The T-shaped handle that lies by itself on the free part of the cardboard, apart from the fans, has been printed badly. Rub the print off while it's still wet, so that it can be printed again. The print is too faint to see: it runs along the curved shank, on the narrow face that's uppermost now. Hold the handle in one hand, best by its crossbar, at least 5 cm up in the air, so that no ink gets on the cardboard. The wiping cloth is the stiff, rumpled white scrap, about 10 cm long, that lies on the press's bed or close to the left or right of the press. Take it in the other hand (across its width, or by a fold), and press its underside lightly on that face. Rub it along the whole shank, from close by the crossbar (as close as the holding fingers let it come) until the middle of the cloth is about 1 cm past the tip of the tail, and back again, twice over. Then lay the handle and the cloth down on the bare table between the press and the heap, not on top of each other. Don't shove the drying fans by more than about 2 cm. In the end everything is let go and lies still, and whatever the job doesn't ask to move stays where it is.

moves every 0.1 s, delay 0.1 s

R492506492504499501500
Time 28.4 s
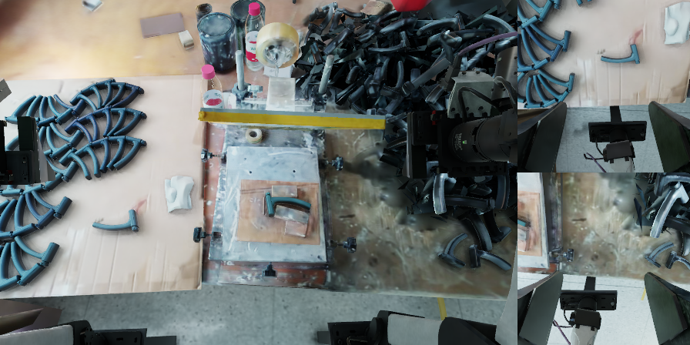C563 R573620315499588547600499504087 L398621312499587549600500502087

R483512485508497501500
R475515477514496502500
R469507477520495502500
R470503482522495503500
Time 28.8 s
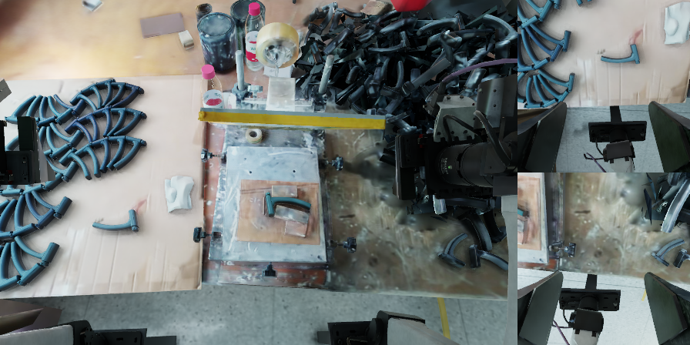C563 R568628306497586551600499508087 L398621312499587549600500502087

R468504487521496504500
R467508490520496505500
R468509491518497505500
R467506494517499505500
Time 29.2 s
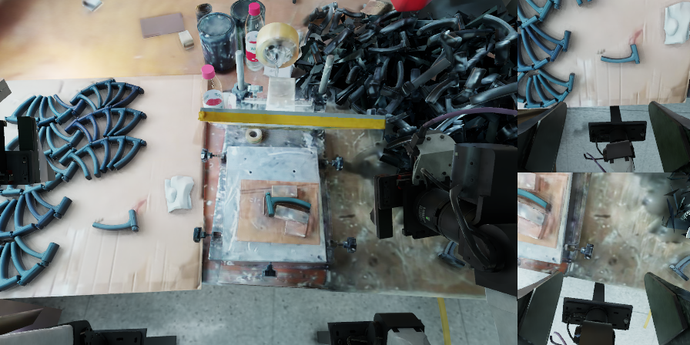C563 R557634297487576563598501518087 L398621312499587549600500502087

R466504499516502505500
R466504502515503504500
R468503507513507504491
R468501512512509504491
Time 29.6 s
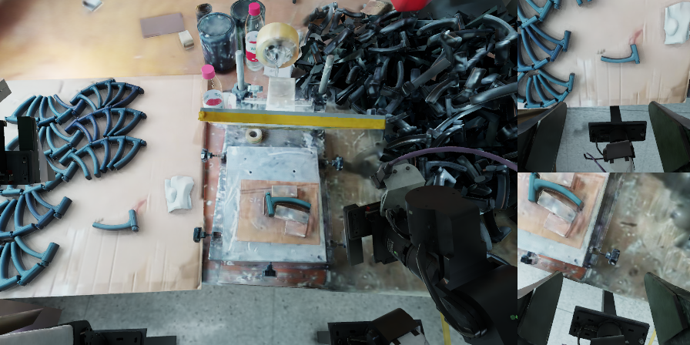C563 R542639293478569570596501528081 L398621312499587549600500502087

R469499514511511505494
R467500516510511505494
R466502517510510505495
R466501516510509505500
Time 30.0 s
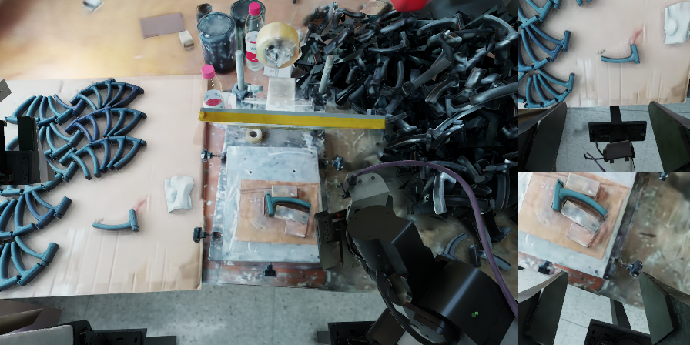C563 R529642294478565573596501528073 L398621312499587549600500502087

R464501515510508505495
R462500515510508506495
R462500514509507506500
R462501513509506506494
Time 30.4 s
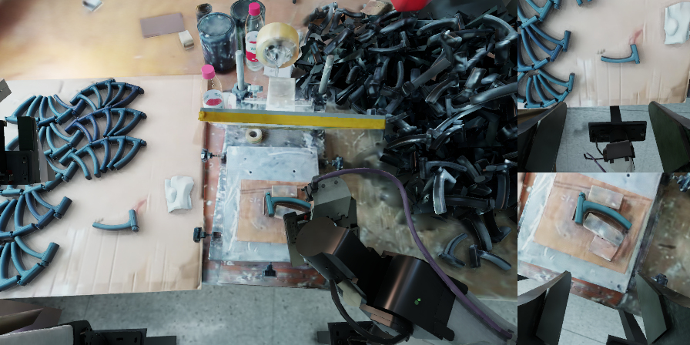C563 R518646295479562575596500527069 L398621312499587549600500502087

R460501513509505506494
R461499512509505506500
R459500512509504506494
R457499512509504506495
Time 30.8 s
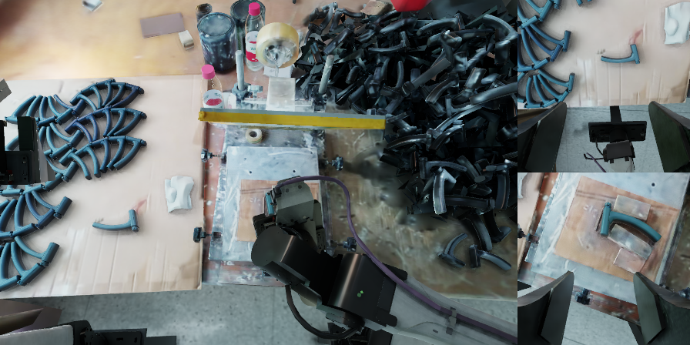C563 R506650297478559577596499528061 L398621312499587549600500502087

R458495511510504507500
R456493512510503508495
R453489513510503509495
R452486513510503509500
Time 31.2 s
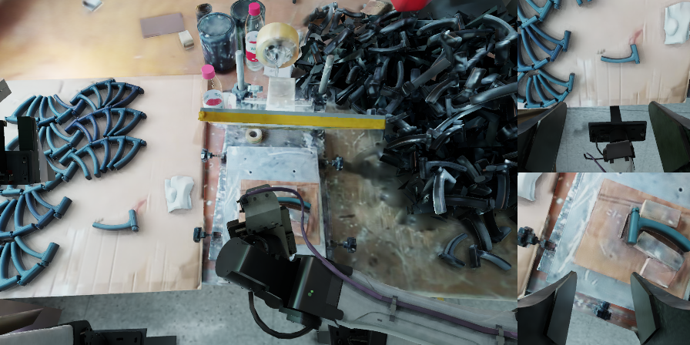C563 R494656298478556580596497529054 L398621312499587549600500502087

R451488512510503509494
R451489511510502509494
R453490511509502508500
R452491511509502508495
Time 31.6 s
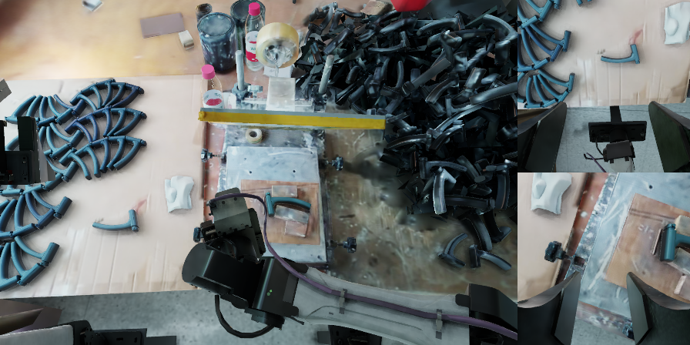C563 R478659299475551582595499530048 L398621312499587549600500502087

R451491511510502508495
R453492510509502507500
R454495509509502506500
R453495509510501506500
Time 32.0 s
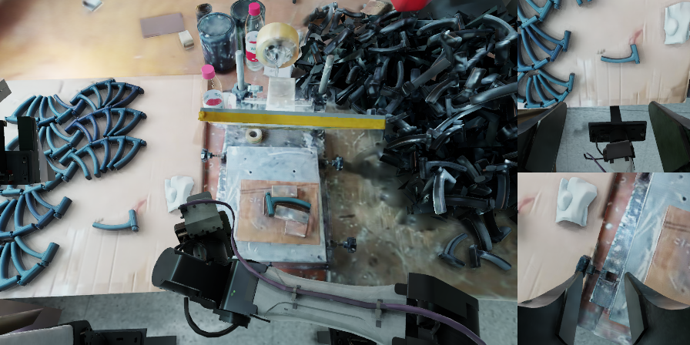C563 R467662300473547584595500531044 L398621312499587549600500502087

R455497508510501505500
R455499508510501505500
R454500508510501505500
R456500508510501505500
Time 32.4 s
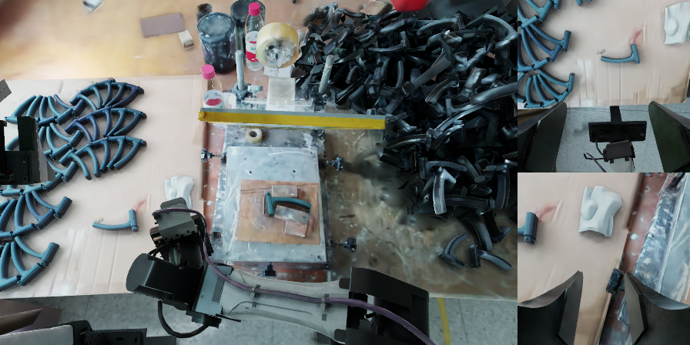C563 R454666301471542586595500532044 L398621312499587549600500502087

R456502507510501505500
R456503507510501505500
R457502507509501505500
R458503506509501504500
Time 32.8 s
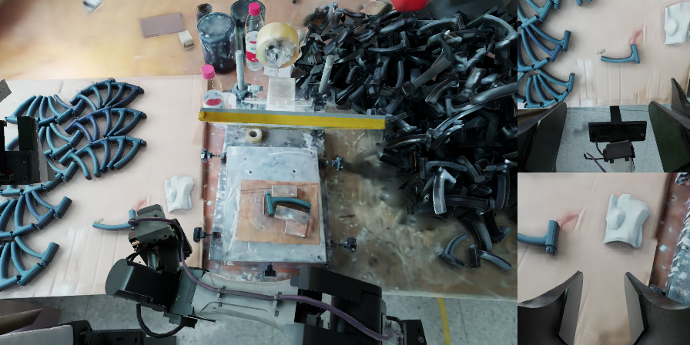C563 R441672303468536588594501534044 L398621312499587549600500502087

R461502506509502504500
R465501505508502504500
R470501503507502503500
R479497502506502503500
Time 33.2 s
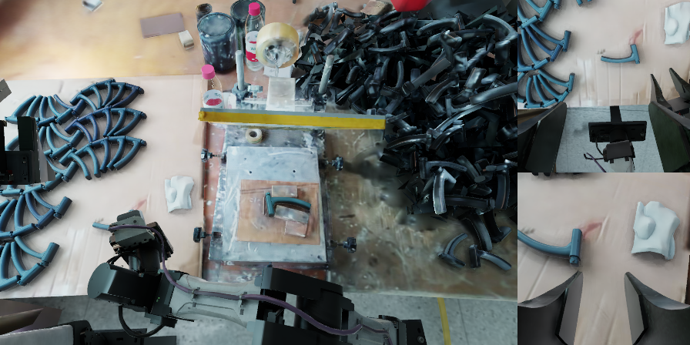C563 R430676304467531589594501534044 L398621312499587549600500502087

R482496502506502503500
R484496501505502503500
R484497501505502503500
R485499500504501502500
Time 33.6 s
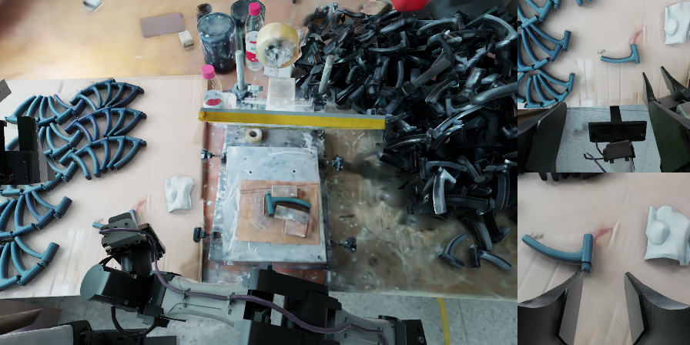C563 R426677304467529590594501535044 L398621312499587549600500502087

R486499500504501501500
R486499500504502502500
R486498500504502502500
R489498499504502502500
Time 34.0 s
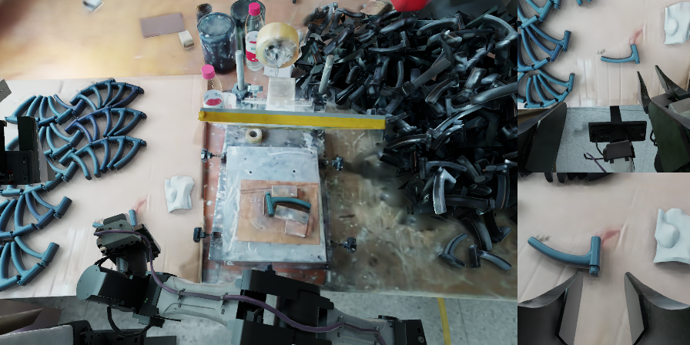C563 R423678305466527590594501535044 L398621312499587549600500502087

R492498499503502501500
R494496499503502501500
R494495499503502502500
R495496499502502501500
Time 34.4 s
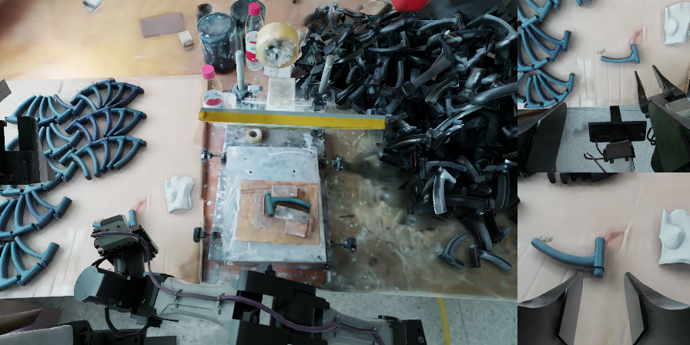C563 R423678305466526590594501535044 L398621312499587549600500502087

R495497499502502501500
R496498498
hold
hold
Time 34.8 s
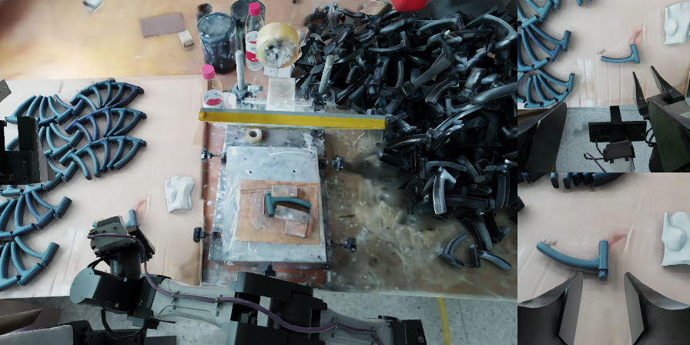C563 R421677304467525591594501534044 L398621312499587549600500502087

hold
hold
hold
hold
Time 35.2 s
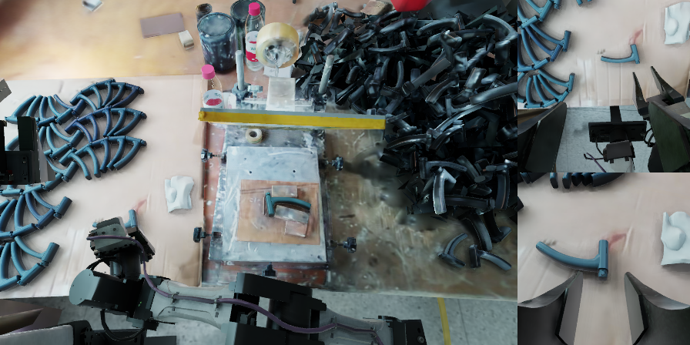C563 R421677304467524591594501533044 L398621312499587549600500502087

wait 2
R499509506
R497517510
R497516510
R497517510
R497512511
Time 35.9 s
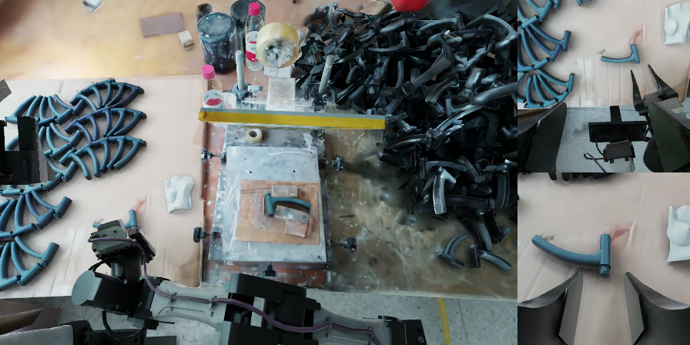C563 R420684305468525591594499533044 L398621312499587549600500502087

R496509512500499503500
R496509512500498503500
R497508510500498503500
R496508508499498502500
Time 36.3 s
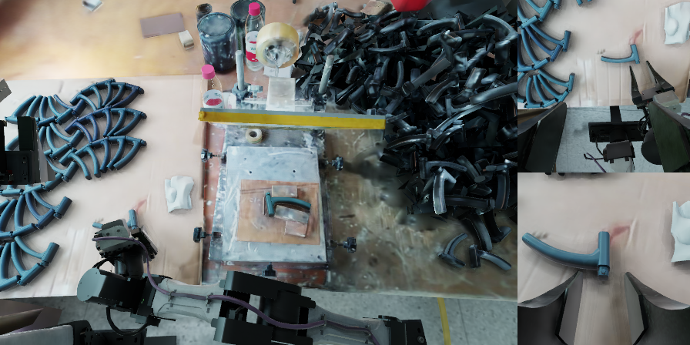C563 R420686307468524592594499533044 L398621312499587549600500502087

R497509506499498502500
R497511506
R497510506499498502500
R497507506
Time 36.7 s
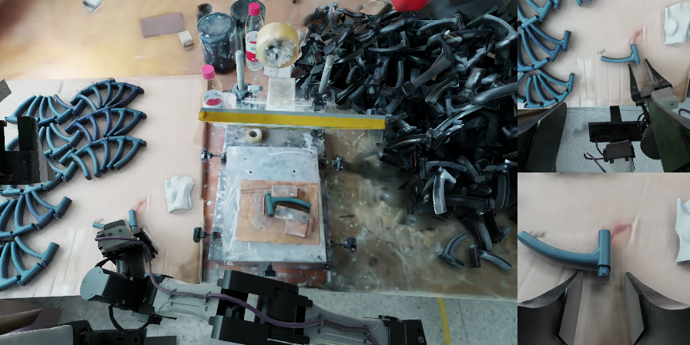C563 R420689307468524592594500533044 L398621312499587549600500502087

R497504506
R497501505
R497501505
R498501505
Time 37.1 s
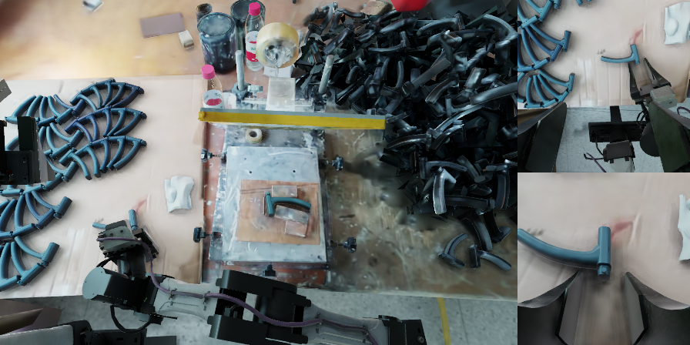C563 R420690307468523592594500533044 L398621312499587549600500502087

R498501505
R498501504
R499501502
hold
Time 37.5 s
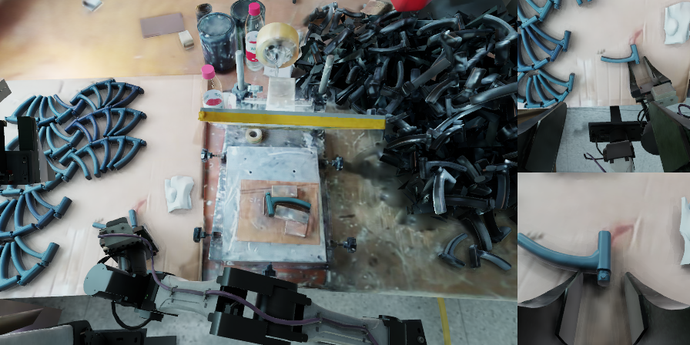C563 R419689309467524591594502534044 L398621312499587549600500502087

hold
hold
hold
hold
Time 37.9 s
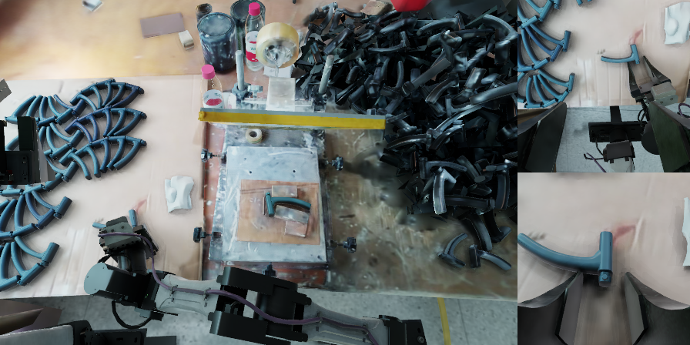C563 R419689309466524591594502535044 L398621312499587549600500502087

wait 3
R501501500500500499460
R501501500500500499460
R501501500500500499473
R501501499500500500488
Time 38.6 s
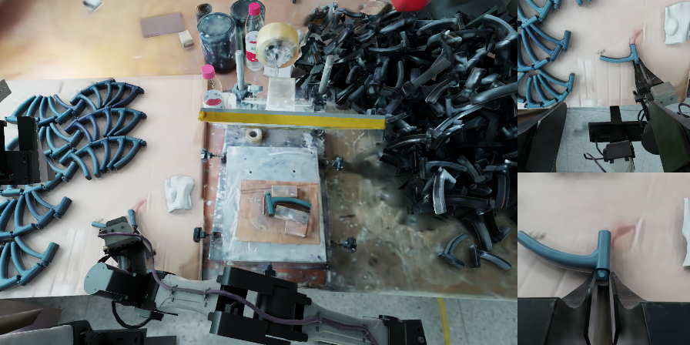C563 R419689309466524591594502535012 L398621312499587549600500502087

R501501500500500500488
R501501500500500500488
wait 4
R502492500
R502482500
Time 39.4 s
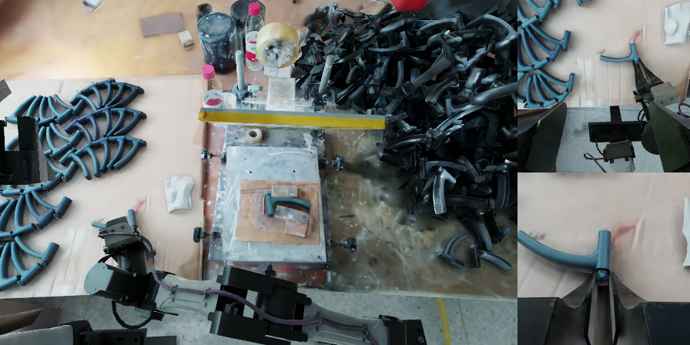C563 R419689309466524591594502535012 L398621312499587549600500502087

R510470498
R518458495
R529451493
R532445492
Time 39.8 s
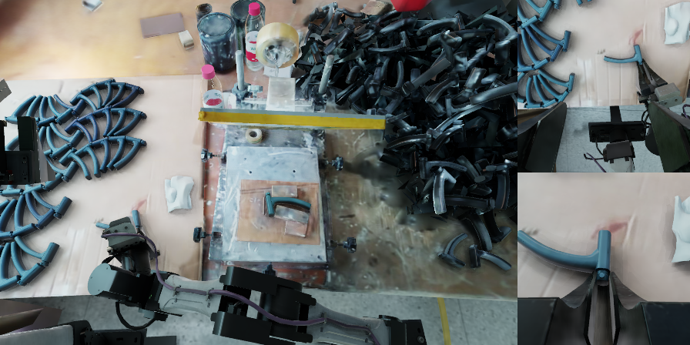C563 R424688308467526591594499535012 L398621312499587549600500502087

R529446493500500503490
R529449493500499504490
R532454493500499504490
R532460493500499504490
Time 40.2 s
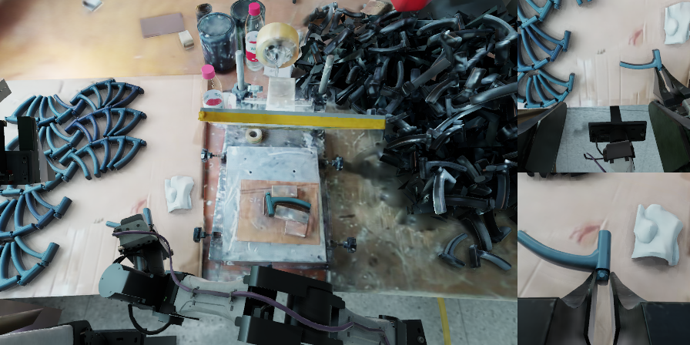C563 R436679305467527590594497535012 L398621312499587549600500502087

R531457493501500505490 L505505502502500500500
R532455494501500506490 L509510504504500500500
R530456494501500507490 L511511505505499500500
R531456494501499507490 L516511508509498501492
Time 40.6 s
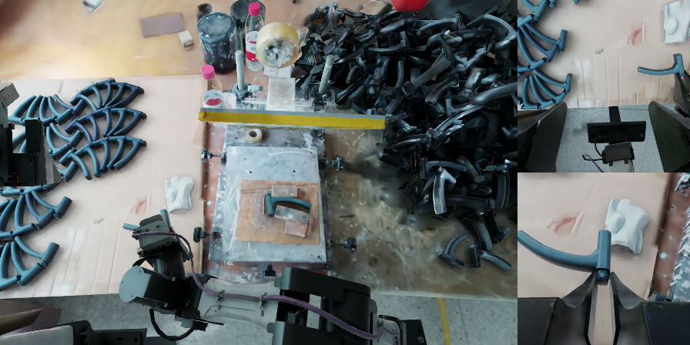C563 R447673303467528590593496536012 L400626312501588548600498501087

R533458494501499507490 L519511511514497501492
R532462494501499506490 L518512511514497501495
R533463494501499506490 L519513516517496501487
R535464494501498506490 L520515521519495501487
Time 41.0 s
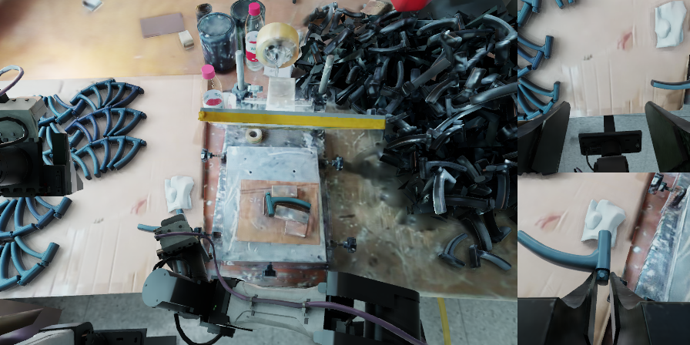C563 R458667301465527590593497537012 L407633313501584554600499500075

R534468494501498505490 L520515520519495500492
R536469494501498505490 L520514522521495500484
R537470493501498505490 L521512525523494500485
R536474493501498504490 L520510524522494500491
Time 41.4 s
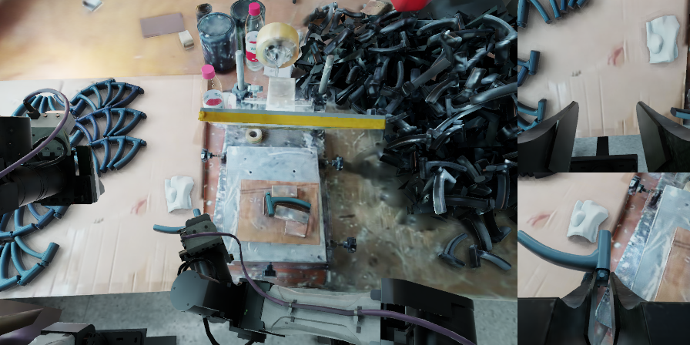C563 R470662299463527589592499539012 L415644316500578563600500499052

R537474493501498503490 L521510525522494499485
R539477492500497502490 L521510526523493499486
R538481492 L520509524522493498491
R541482492500497500490 L522508523521493498488
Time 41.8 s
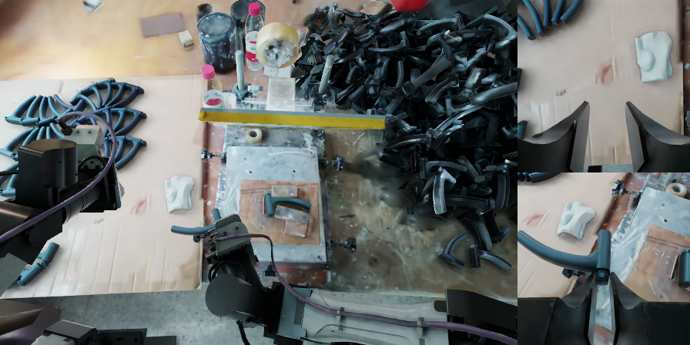C563 R482656297460525588591502541012 L423654319499570572600502499038

R542484490500497499490 L522507524521493497488
R540488490500497498490 L522506523519493497493
R541488490500497498490 L522510522515493497500
R543490489499497498490 L524514522512493497500
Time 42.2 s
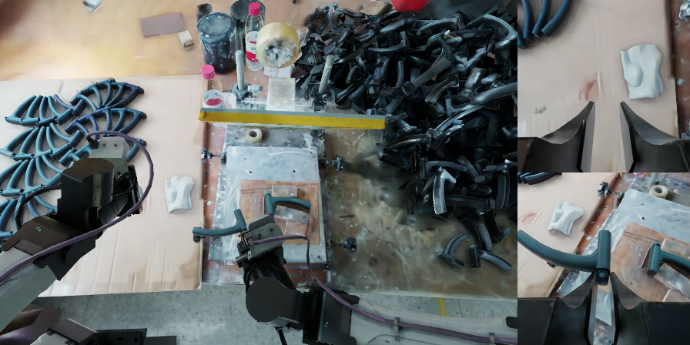C563 R493651295458523588590503543012 L431661323498561579600502501026

R542493490499497497490 L523515519509494498500
R541492489499498497490 L523517516507494498500
R538496489499498496490 L521514515506494497500
R535499490499497495490 L519514513505494497500
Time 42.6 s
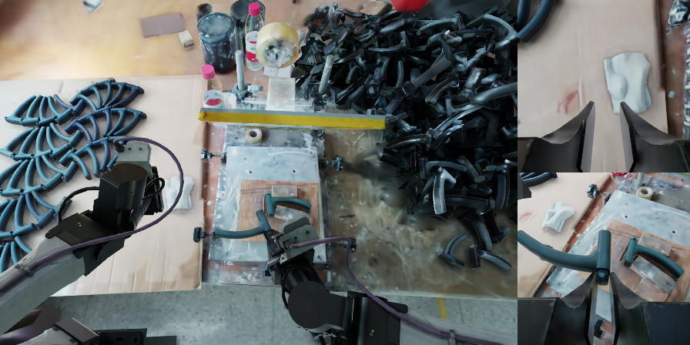C563 R505647292456522587590504544012 L439669327497559581600502502026

R532501491499498495490 L515513510505494498500
R524502493499498495490 L510507508505495498500
R520503494498498496490 L508505507504495498500
R518503494498498496490 L506504507504495499500
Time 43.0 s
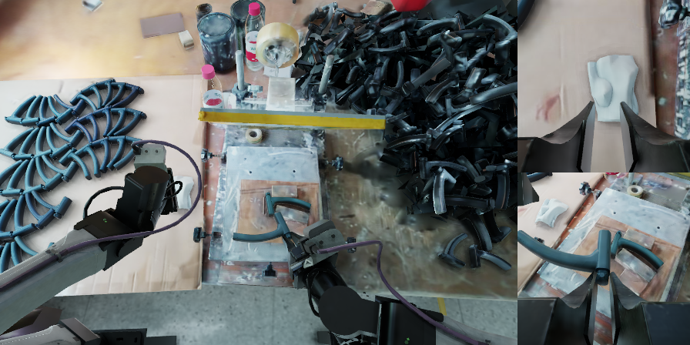C563 R512646291455522587589503545012 L443673329496559581600501504026

R517502495499499497490 L506506506503496499500
R515500494 L507504506503497499500
R514500495 L506502507504497499500
R514500495 L507502506504497499500
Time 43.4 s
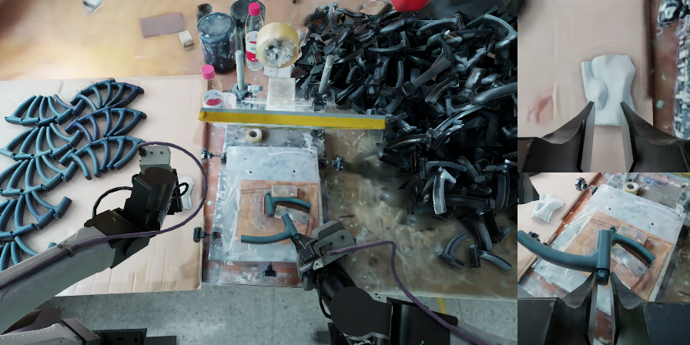C563 R516645290455523586589502546012 L445676329496559580600501505026

R515499496499499499490 L507502506503497499500
R513499496 L506500506503497499500
R510499497 L503498506504497499500
R506499497 L503494506504497499500
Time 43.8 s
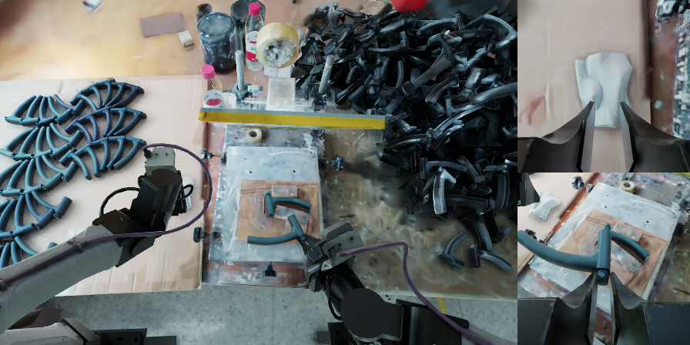C563 R518646290455524586589501546012 L447679329495560580600501505026

R505498497 L502493506505497499500
R505497498 L502494506504497499500
R505497498 L502494506504497499500
R504497498 L501495505503498500500
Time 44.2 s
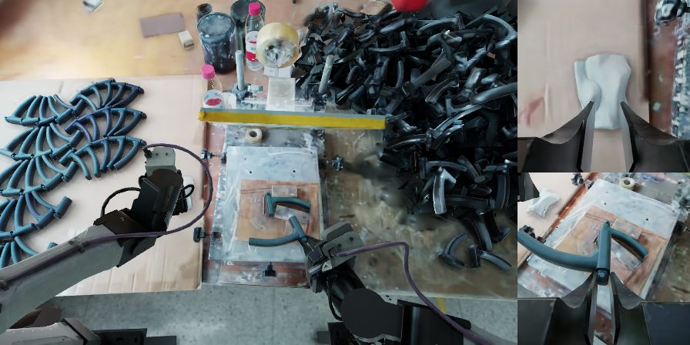C563 R519646289455524586589501546012 L447678330495559581600500507026

R502497499 L501495504
R501498500 L501496503
R500497500 L501496502
R500496500 L502497502
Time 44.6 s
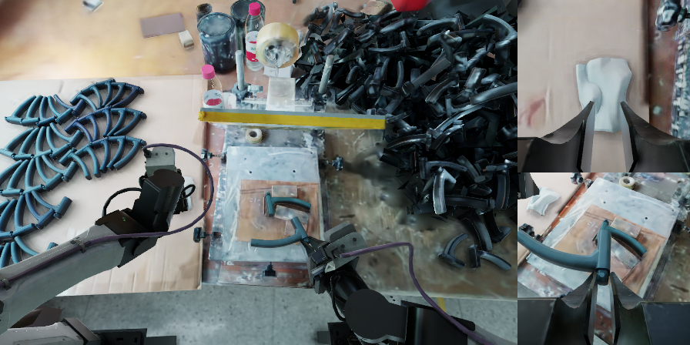C563 R520646289455525586588501547012 L447678330493557582600501508026

R500496500 L502498501
R499496500
R499496500
R499496500
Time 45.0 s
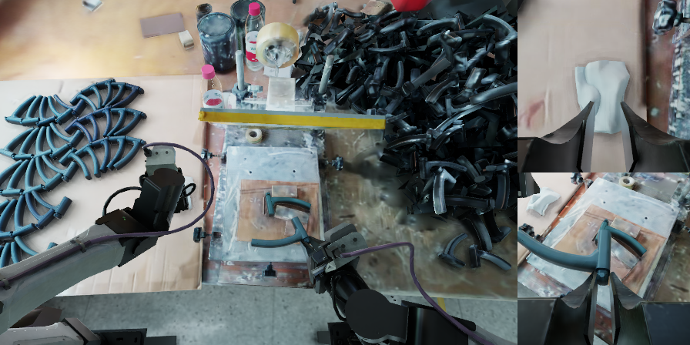C563 R520646289455525586588501547012 L447677331493557582600500508026

R499497500
R499497500
R500497501
R500497501
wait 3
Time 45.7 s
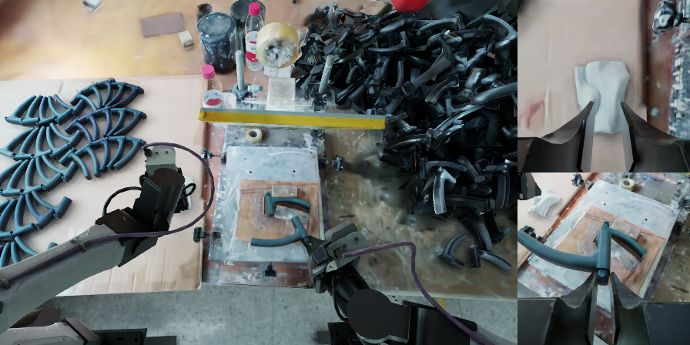C563 R520645289454524586588501547012 L447677331493557582600500508026

hold
L499508504
L498514508
L498513508
L498513507
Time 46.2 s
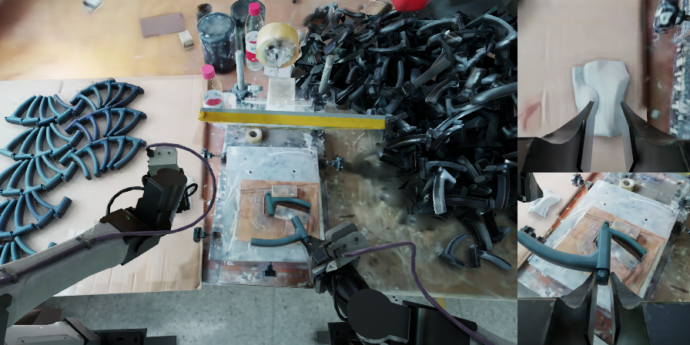C563 R520645289454524586588501547012 L448680332493558581600501508026

L496511508
L495514507
L495516505
L495514502
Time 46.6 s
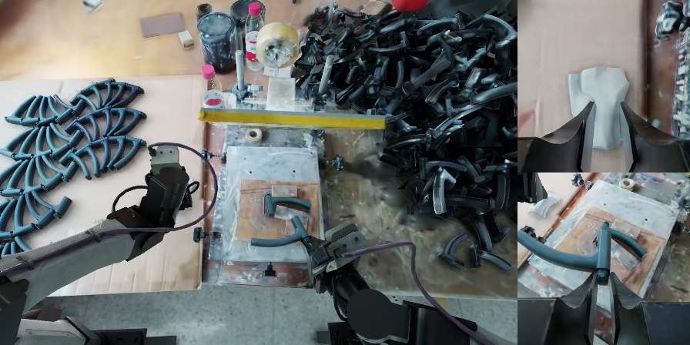C563 R520645289454524586588501547012 L448682335493556583600499509026

L495515500
L494516499
L494519498498502501500
L493518497497502501500
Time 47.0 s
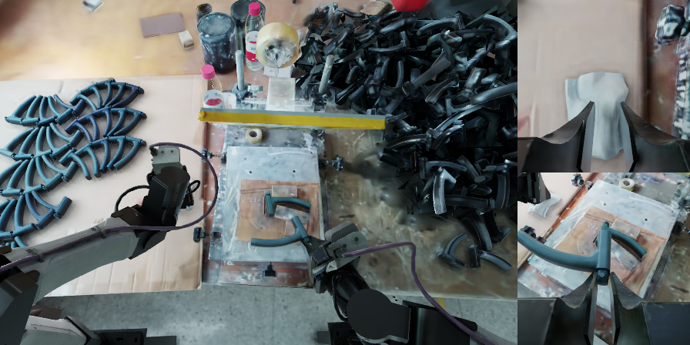C563 R520645289454524586588501547012 L448684336493555583600499510026

L493514496497502501500
L493511496498502501500
L494510495498502501500
L494511494497503501500
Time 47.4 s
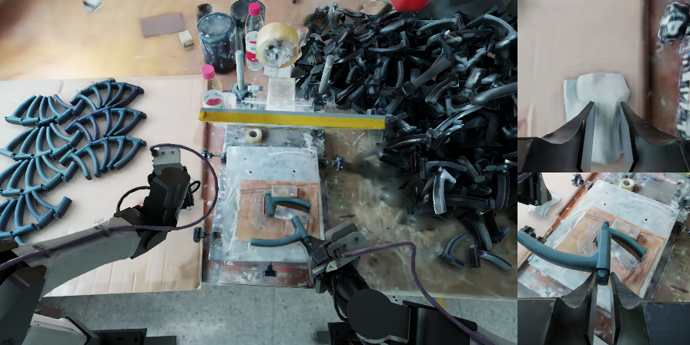C563 R520645289454524586588501547012 L448685337493555583600498510026

L494511494497503502500
L494510495497502502500
L494509494496502502500
L494509494496501502500
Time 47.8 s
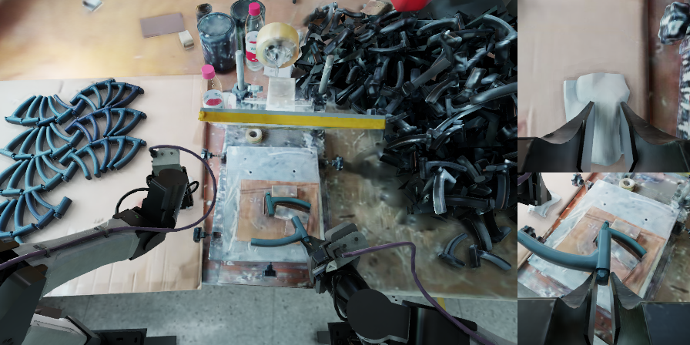C563 R520645289454524586588501547012 L448685337494554584600498508026

L494509493496500502500
L495509493496500502500
L495508493496500503500
L495508493496500503500
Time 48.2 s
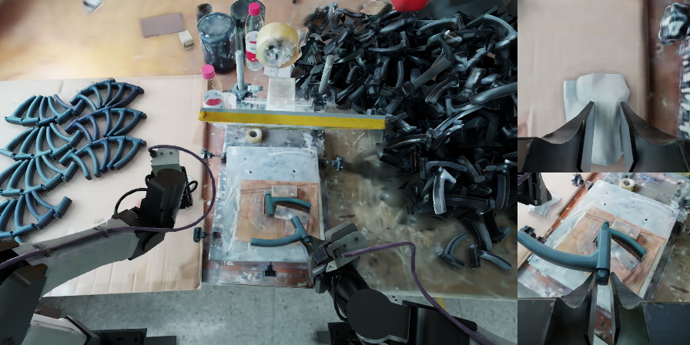C563 R519645289454524586588501547012 L448685337495554584600497508026

L496507494496500502500
L496507494496500502500
L496507494496500502500
L496507494497500502500
L496507494497499502500
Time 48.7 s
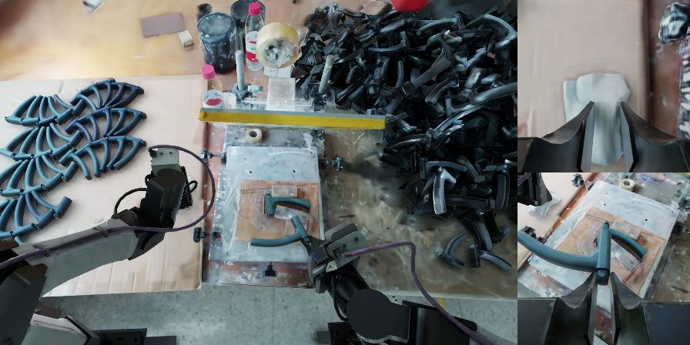C563 R519645289454524586588502547012 L448685337495554584600497507026

L496507494497499502500
L497506495497500502500
L498504497
L499504497
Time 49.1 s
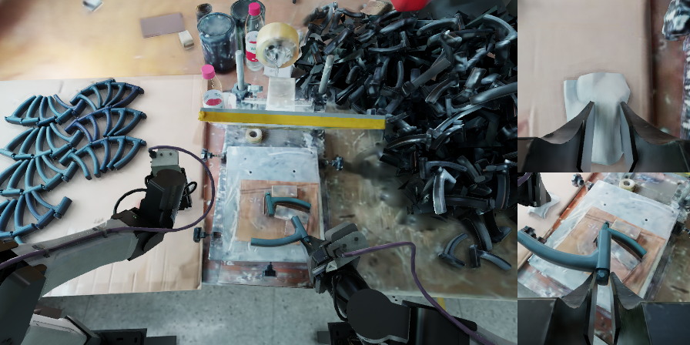C563 R519645289454524586588502547012 L447686336495555583600498507026

L499504497
L499503498
L499503498
L499503498
L499504498
L499503498
L499503498
L499503498
L499503498
L499503498499500501474
L499503498499500501474
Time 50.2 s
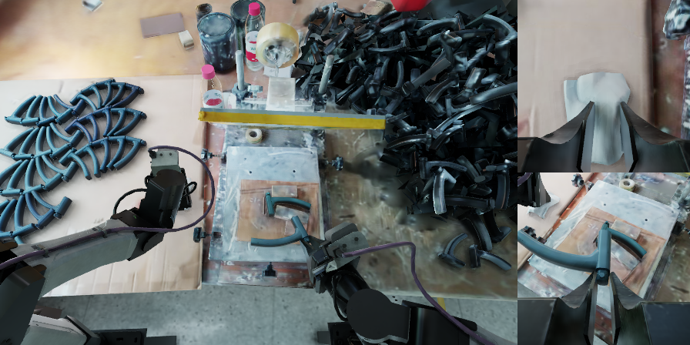C563 R519645289454524586588502547012 L446686336493555583600500509014

L503503498499501500487
L507504498
L506504498
L505503499
L504503499
L504503499
L504503499
L504503499
L504503499
L504503499
L504503499
L504503499
L504503499
L504503499
L504503499
L504503499
L504503499
L503496498499501499514
L502489498499501499509
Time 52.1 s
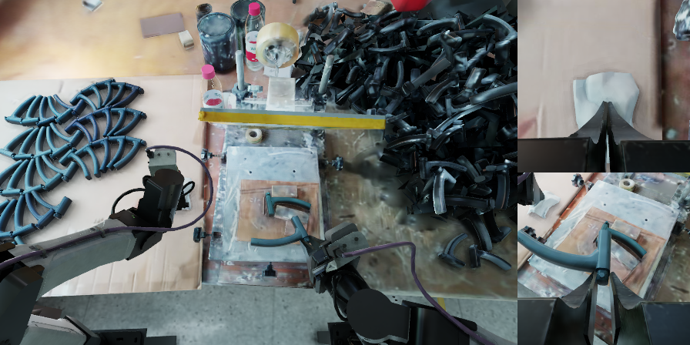C563 R519645289454524586588501547012 L445686336492555583600500509001

L502489498499502499520
L503489499500502499512
L503493501501501499509
L504495503
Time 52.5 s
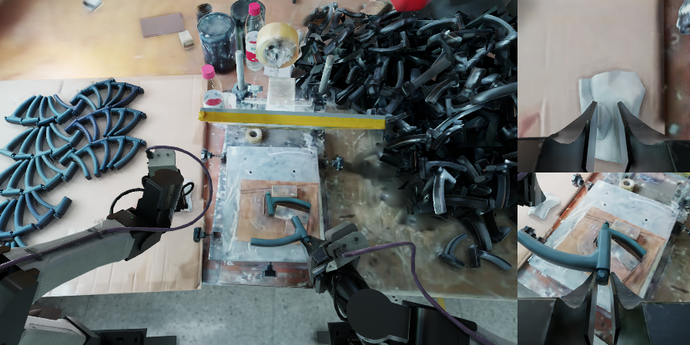C563 R519645289454524586588501547012 L444686335492557582600502509022

L505497503
L505500503502501498500
L505503503
L505506503502501498500
L505506503
L504506503
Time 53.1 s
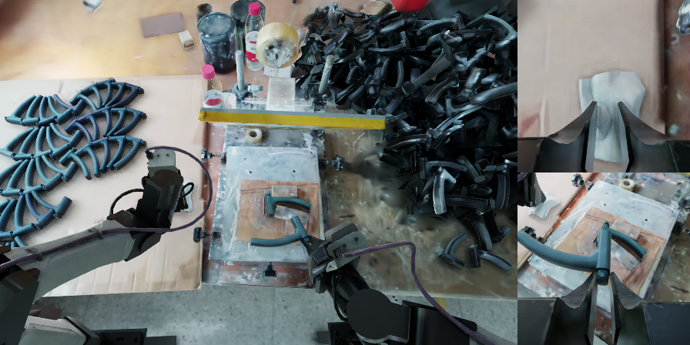C563 R519645289454524586588501547012 L444686335492556582600501509022

L504506502
L503506501
L503506501
L503506501
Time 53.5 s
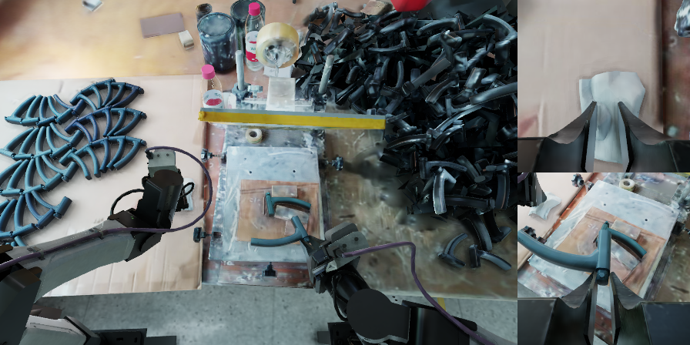C563 R519645289454524586588501547012 L445686335492556583600500509022

L503505501
L503506501
L503506501
L503506501
L503506501
L503506501
L503506501
L503506501
L503494501
L502483500
L504481499500501499508
L506480498500501499508
L507480502502501498540
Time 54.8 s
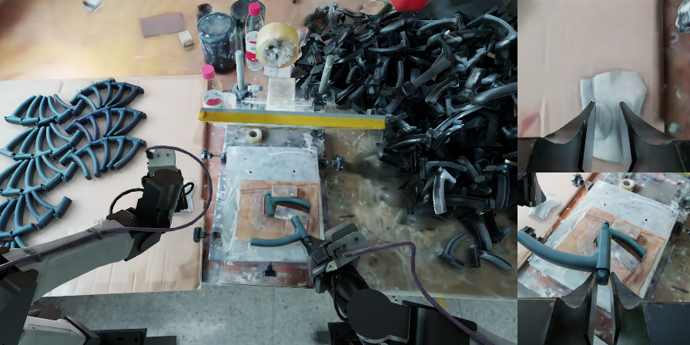C563 R519645289454524586588501547012 L444686334492558581600502509029

L508481505503501498540
L509480507505501497540
L511470518511499494522
L512469520512499493514
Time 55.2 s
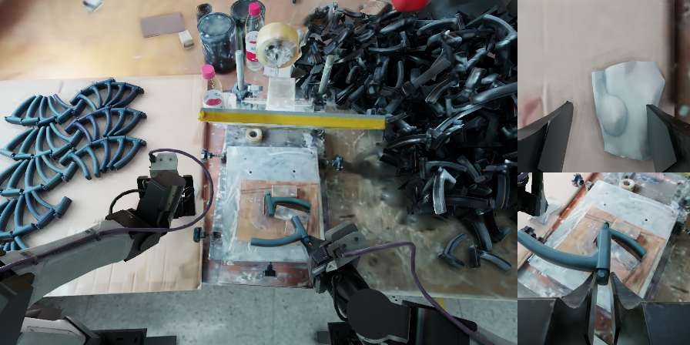C563 R519645289454524586588501547012 L443689330491564576600506506085

L512469520512499493500
L511470519512499494500
L511470518511499494500
L510472518511499494500
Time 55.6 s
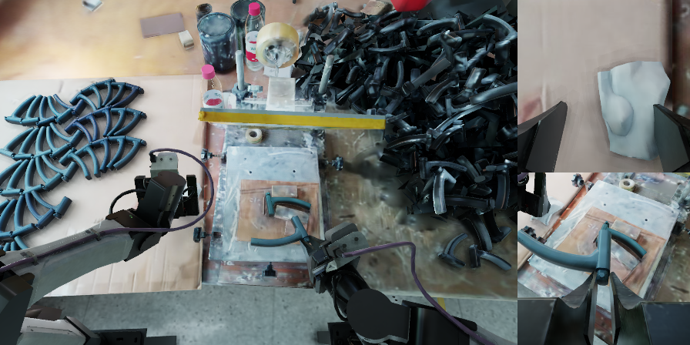C563 R519645289454524586588501547012 L444688330492564577600505506087

L507475516510498494500
L504482513508498496500
L502489509506498497500
L500494506504498499500
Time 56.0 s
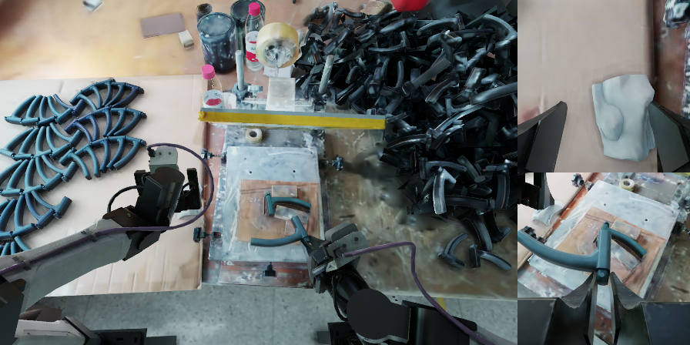C563 R519645289454524586588501547012 L447683333495559581600501506087

L499496504503498500500
L498498502
L498500501
hold
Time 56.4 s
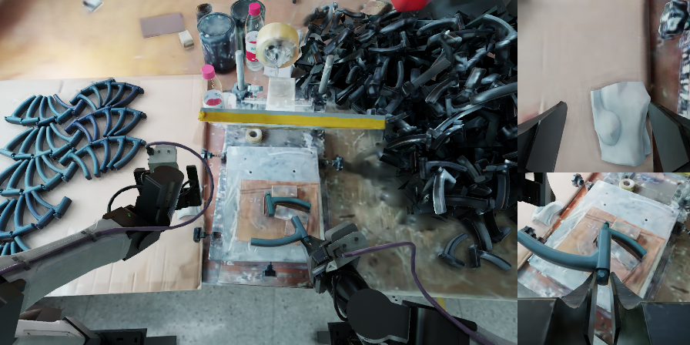C563 R519645289454524586588501547012 L446681335494557582600500507087

hold
L500502499
L500502499
L500502499
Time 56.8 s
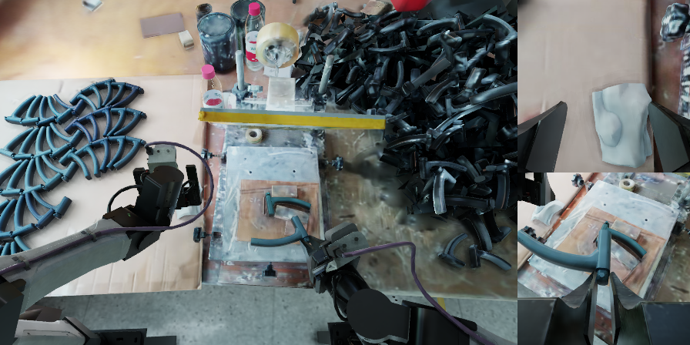C563 R519645289454524586588501547012 L446681335493556582600500508087

L500502499
L500502499
L500502499
L500502499
L508501492499499500500
L515501486499498500500
L516501484498497500500
L508506487498497501500
L498512491497496502500
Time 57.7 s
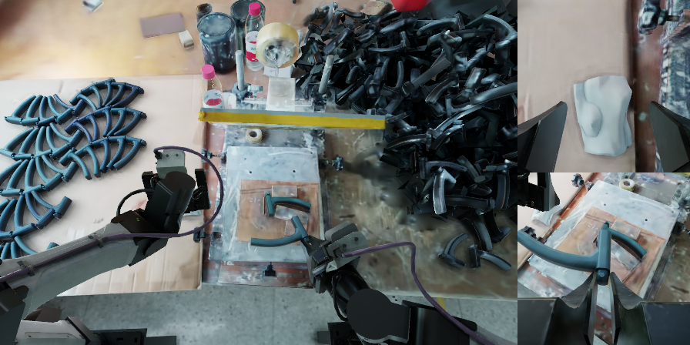C563 R519645289454524586588501547012 L453680332496555584600497507087

L494518493497496503500
L493522493496497503500
L493525494496498504500
L493524494496499503500
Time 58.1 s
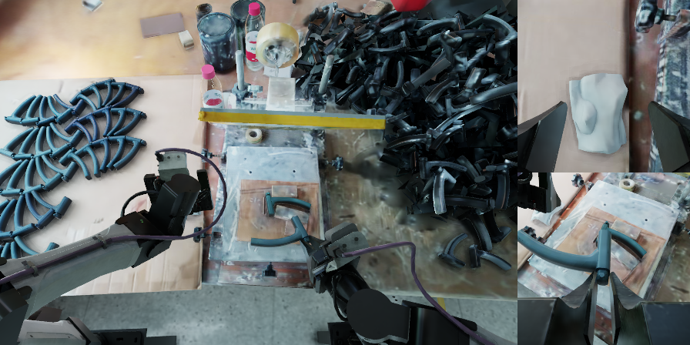C563 R519645289454524586588501547012 L454681332494555583600497509087

L493524494497499503500
L493524494497499503500
L493525494497499503500
L493522494497500503500
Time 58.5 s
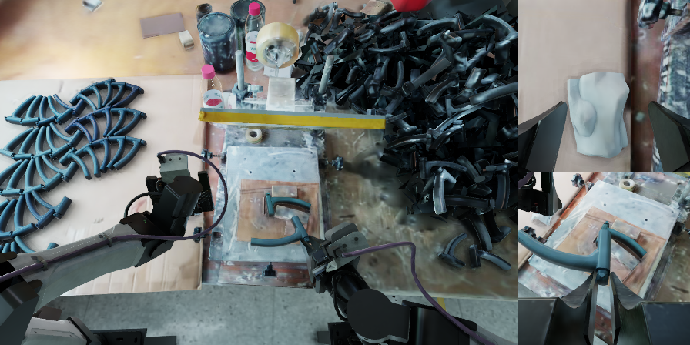C563 R519645289454524586588501547012 L454684332493555583599497510087

L492519493497500503500
L493516494497500503500
L493516494497500503500
L492516493497500504500
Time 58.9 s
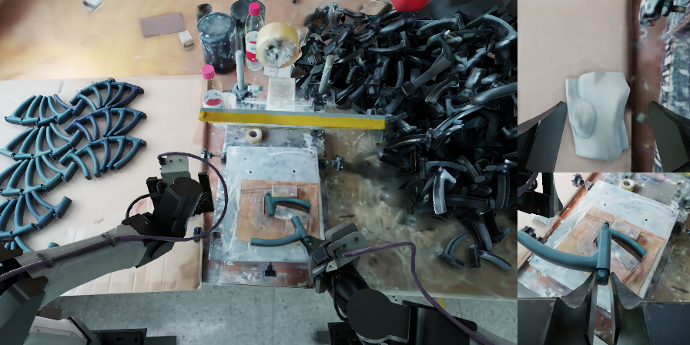C563 R519645289454524586588501547012 L454685332494555583599497510087

L492516493496500504500
L493515494497500504500
L495509496498500502500
L497505498
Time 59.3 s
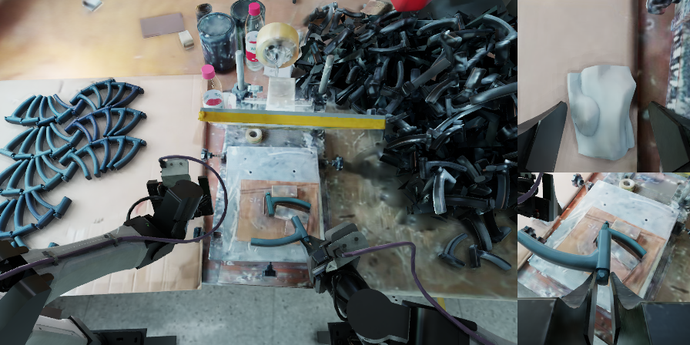C563 R519645289454524586588501547012 L452689330492557582600499510087

hold
hold
hold
L499499501500500500460
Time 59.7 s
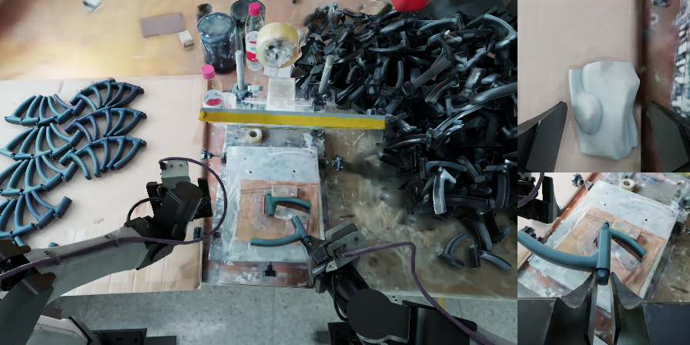C563 R519645289454524586588501547012 L452689330492557582600499510079

L499499501500500500460
L500499500500500500460
L501499500500500500460
L501499500500500500460
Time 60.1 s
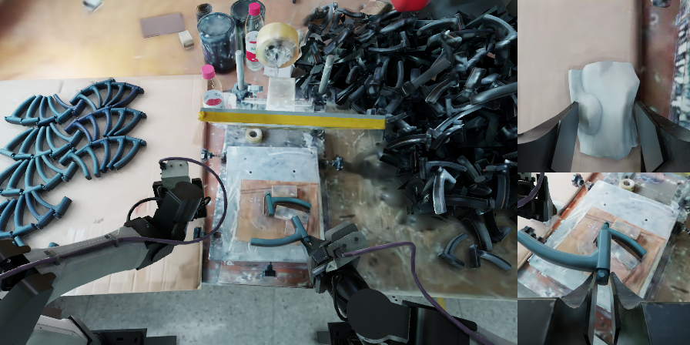C563 R519645289454524586588501547012 L452689330492557582600499510059

L500499500500500500460
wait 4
L500490500
L500480500
L499460497500504500490
L499441495501508500490
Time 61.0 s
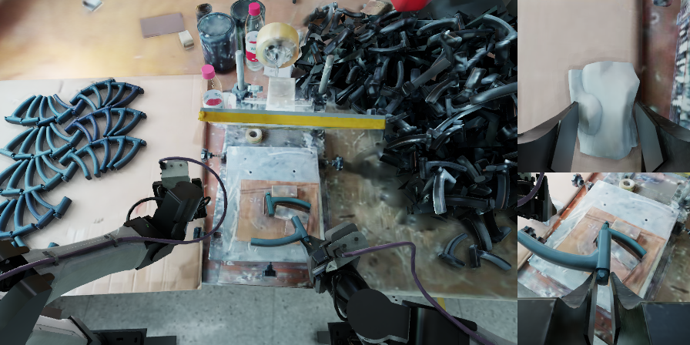C563 R519645289454524586588501547012 L452687329492558581600501510059

L501428492503514499490
L501428487501520500490
L500436479499524502490
L501441473498528503490
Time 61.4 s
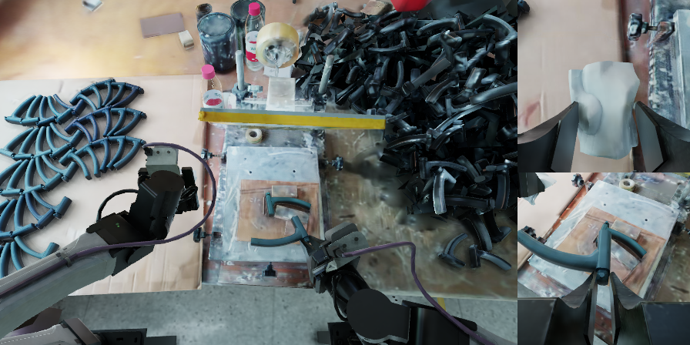C563 R519645289454524586588501547012 L451661327506551586600498494059

L507447461498530503490
L511451453498532503490
L517461450498530502490
L523470451497528502490
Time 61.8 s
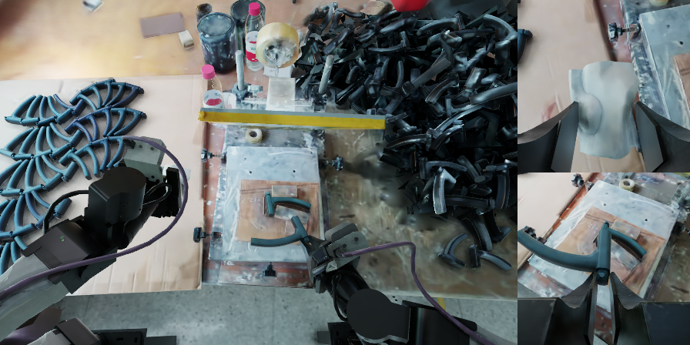C563 R519645289454524586588501547012 L452646318523550584597500474059

L526478453497526502490
L528480456496524502490
L528477458497523501490
L529473461498521500490
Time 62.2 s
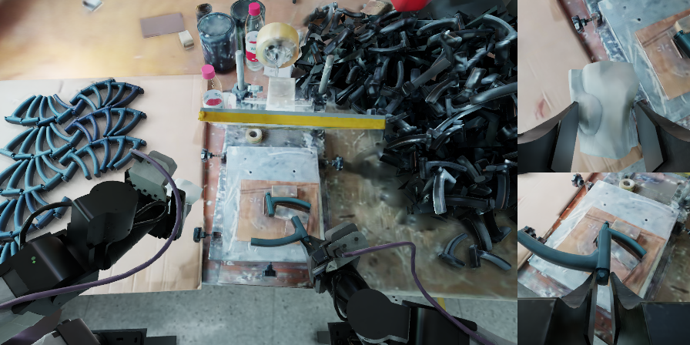C563 R519645289454524586588501547012 L461641306539553575588502453059

L530473462498521499490
L531475462498520499490
L530477463497520500490
L532480463497520501490
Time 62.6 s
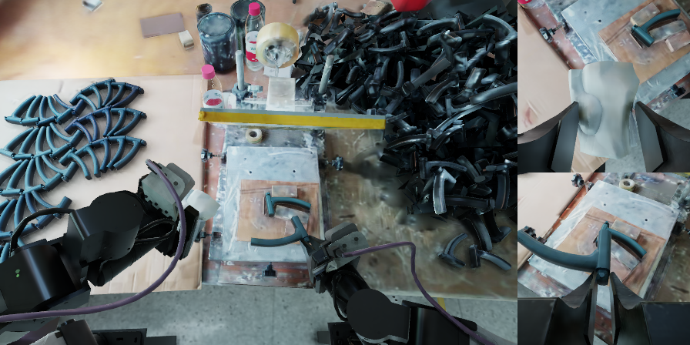C563 R519645289454524586588501547012 L470634297552553567578502438059

L532480464497520501490
L531481464497519501490
L534482469497518501490
L538484473497518501490
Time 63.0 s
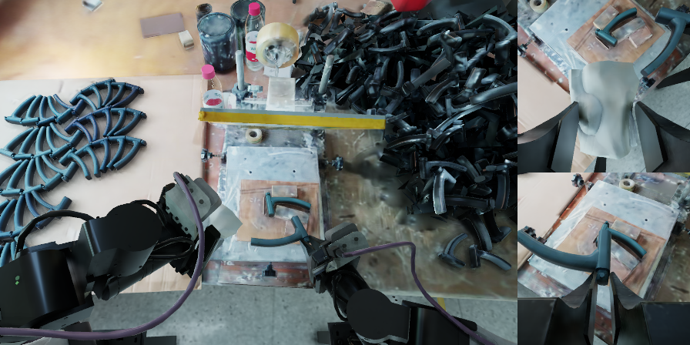C563 R519645289454524586588501547012 L481628289561554558567502426059

L533488479497515501490
L530496488497512500490
L526500493497509499490
L526501497498508499490
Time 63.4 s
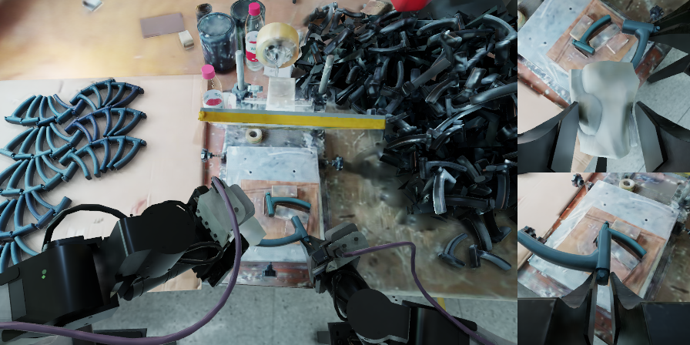C563 R519645289454524586588501547012 L490629287564558551561503420059

L526497498499508497490
L523493498500507495490
L521491498500506493490
L519490498500505493490
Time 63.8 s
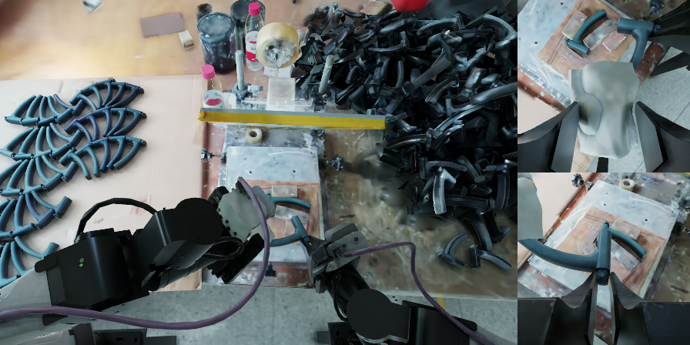C563 R519645289454524586588501547012 L494633288563561548559503419059

L518492498500505493490
L517494499500505494490
L516496499500505494490
L515498498500505495490
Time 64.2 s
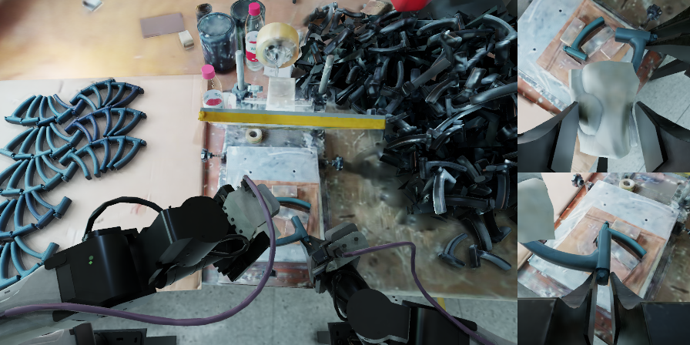C563 R519645289454524586588501547012 L496633289565559549558503419059

L513498497499505496490
L511499496499505496490
L509499496499504497490
L509498495499504497490
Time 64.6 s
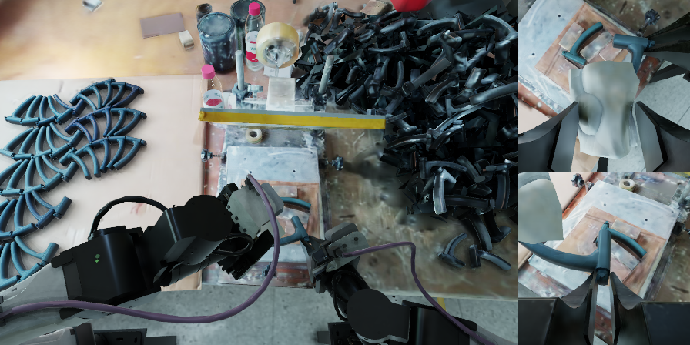C563 R519645289454524586588501547012 L498632289566558549558502419059

L508499495499504497490
L507499496499504497490
L506499496499504497490
L504500496499503498490
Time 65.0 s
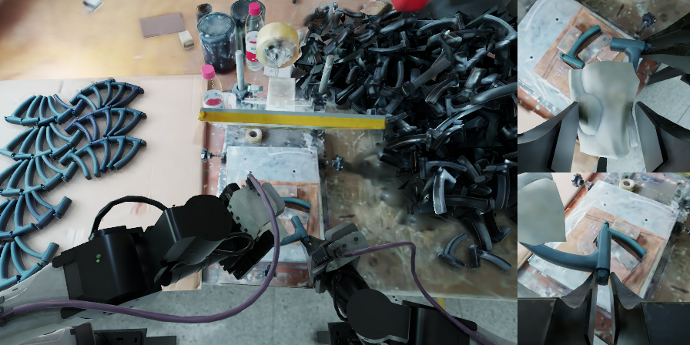C563 R519645289454524586588501547012 L499632289568557547556501417059

L503500497
hold
hold
hold
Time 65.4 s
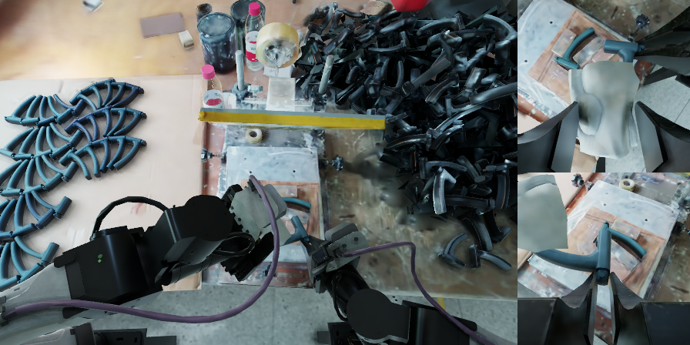C563 R519645289454524586588501547012 L500632288569556545555500416059

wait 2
L511505502501500499490
L524511504501501498490
L530517508
L531520510
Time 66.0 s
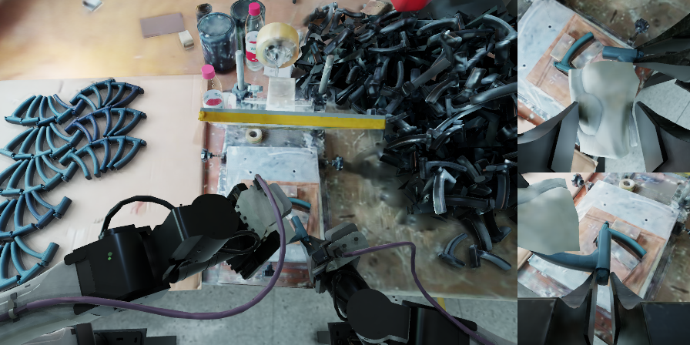C563 R519645289454524586588501547012 L504635290570556545555500416059

L522516508500500500490
L515512505500500501490
R499497500 L496512496499500503490
R498496500501500503490 L482512489499500504490
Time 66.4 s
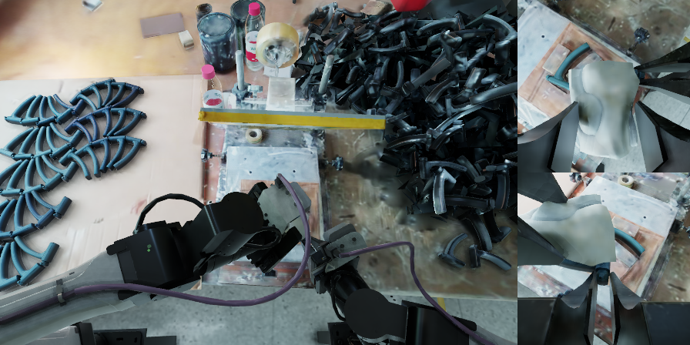C563 R520646289455526586588499547013 L510639292571554546555499416059

R498496500501500503490 L465512487499500504490
R498495501501500504490 L452511487498500505490
R499493501502500504490 L458509490498500506490
R498493501501500504490 L458509494498501506490
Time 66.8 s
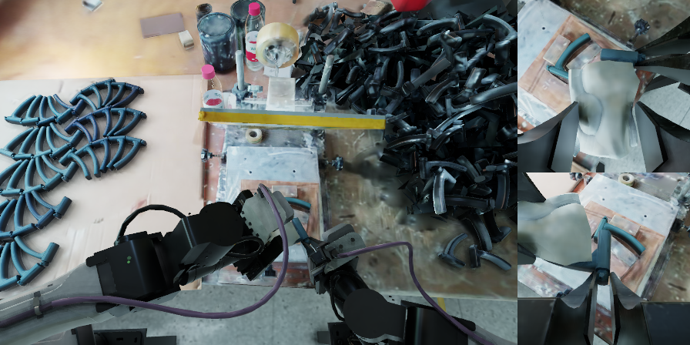C563 R520646289455525585588500547013 L502639289572552546554499416059

R499496500 L454511498497500507490
R500498500 L457512498497500507490
R500498500 L466510497497500507490
L480511494498501505490
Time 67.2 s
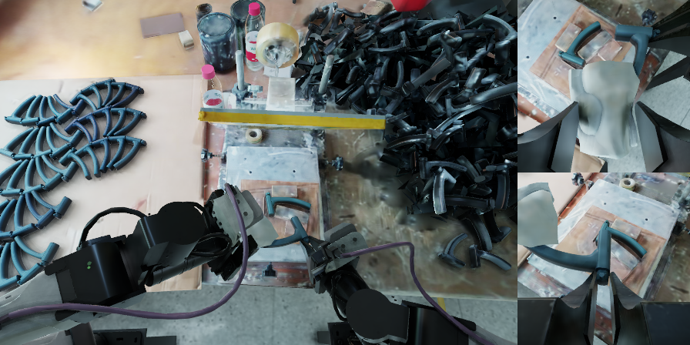C563 R519645289454524586588501547013 L493637289573551546554499416059

L487512494499501504490
L503512494499500503490
L519511494499500503490
L533510497499499503490
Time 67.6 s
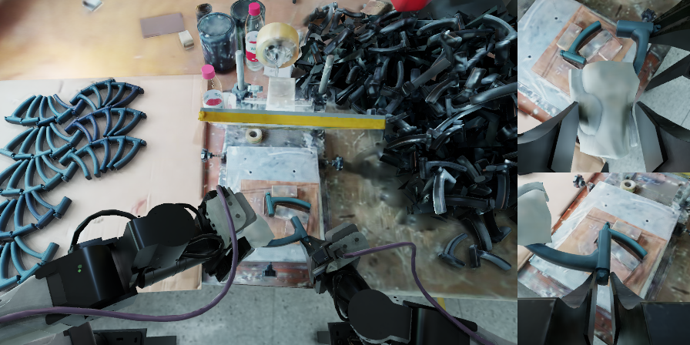C563 R520645289454524586588501547013 L494638289574549546553499415059

L542507499498498502490
R498497500 L530503502498497501490
R497495500 L525501509498496501490
R497495500 L525501515498495502490
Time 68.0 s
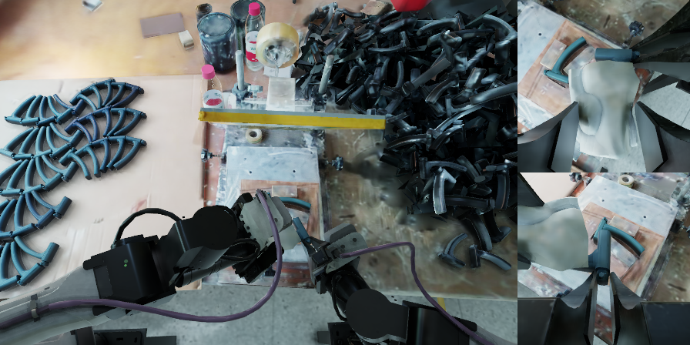C563 R520647289455525585588499547013 L506639289575550544550500414059

R497495500 L521502514497496504490
R498495501 L512503510497496506490
R498496501 L499507504496496507490
R498497500 L492510500496496509490
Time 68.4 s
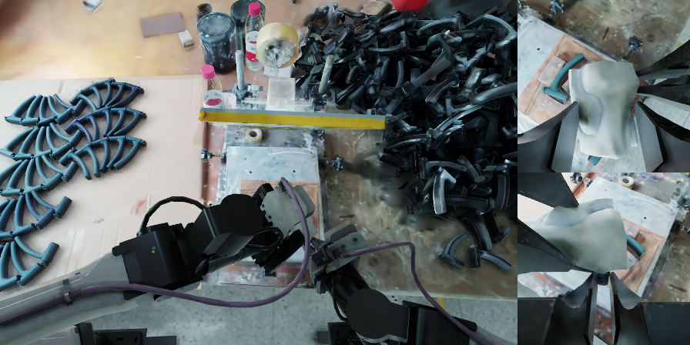C563 R520646289454524586588501547013 L513637292575550544550500414059

L479515494496496509490
L468517488496496509490
L454518487496496509490
L443518488496496509490
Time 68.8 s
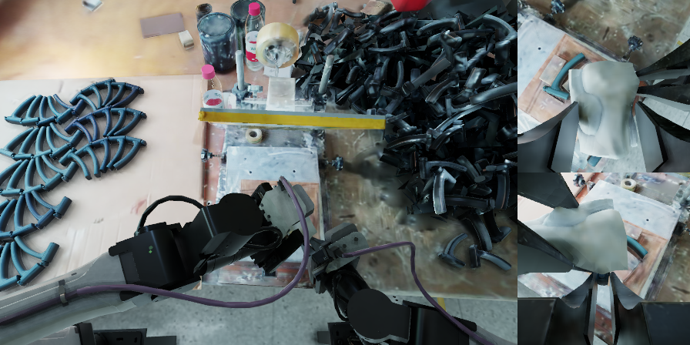C563 R519645289453524585588502548013 L509637290575550544551500414059

R502500501 L452518492496496509490
R502500501 L452517496496496509490
R503500501 L449516500496497509490
R502501500 L453515500496497509490
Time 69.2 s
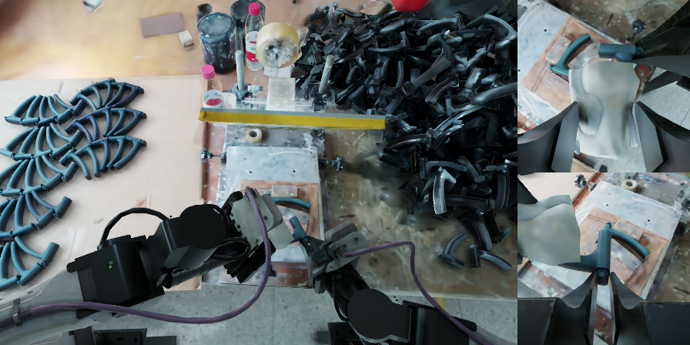C563 R519645289453524585588503548013 L498637289574550545553499415059

R502501500 L462514497496499508490
R503501500 L479513494497500506490
R503502501 L487513494498500504490
R503502500 L504511494498500503490
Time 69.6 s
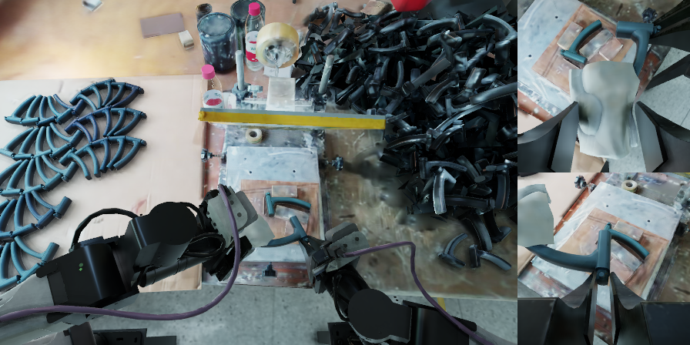C563 R519645289453523585588503547013 L492637289573550546554499416059

R502502500 L520510494499500502490
R502502500 L533509497
L542505499
R497496500 L530501502499497501490
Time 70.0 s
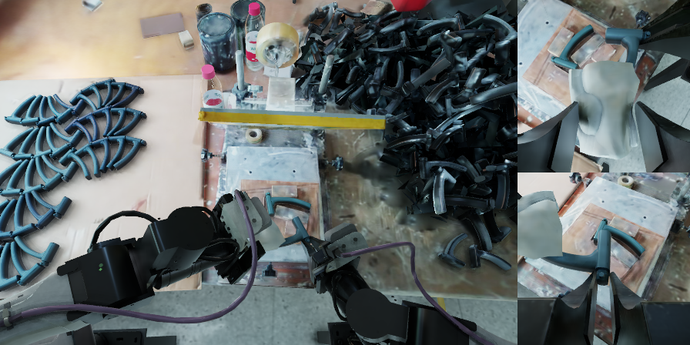C563 R520646289455525586589500546013 L503639288575550543550500414059

R497496500 L525500509498496501490
R497496500 L523501514498495502490
R497496500 L520501513498495502490
R497496500 L511503510498495504490
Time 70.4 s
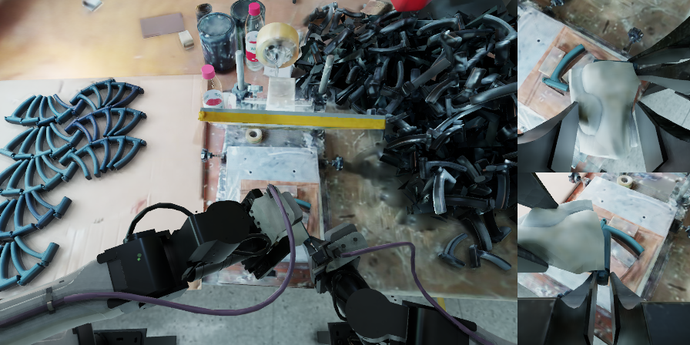C563 R520646289456525586589500546013 L511639291575550543550500414059

R496496499 L502504507497496506490
R496496499 L498500504497496506490
R497498499 L492498501496496507490
L478490493496496507490
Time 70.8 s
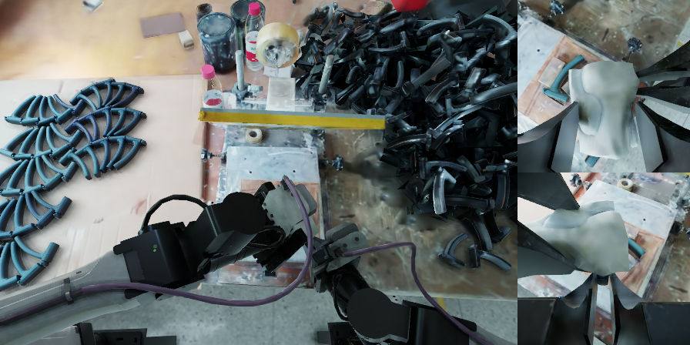C563 R520645290455523586589502546013 L513637292575550543550500414059

R500502499 L467481488497496507490
R502504499 L469483489497496506490
R503504499 L474484492498496504490
R504507499499501496490 L484487496499496502490
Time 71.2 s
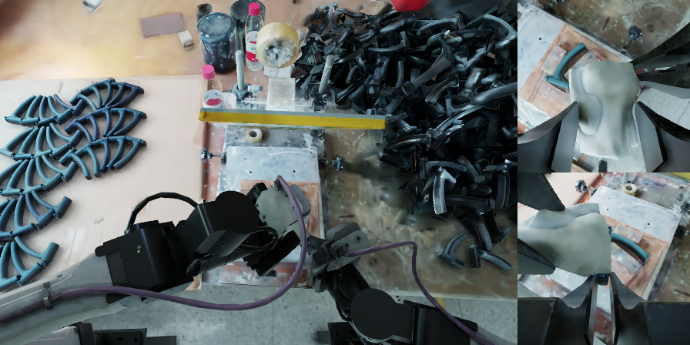C563 R519643289453521586588505547013 L508635289572555542550500414059

R504510499499501495490 L489490498499496501490
R504510500499501495490 L490489498499496501490
R504510500499501495490 L490489498499496501490
R504509500499501495490 L491490499500496500490
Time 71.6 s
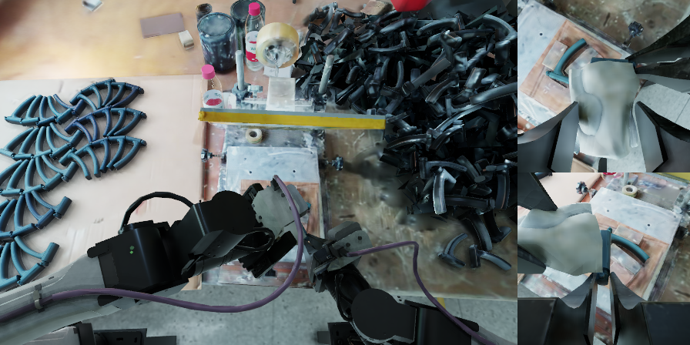C563 R519643289453521586588505547013 L506634289571557542552500414059

R504509500499501495490 L494491499501497499490
R503508500499501496490 L497493500
R502507500499500497490 L500496501
R501505499 L501499501
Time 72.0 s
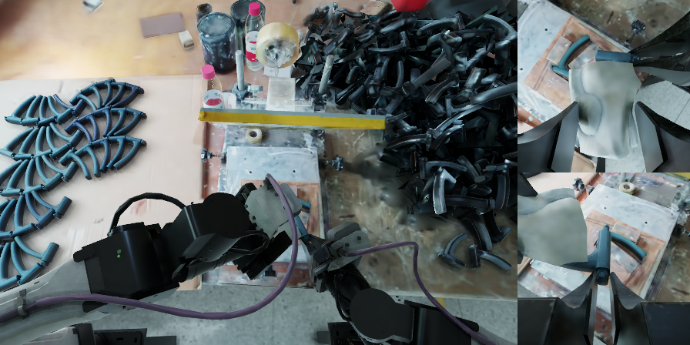C563 R520644289454523586589502546013 L504632289570556545554500416059

R500504499
R500503500
R499503500
R499502500
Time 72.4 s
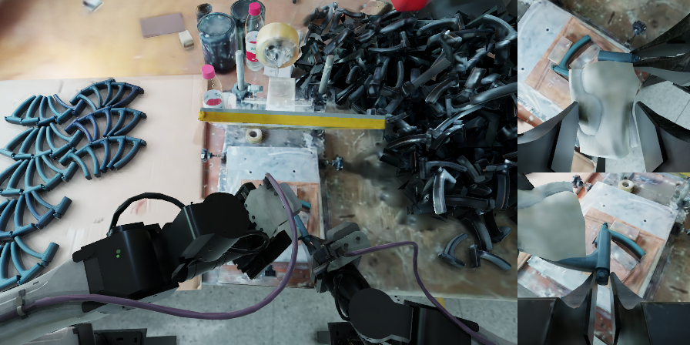C563 R520645289455524586589502546013 L504632289569556545554500416059

R499502500
R499502500
R499502500
R499502500
R499502500
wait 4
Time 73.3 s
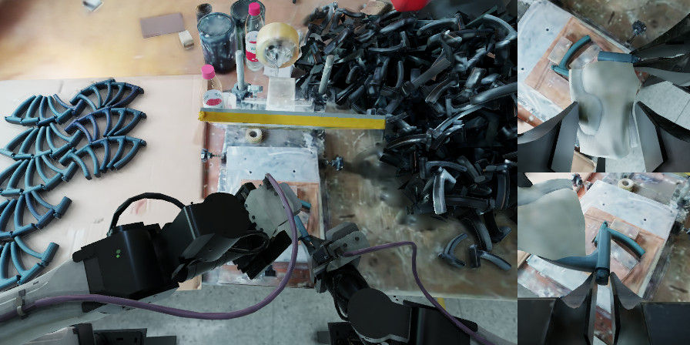C563 R520645289454524586588501547013 L504632289570556545554500416059

hold
R512501500
R525503501
R539505503500500499490
R544507503
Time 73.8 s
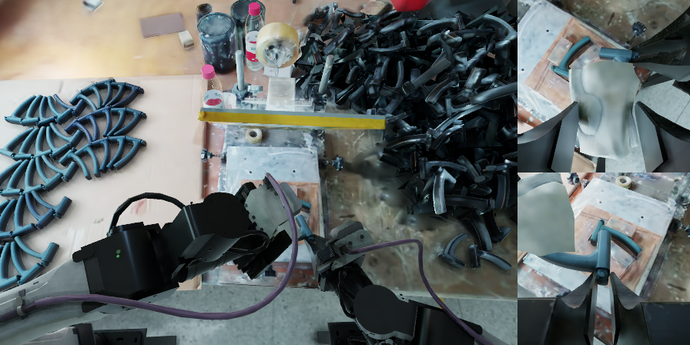C563 R529645292458521588591505542013 L505632289570556545554500416059

R538511501498497495490
R531518500496493492490 L497502501
R525518499496488493490 L493502501
R521515499497486495490 L490502502
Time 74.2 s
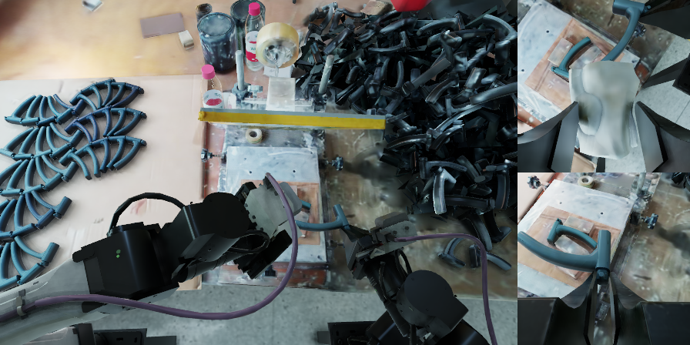C563 R545648297470526592595502530013 L505632289570555545554500416059

R513511497500482497490 L492505504
R505506498502477498490 L496505504
R504505501503478499490 L499506507
R508503504504479500490 L509509509500501500490
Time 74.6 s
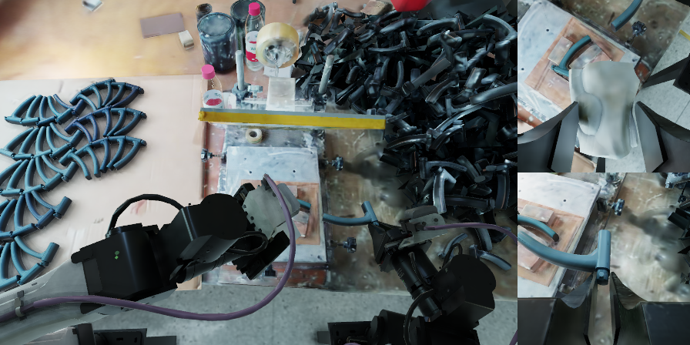C563 R559653300474530592596501527013 L504632289570555545554500416059

R511498507508481500490 L518514511500501500490
R515493509511484499490 L523518511
R520490512514487498490 L532520512500501500490
R524489513515489496490 L538515512
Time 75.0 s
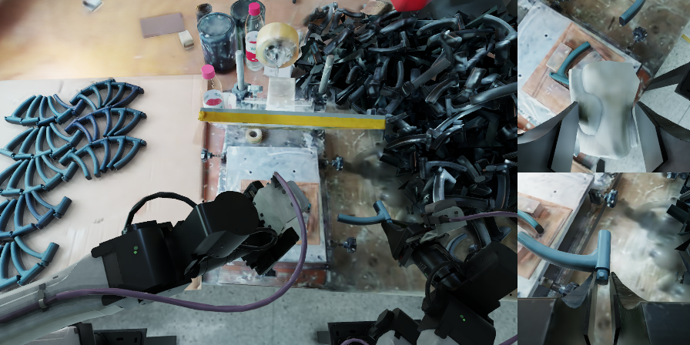C563 R567656302465528589594507535013 L509637292569556545554500416059

R525488513514491496490 L539507513502501496490
R525491511513493495490 L543503513503500495490
R525492509513494495490 L545503511503501494490
R524491508512496494490 L544503511503500495490
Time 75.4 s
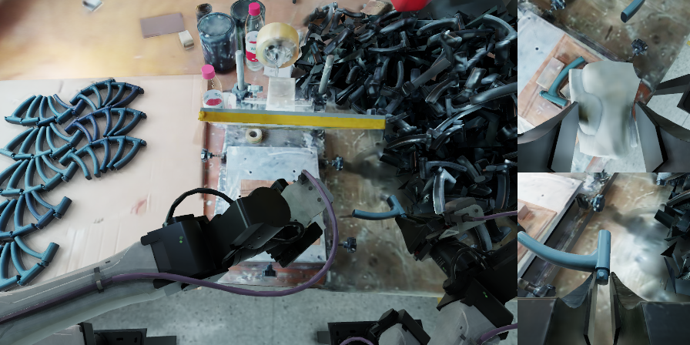C563 R576659306463522590593507537013 L521641295572554545553500415059

R520498503510497494490 L544506512503499495490
R515504498508497494490 L544507514503499495490
R512507495507498494490 L542506514503498495490
R505517490504498496490 L542507514503498495490
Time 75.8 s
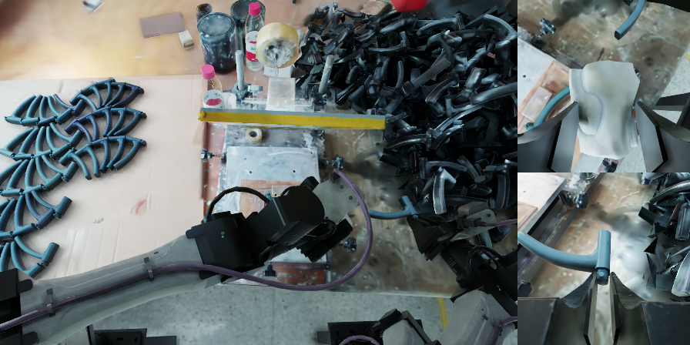C563 R585664306466520592594502534013 L536644299574549546552500415059

R498525485502499497490 L543508514503498495490
R492529482501499499490 L541507513502498495490
R488534480499499501490 L542510514502498496490
R487534481499499502490 L542511514502498496490
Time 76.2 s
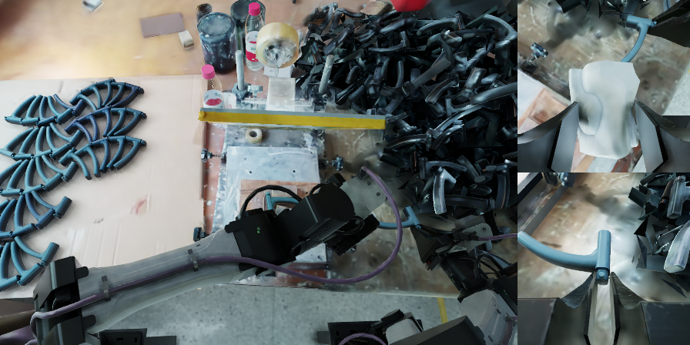C563 R587673302469523592595499532013 L547646302576545547552500415059

R487531482500500502490 L540511513502498496490
R486529485500500502490 L539516514502498497490
R488526488 L539520515501498497490
R490523490501499501490 L537520516501498497490
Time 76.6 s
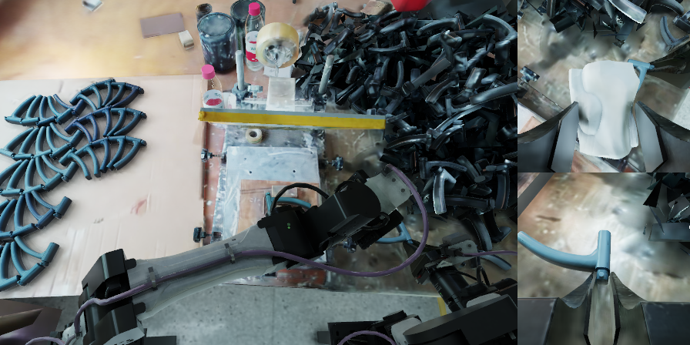C563 R586685297470526592595500531013 L560648306578540548552499415059

R492519493 L530529519
R493514496 L525535521
R494510498 L520536522
R496505499 L514540525
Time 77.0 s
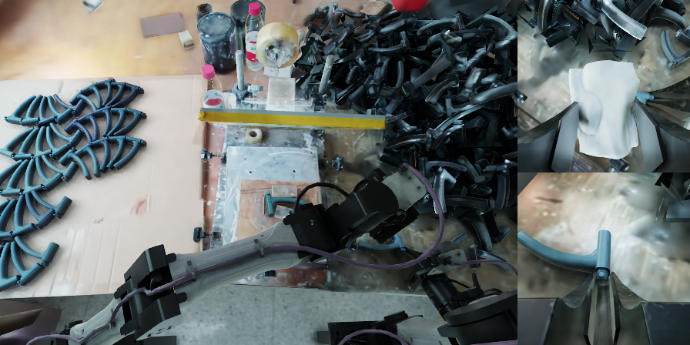C563 R585691295470526592595501531013 L569656310579539548552499415059

R497501500 L509544528
R497500499 L506541531
R497500499 L505543533500499501490
R497500499 L506543531
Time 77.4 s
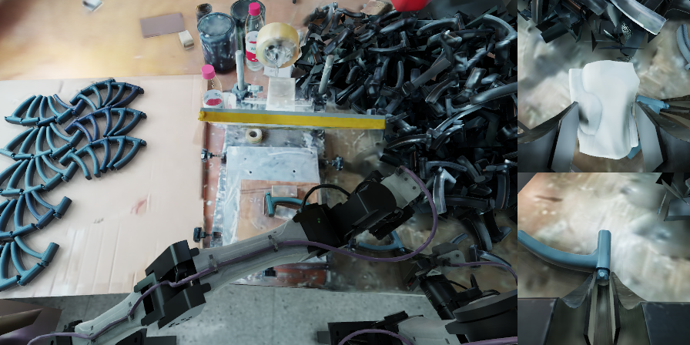C563 R585691295470525592595501531012 L571667316577540550555499416059

R497500499 L507542526499501501490
R497500499 L505533519
R497500499 L503530515
R497500499 L502527513
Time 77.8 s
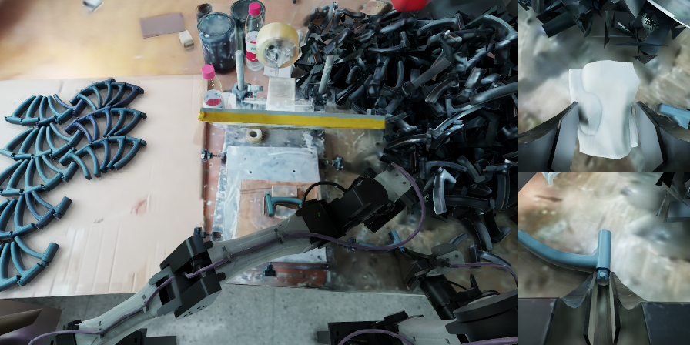C563 R585691295470524592595499532012 L572677321576541550556499417059

R497500499 L503526513
R497500499 L502528513
R497500499 L500528513
R497500499 L499522512
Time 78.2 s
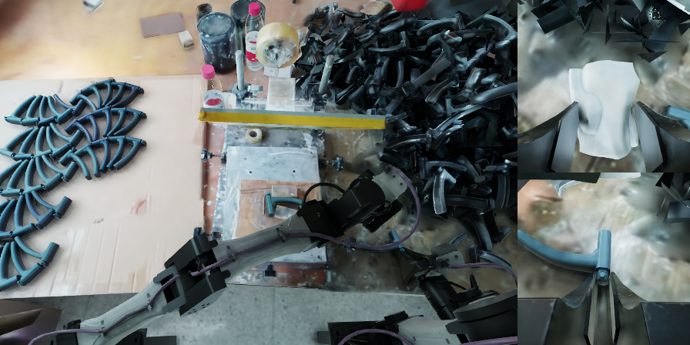C563 R584691295470524592595498532012 L573682323576541550555499417059

R497500499 L500519511
R497500500 L500518510
L500520509
L499523509
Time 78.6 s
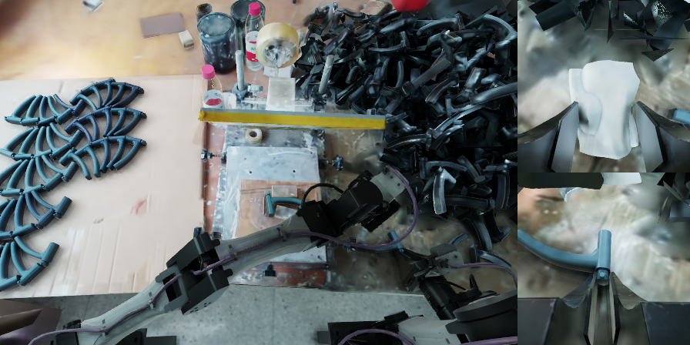C563 R584691295469524592595500532012 L573682323577540550555498417059

L498524508500502502490
L497524508500502503490
L497522508499502503490
L497521508499502503490
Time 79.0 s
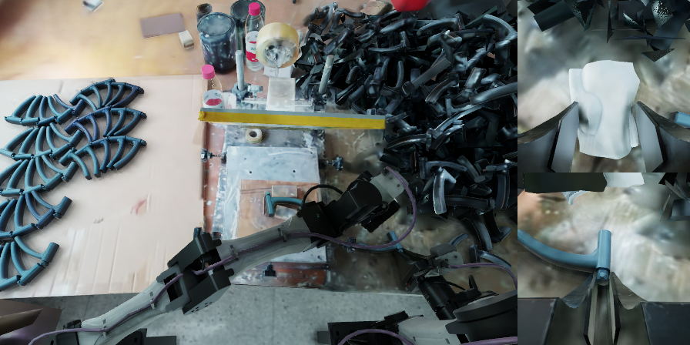C563 R583691295469524592595501531012 L574684323577540550555499416059

R502499500 L497520508
R502499500 L496519508
R502499501 L496517508
L496516507
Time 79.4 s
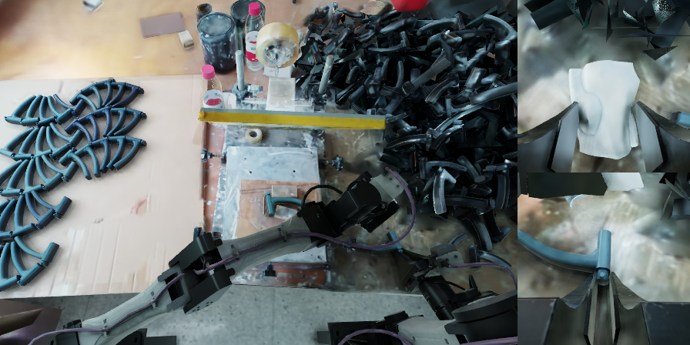C563 R583691295470525592595501531012 L573686324577540549554499416059

L497511504
R502500500 L499504500
R502500500 L501501498
L500501498
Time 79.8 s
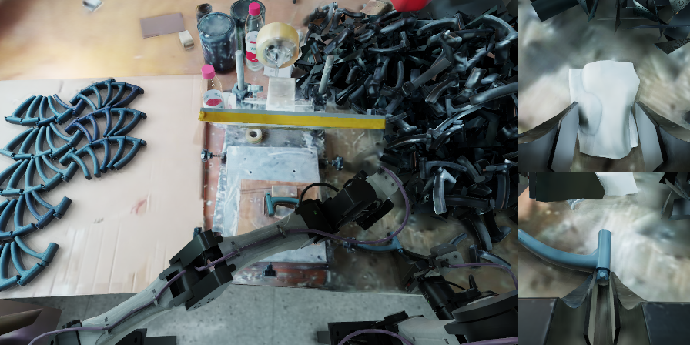C563 R583691295470525592595501531012 L573688326577542549554499416059

hold
L499502499
L499502499
L499502498
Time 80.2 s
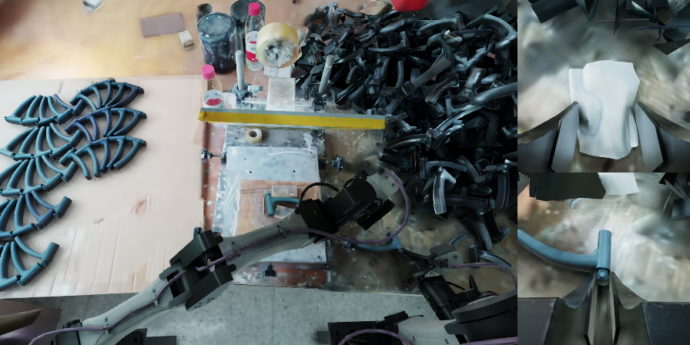C563 R584691295470525592595500531012 L573688326577541549554499416059

L499502498
L499502498
L499502499
L499502499
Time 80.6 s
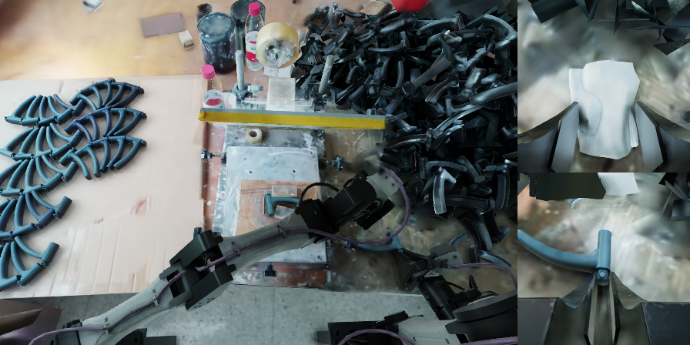C563 R584691295469524592595500532012 L573688326577541549554499416059

L499502499
L499502499
R500499500499501500524 L499502499500500500521
R500499500499501500524 L499502499500500500521
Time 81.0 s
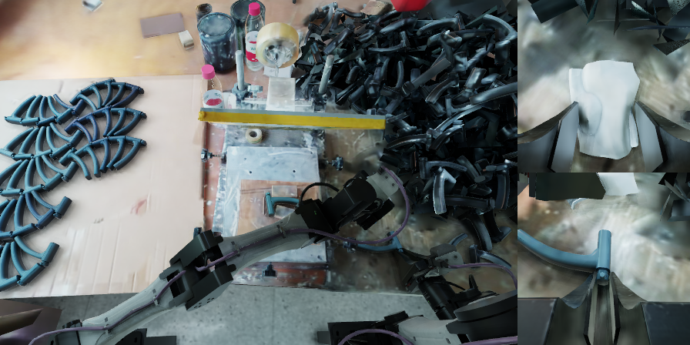C563 R584691295469524592595500531024 L572689326577542548554499416068

R500499500499500500521 L499501500500500500518
L502494501
L502492501
L502491501
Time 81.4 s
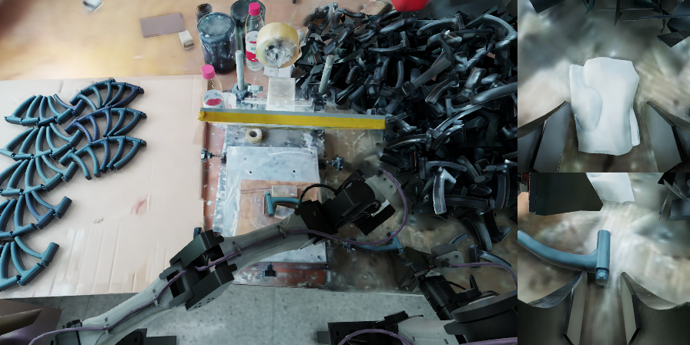C563 R584691295470525592595501531035 L572691325576543548554499416078

L502492501
R500492500 L501483501
R500483500 L500475500
R499470500 L497460497
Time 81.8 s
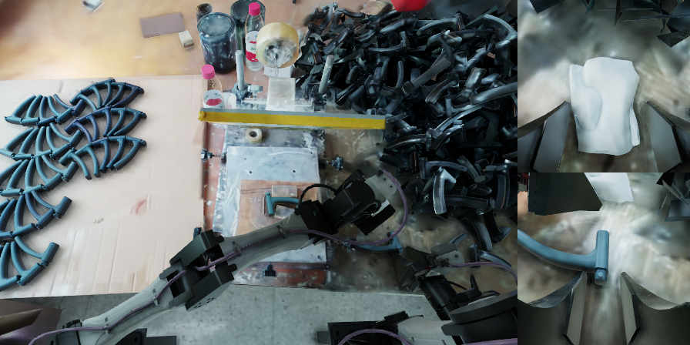C563 R584690295470525592595498531035 L572691325576543548554499416078

R498460500500500503500 L493446495
R496458499499500505500 L489436493
R492460498499500508500 L486433493
R490474498498500510500 L489451495
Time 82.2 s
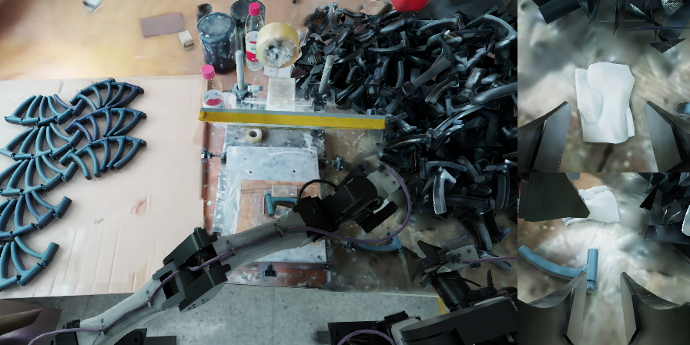C563 R586677295472525593595492531035 L570678324577542548554499416078

R490486498498500509500 L491473497
R491495499499500508500 L494492497
R495497499499500506500 L493501497498499504500
R497497500500500504500 L494499498499499503500
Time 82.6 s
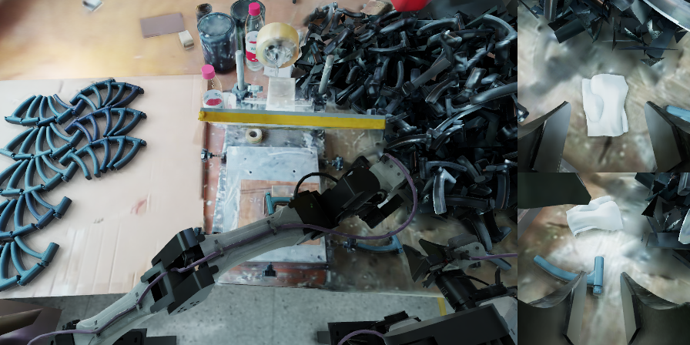C563 R585675295471525592595497531035 L569672324578540549554499416078

R497497500500500503500 L495498499
R499497500 L496496499
R500497500 L497494499
R501497501 L498492499
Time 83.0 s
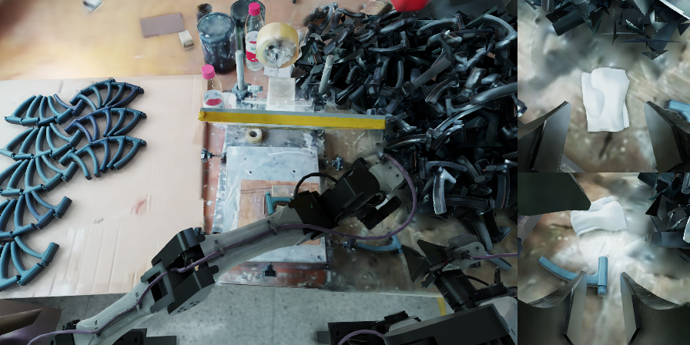C563 R584674295470525592595500531035 L568674323576543548554499416078

L500490500
L501490500
L501494500
L501498501
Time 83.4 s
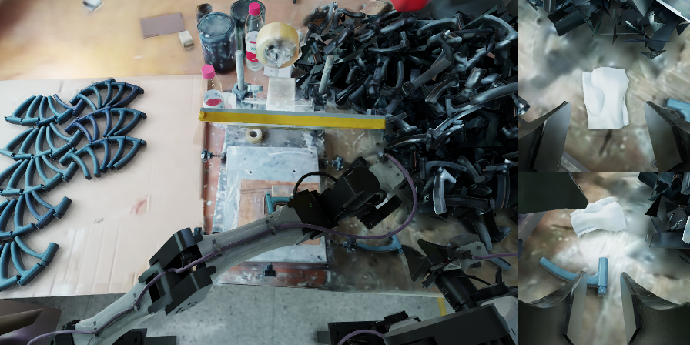C563 R584674295470525592595501531035 L568672323577542548554499416078

hold
hold
hold
hold
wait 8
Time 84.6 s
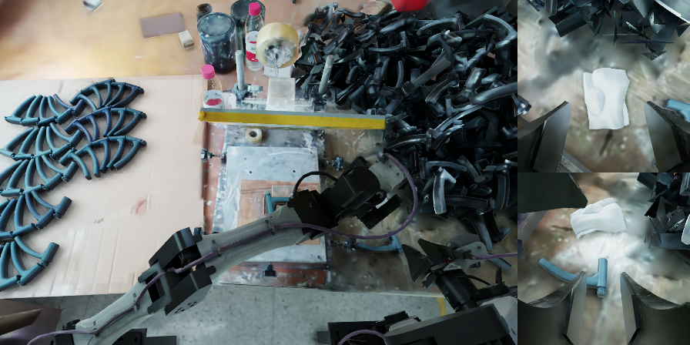C563 R584674295470525592595500531035 L568672323576542549554499416078

done
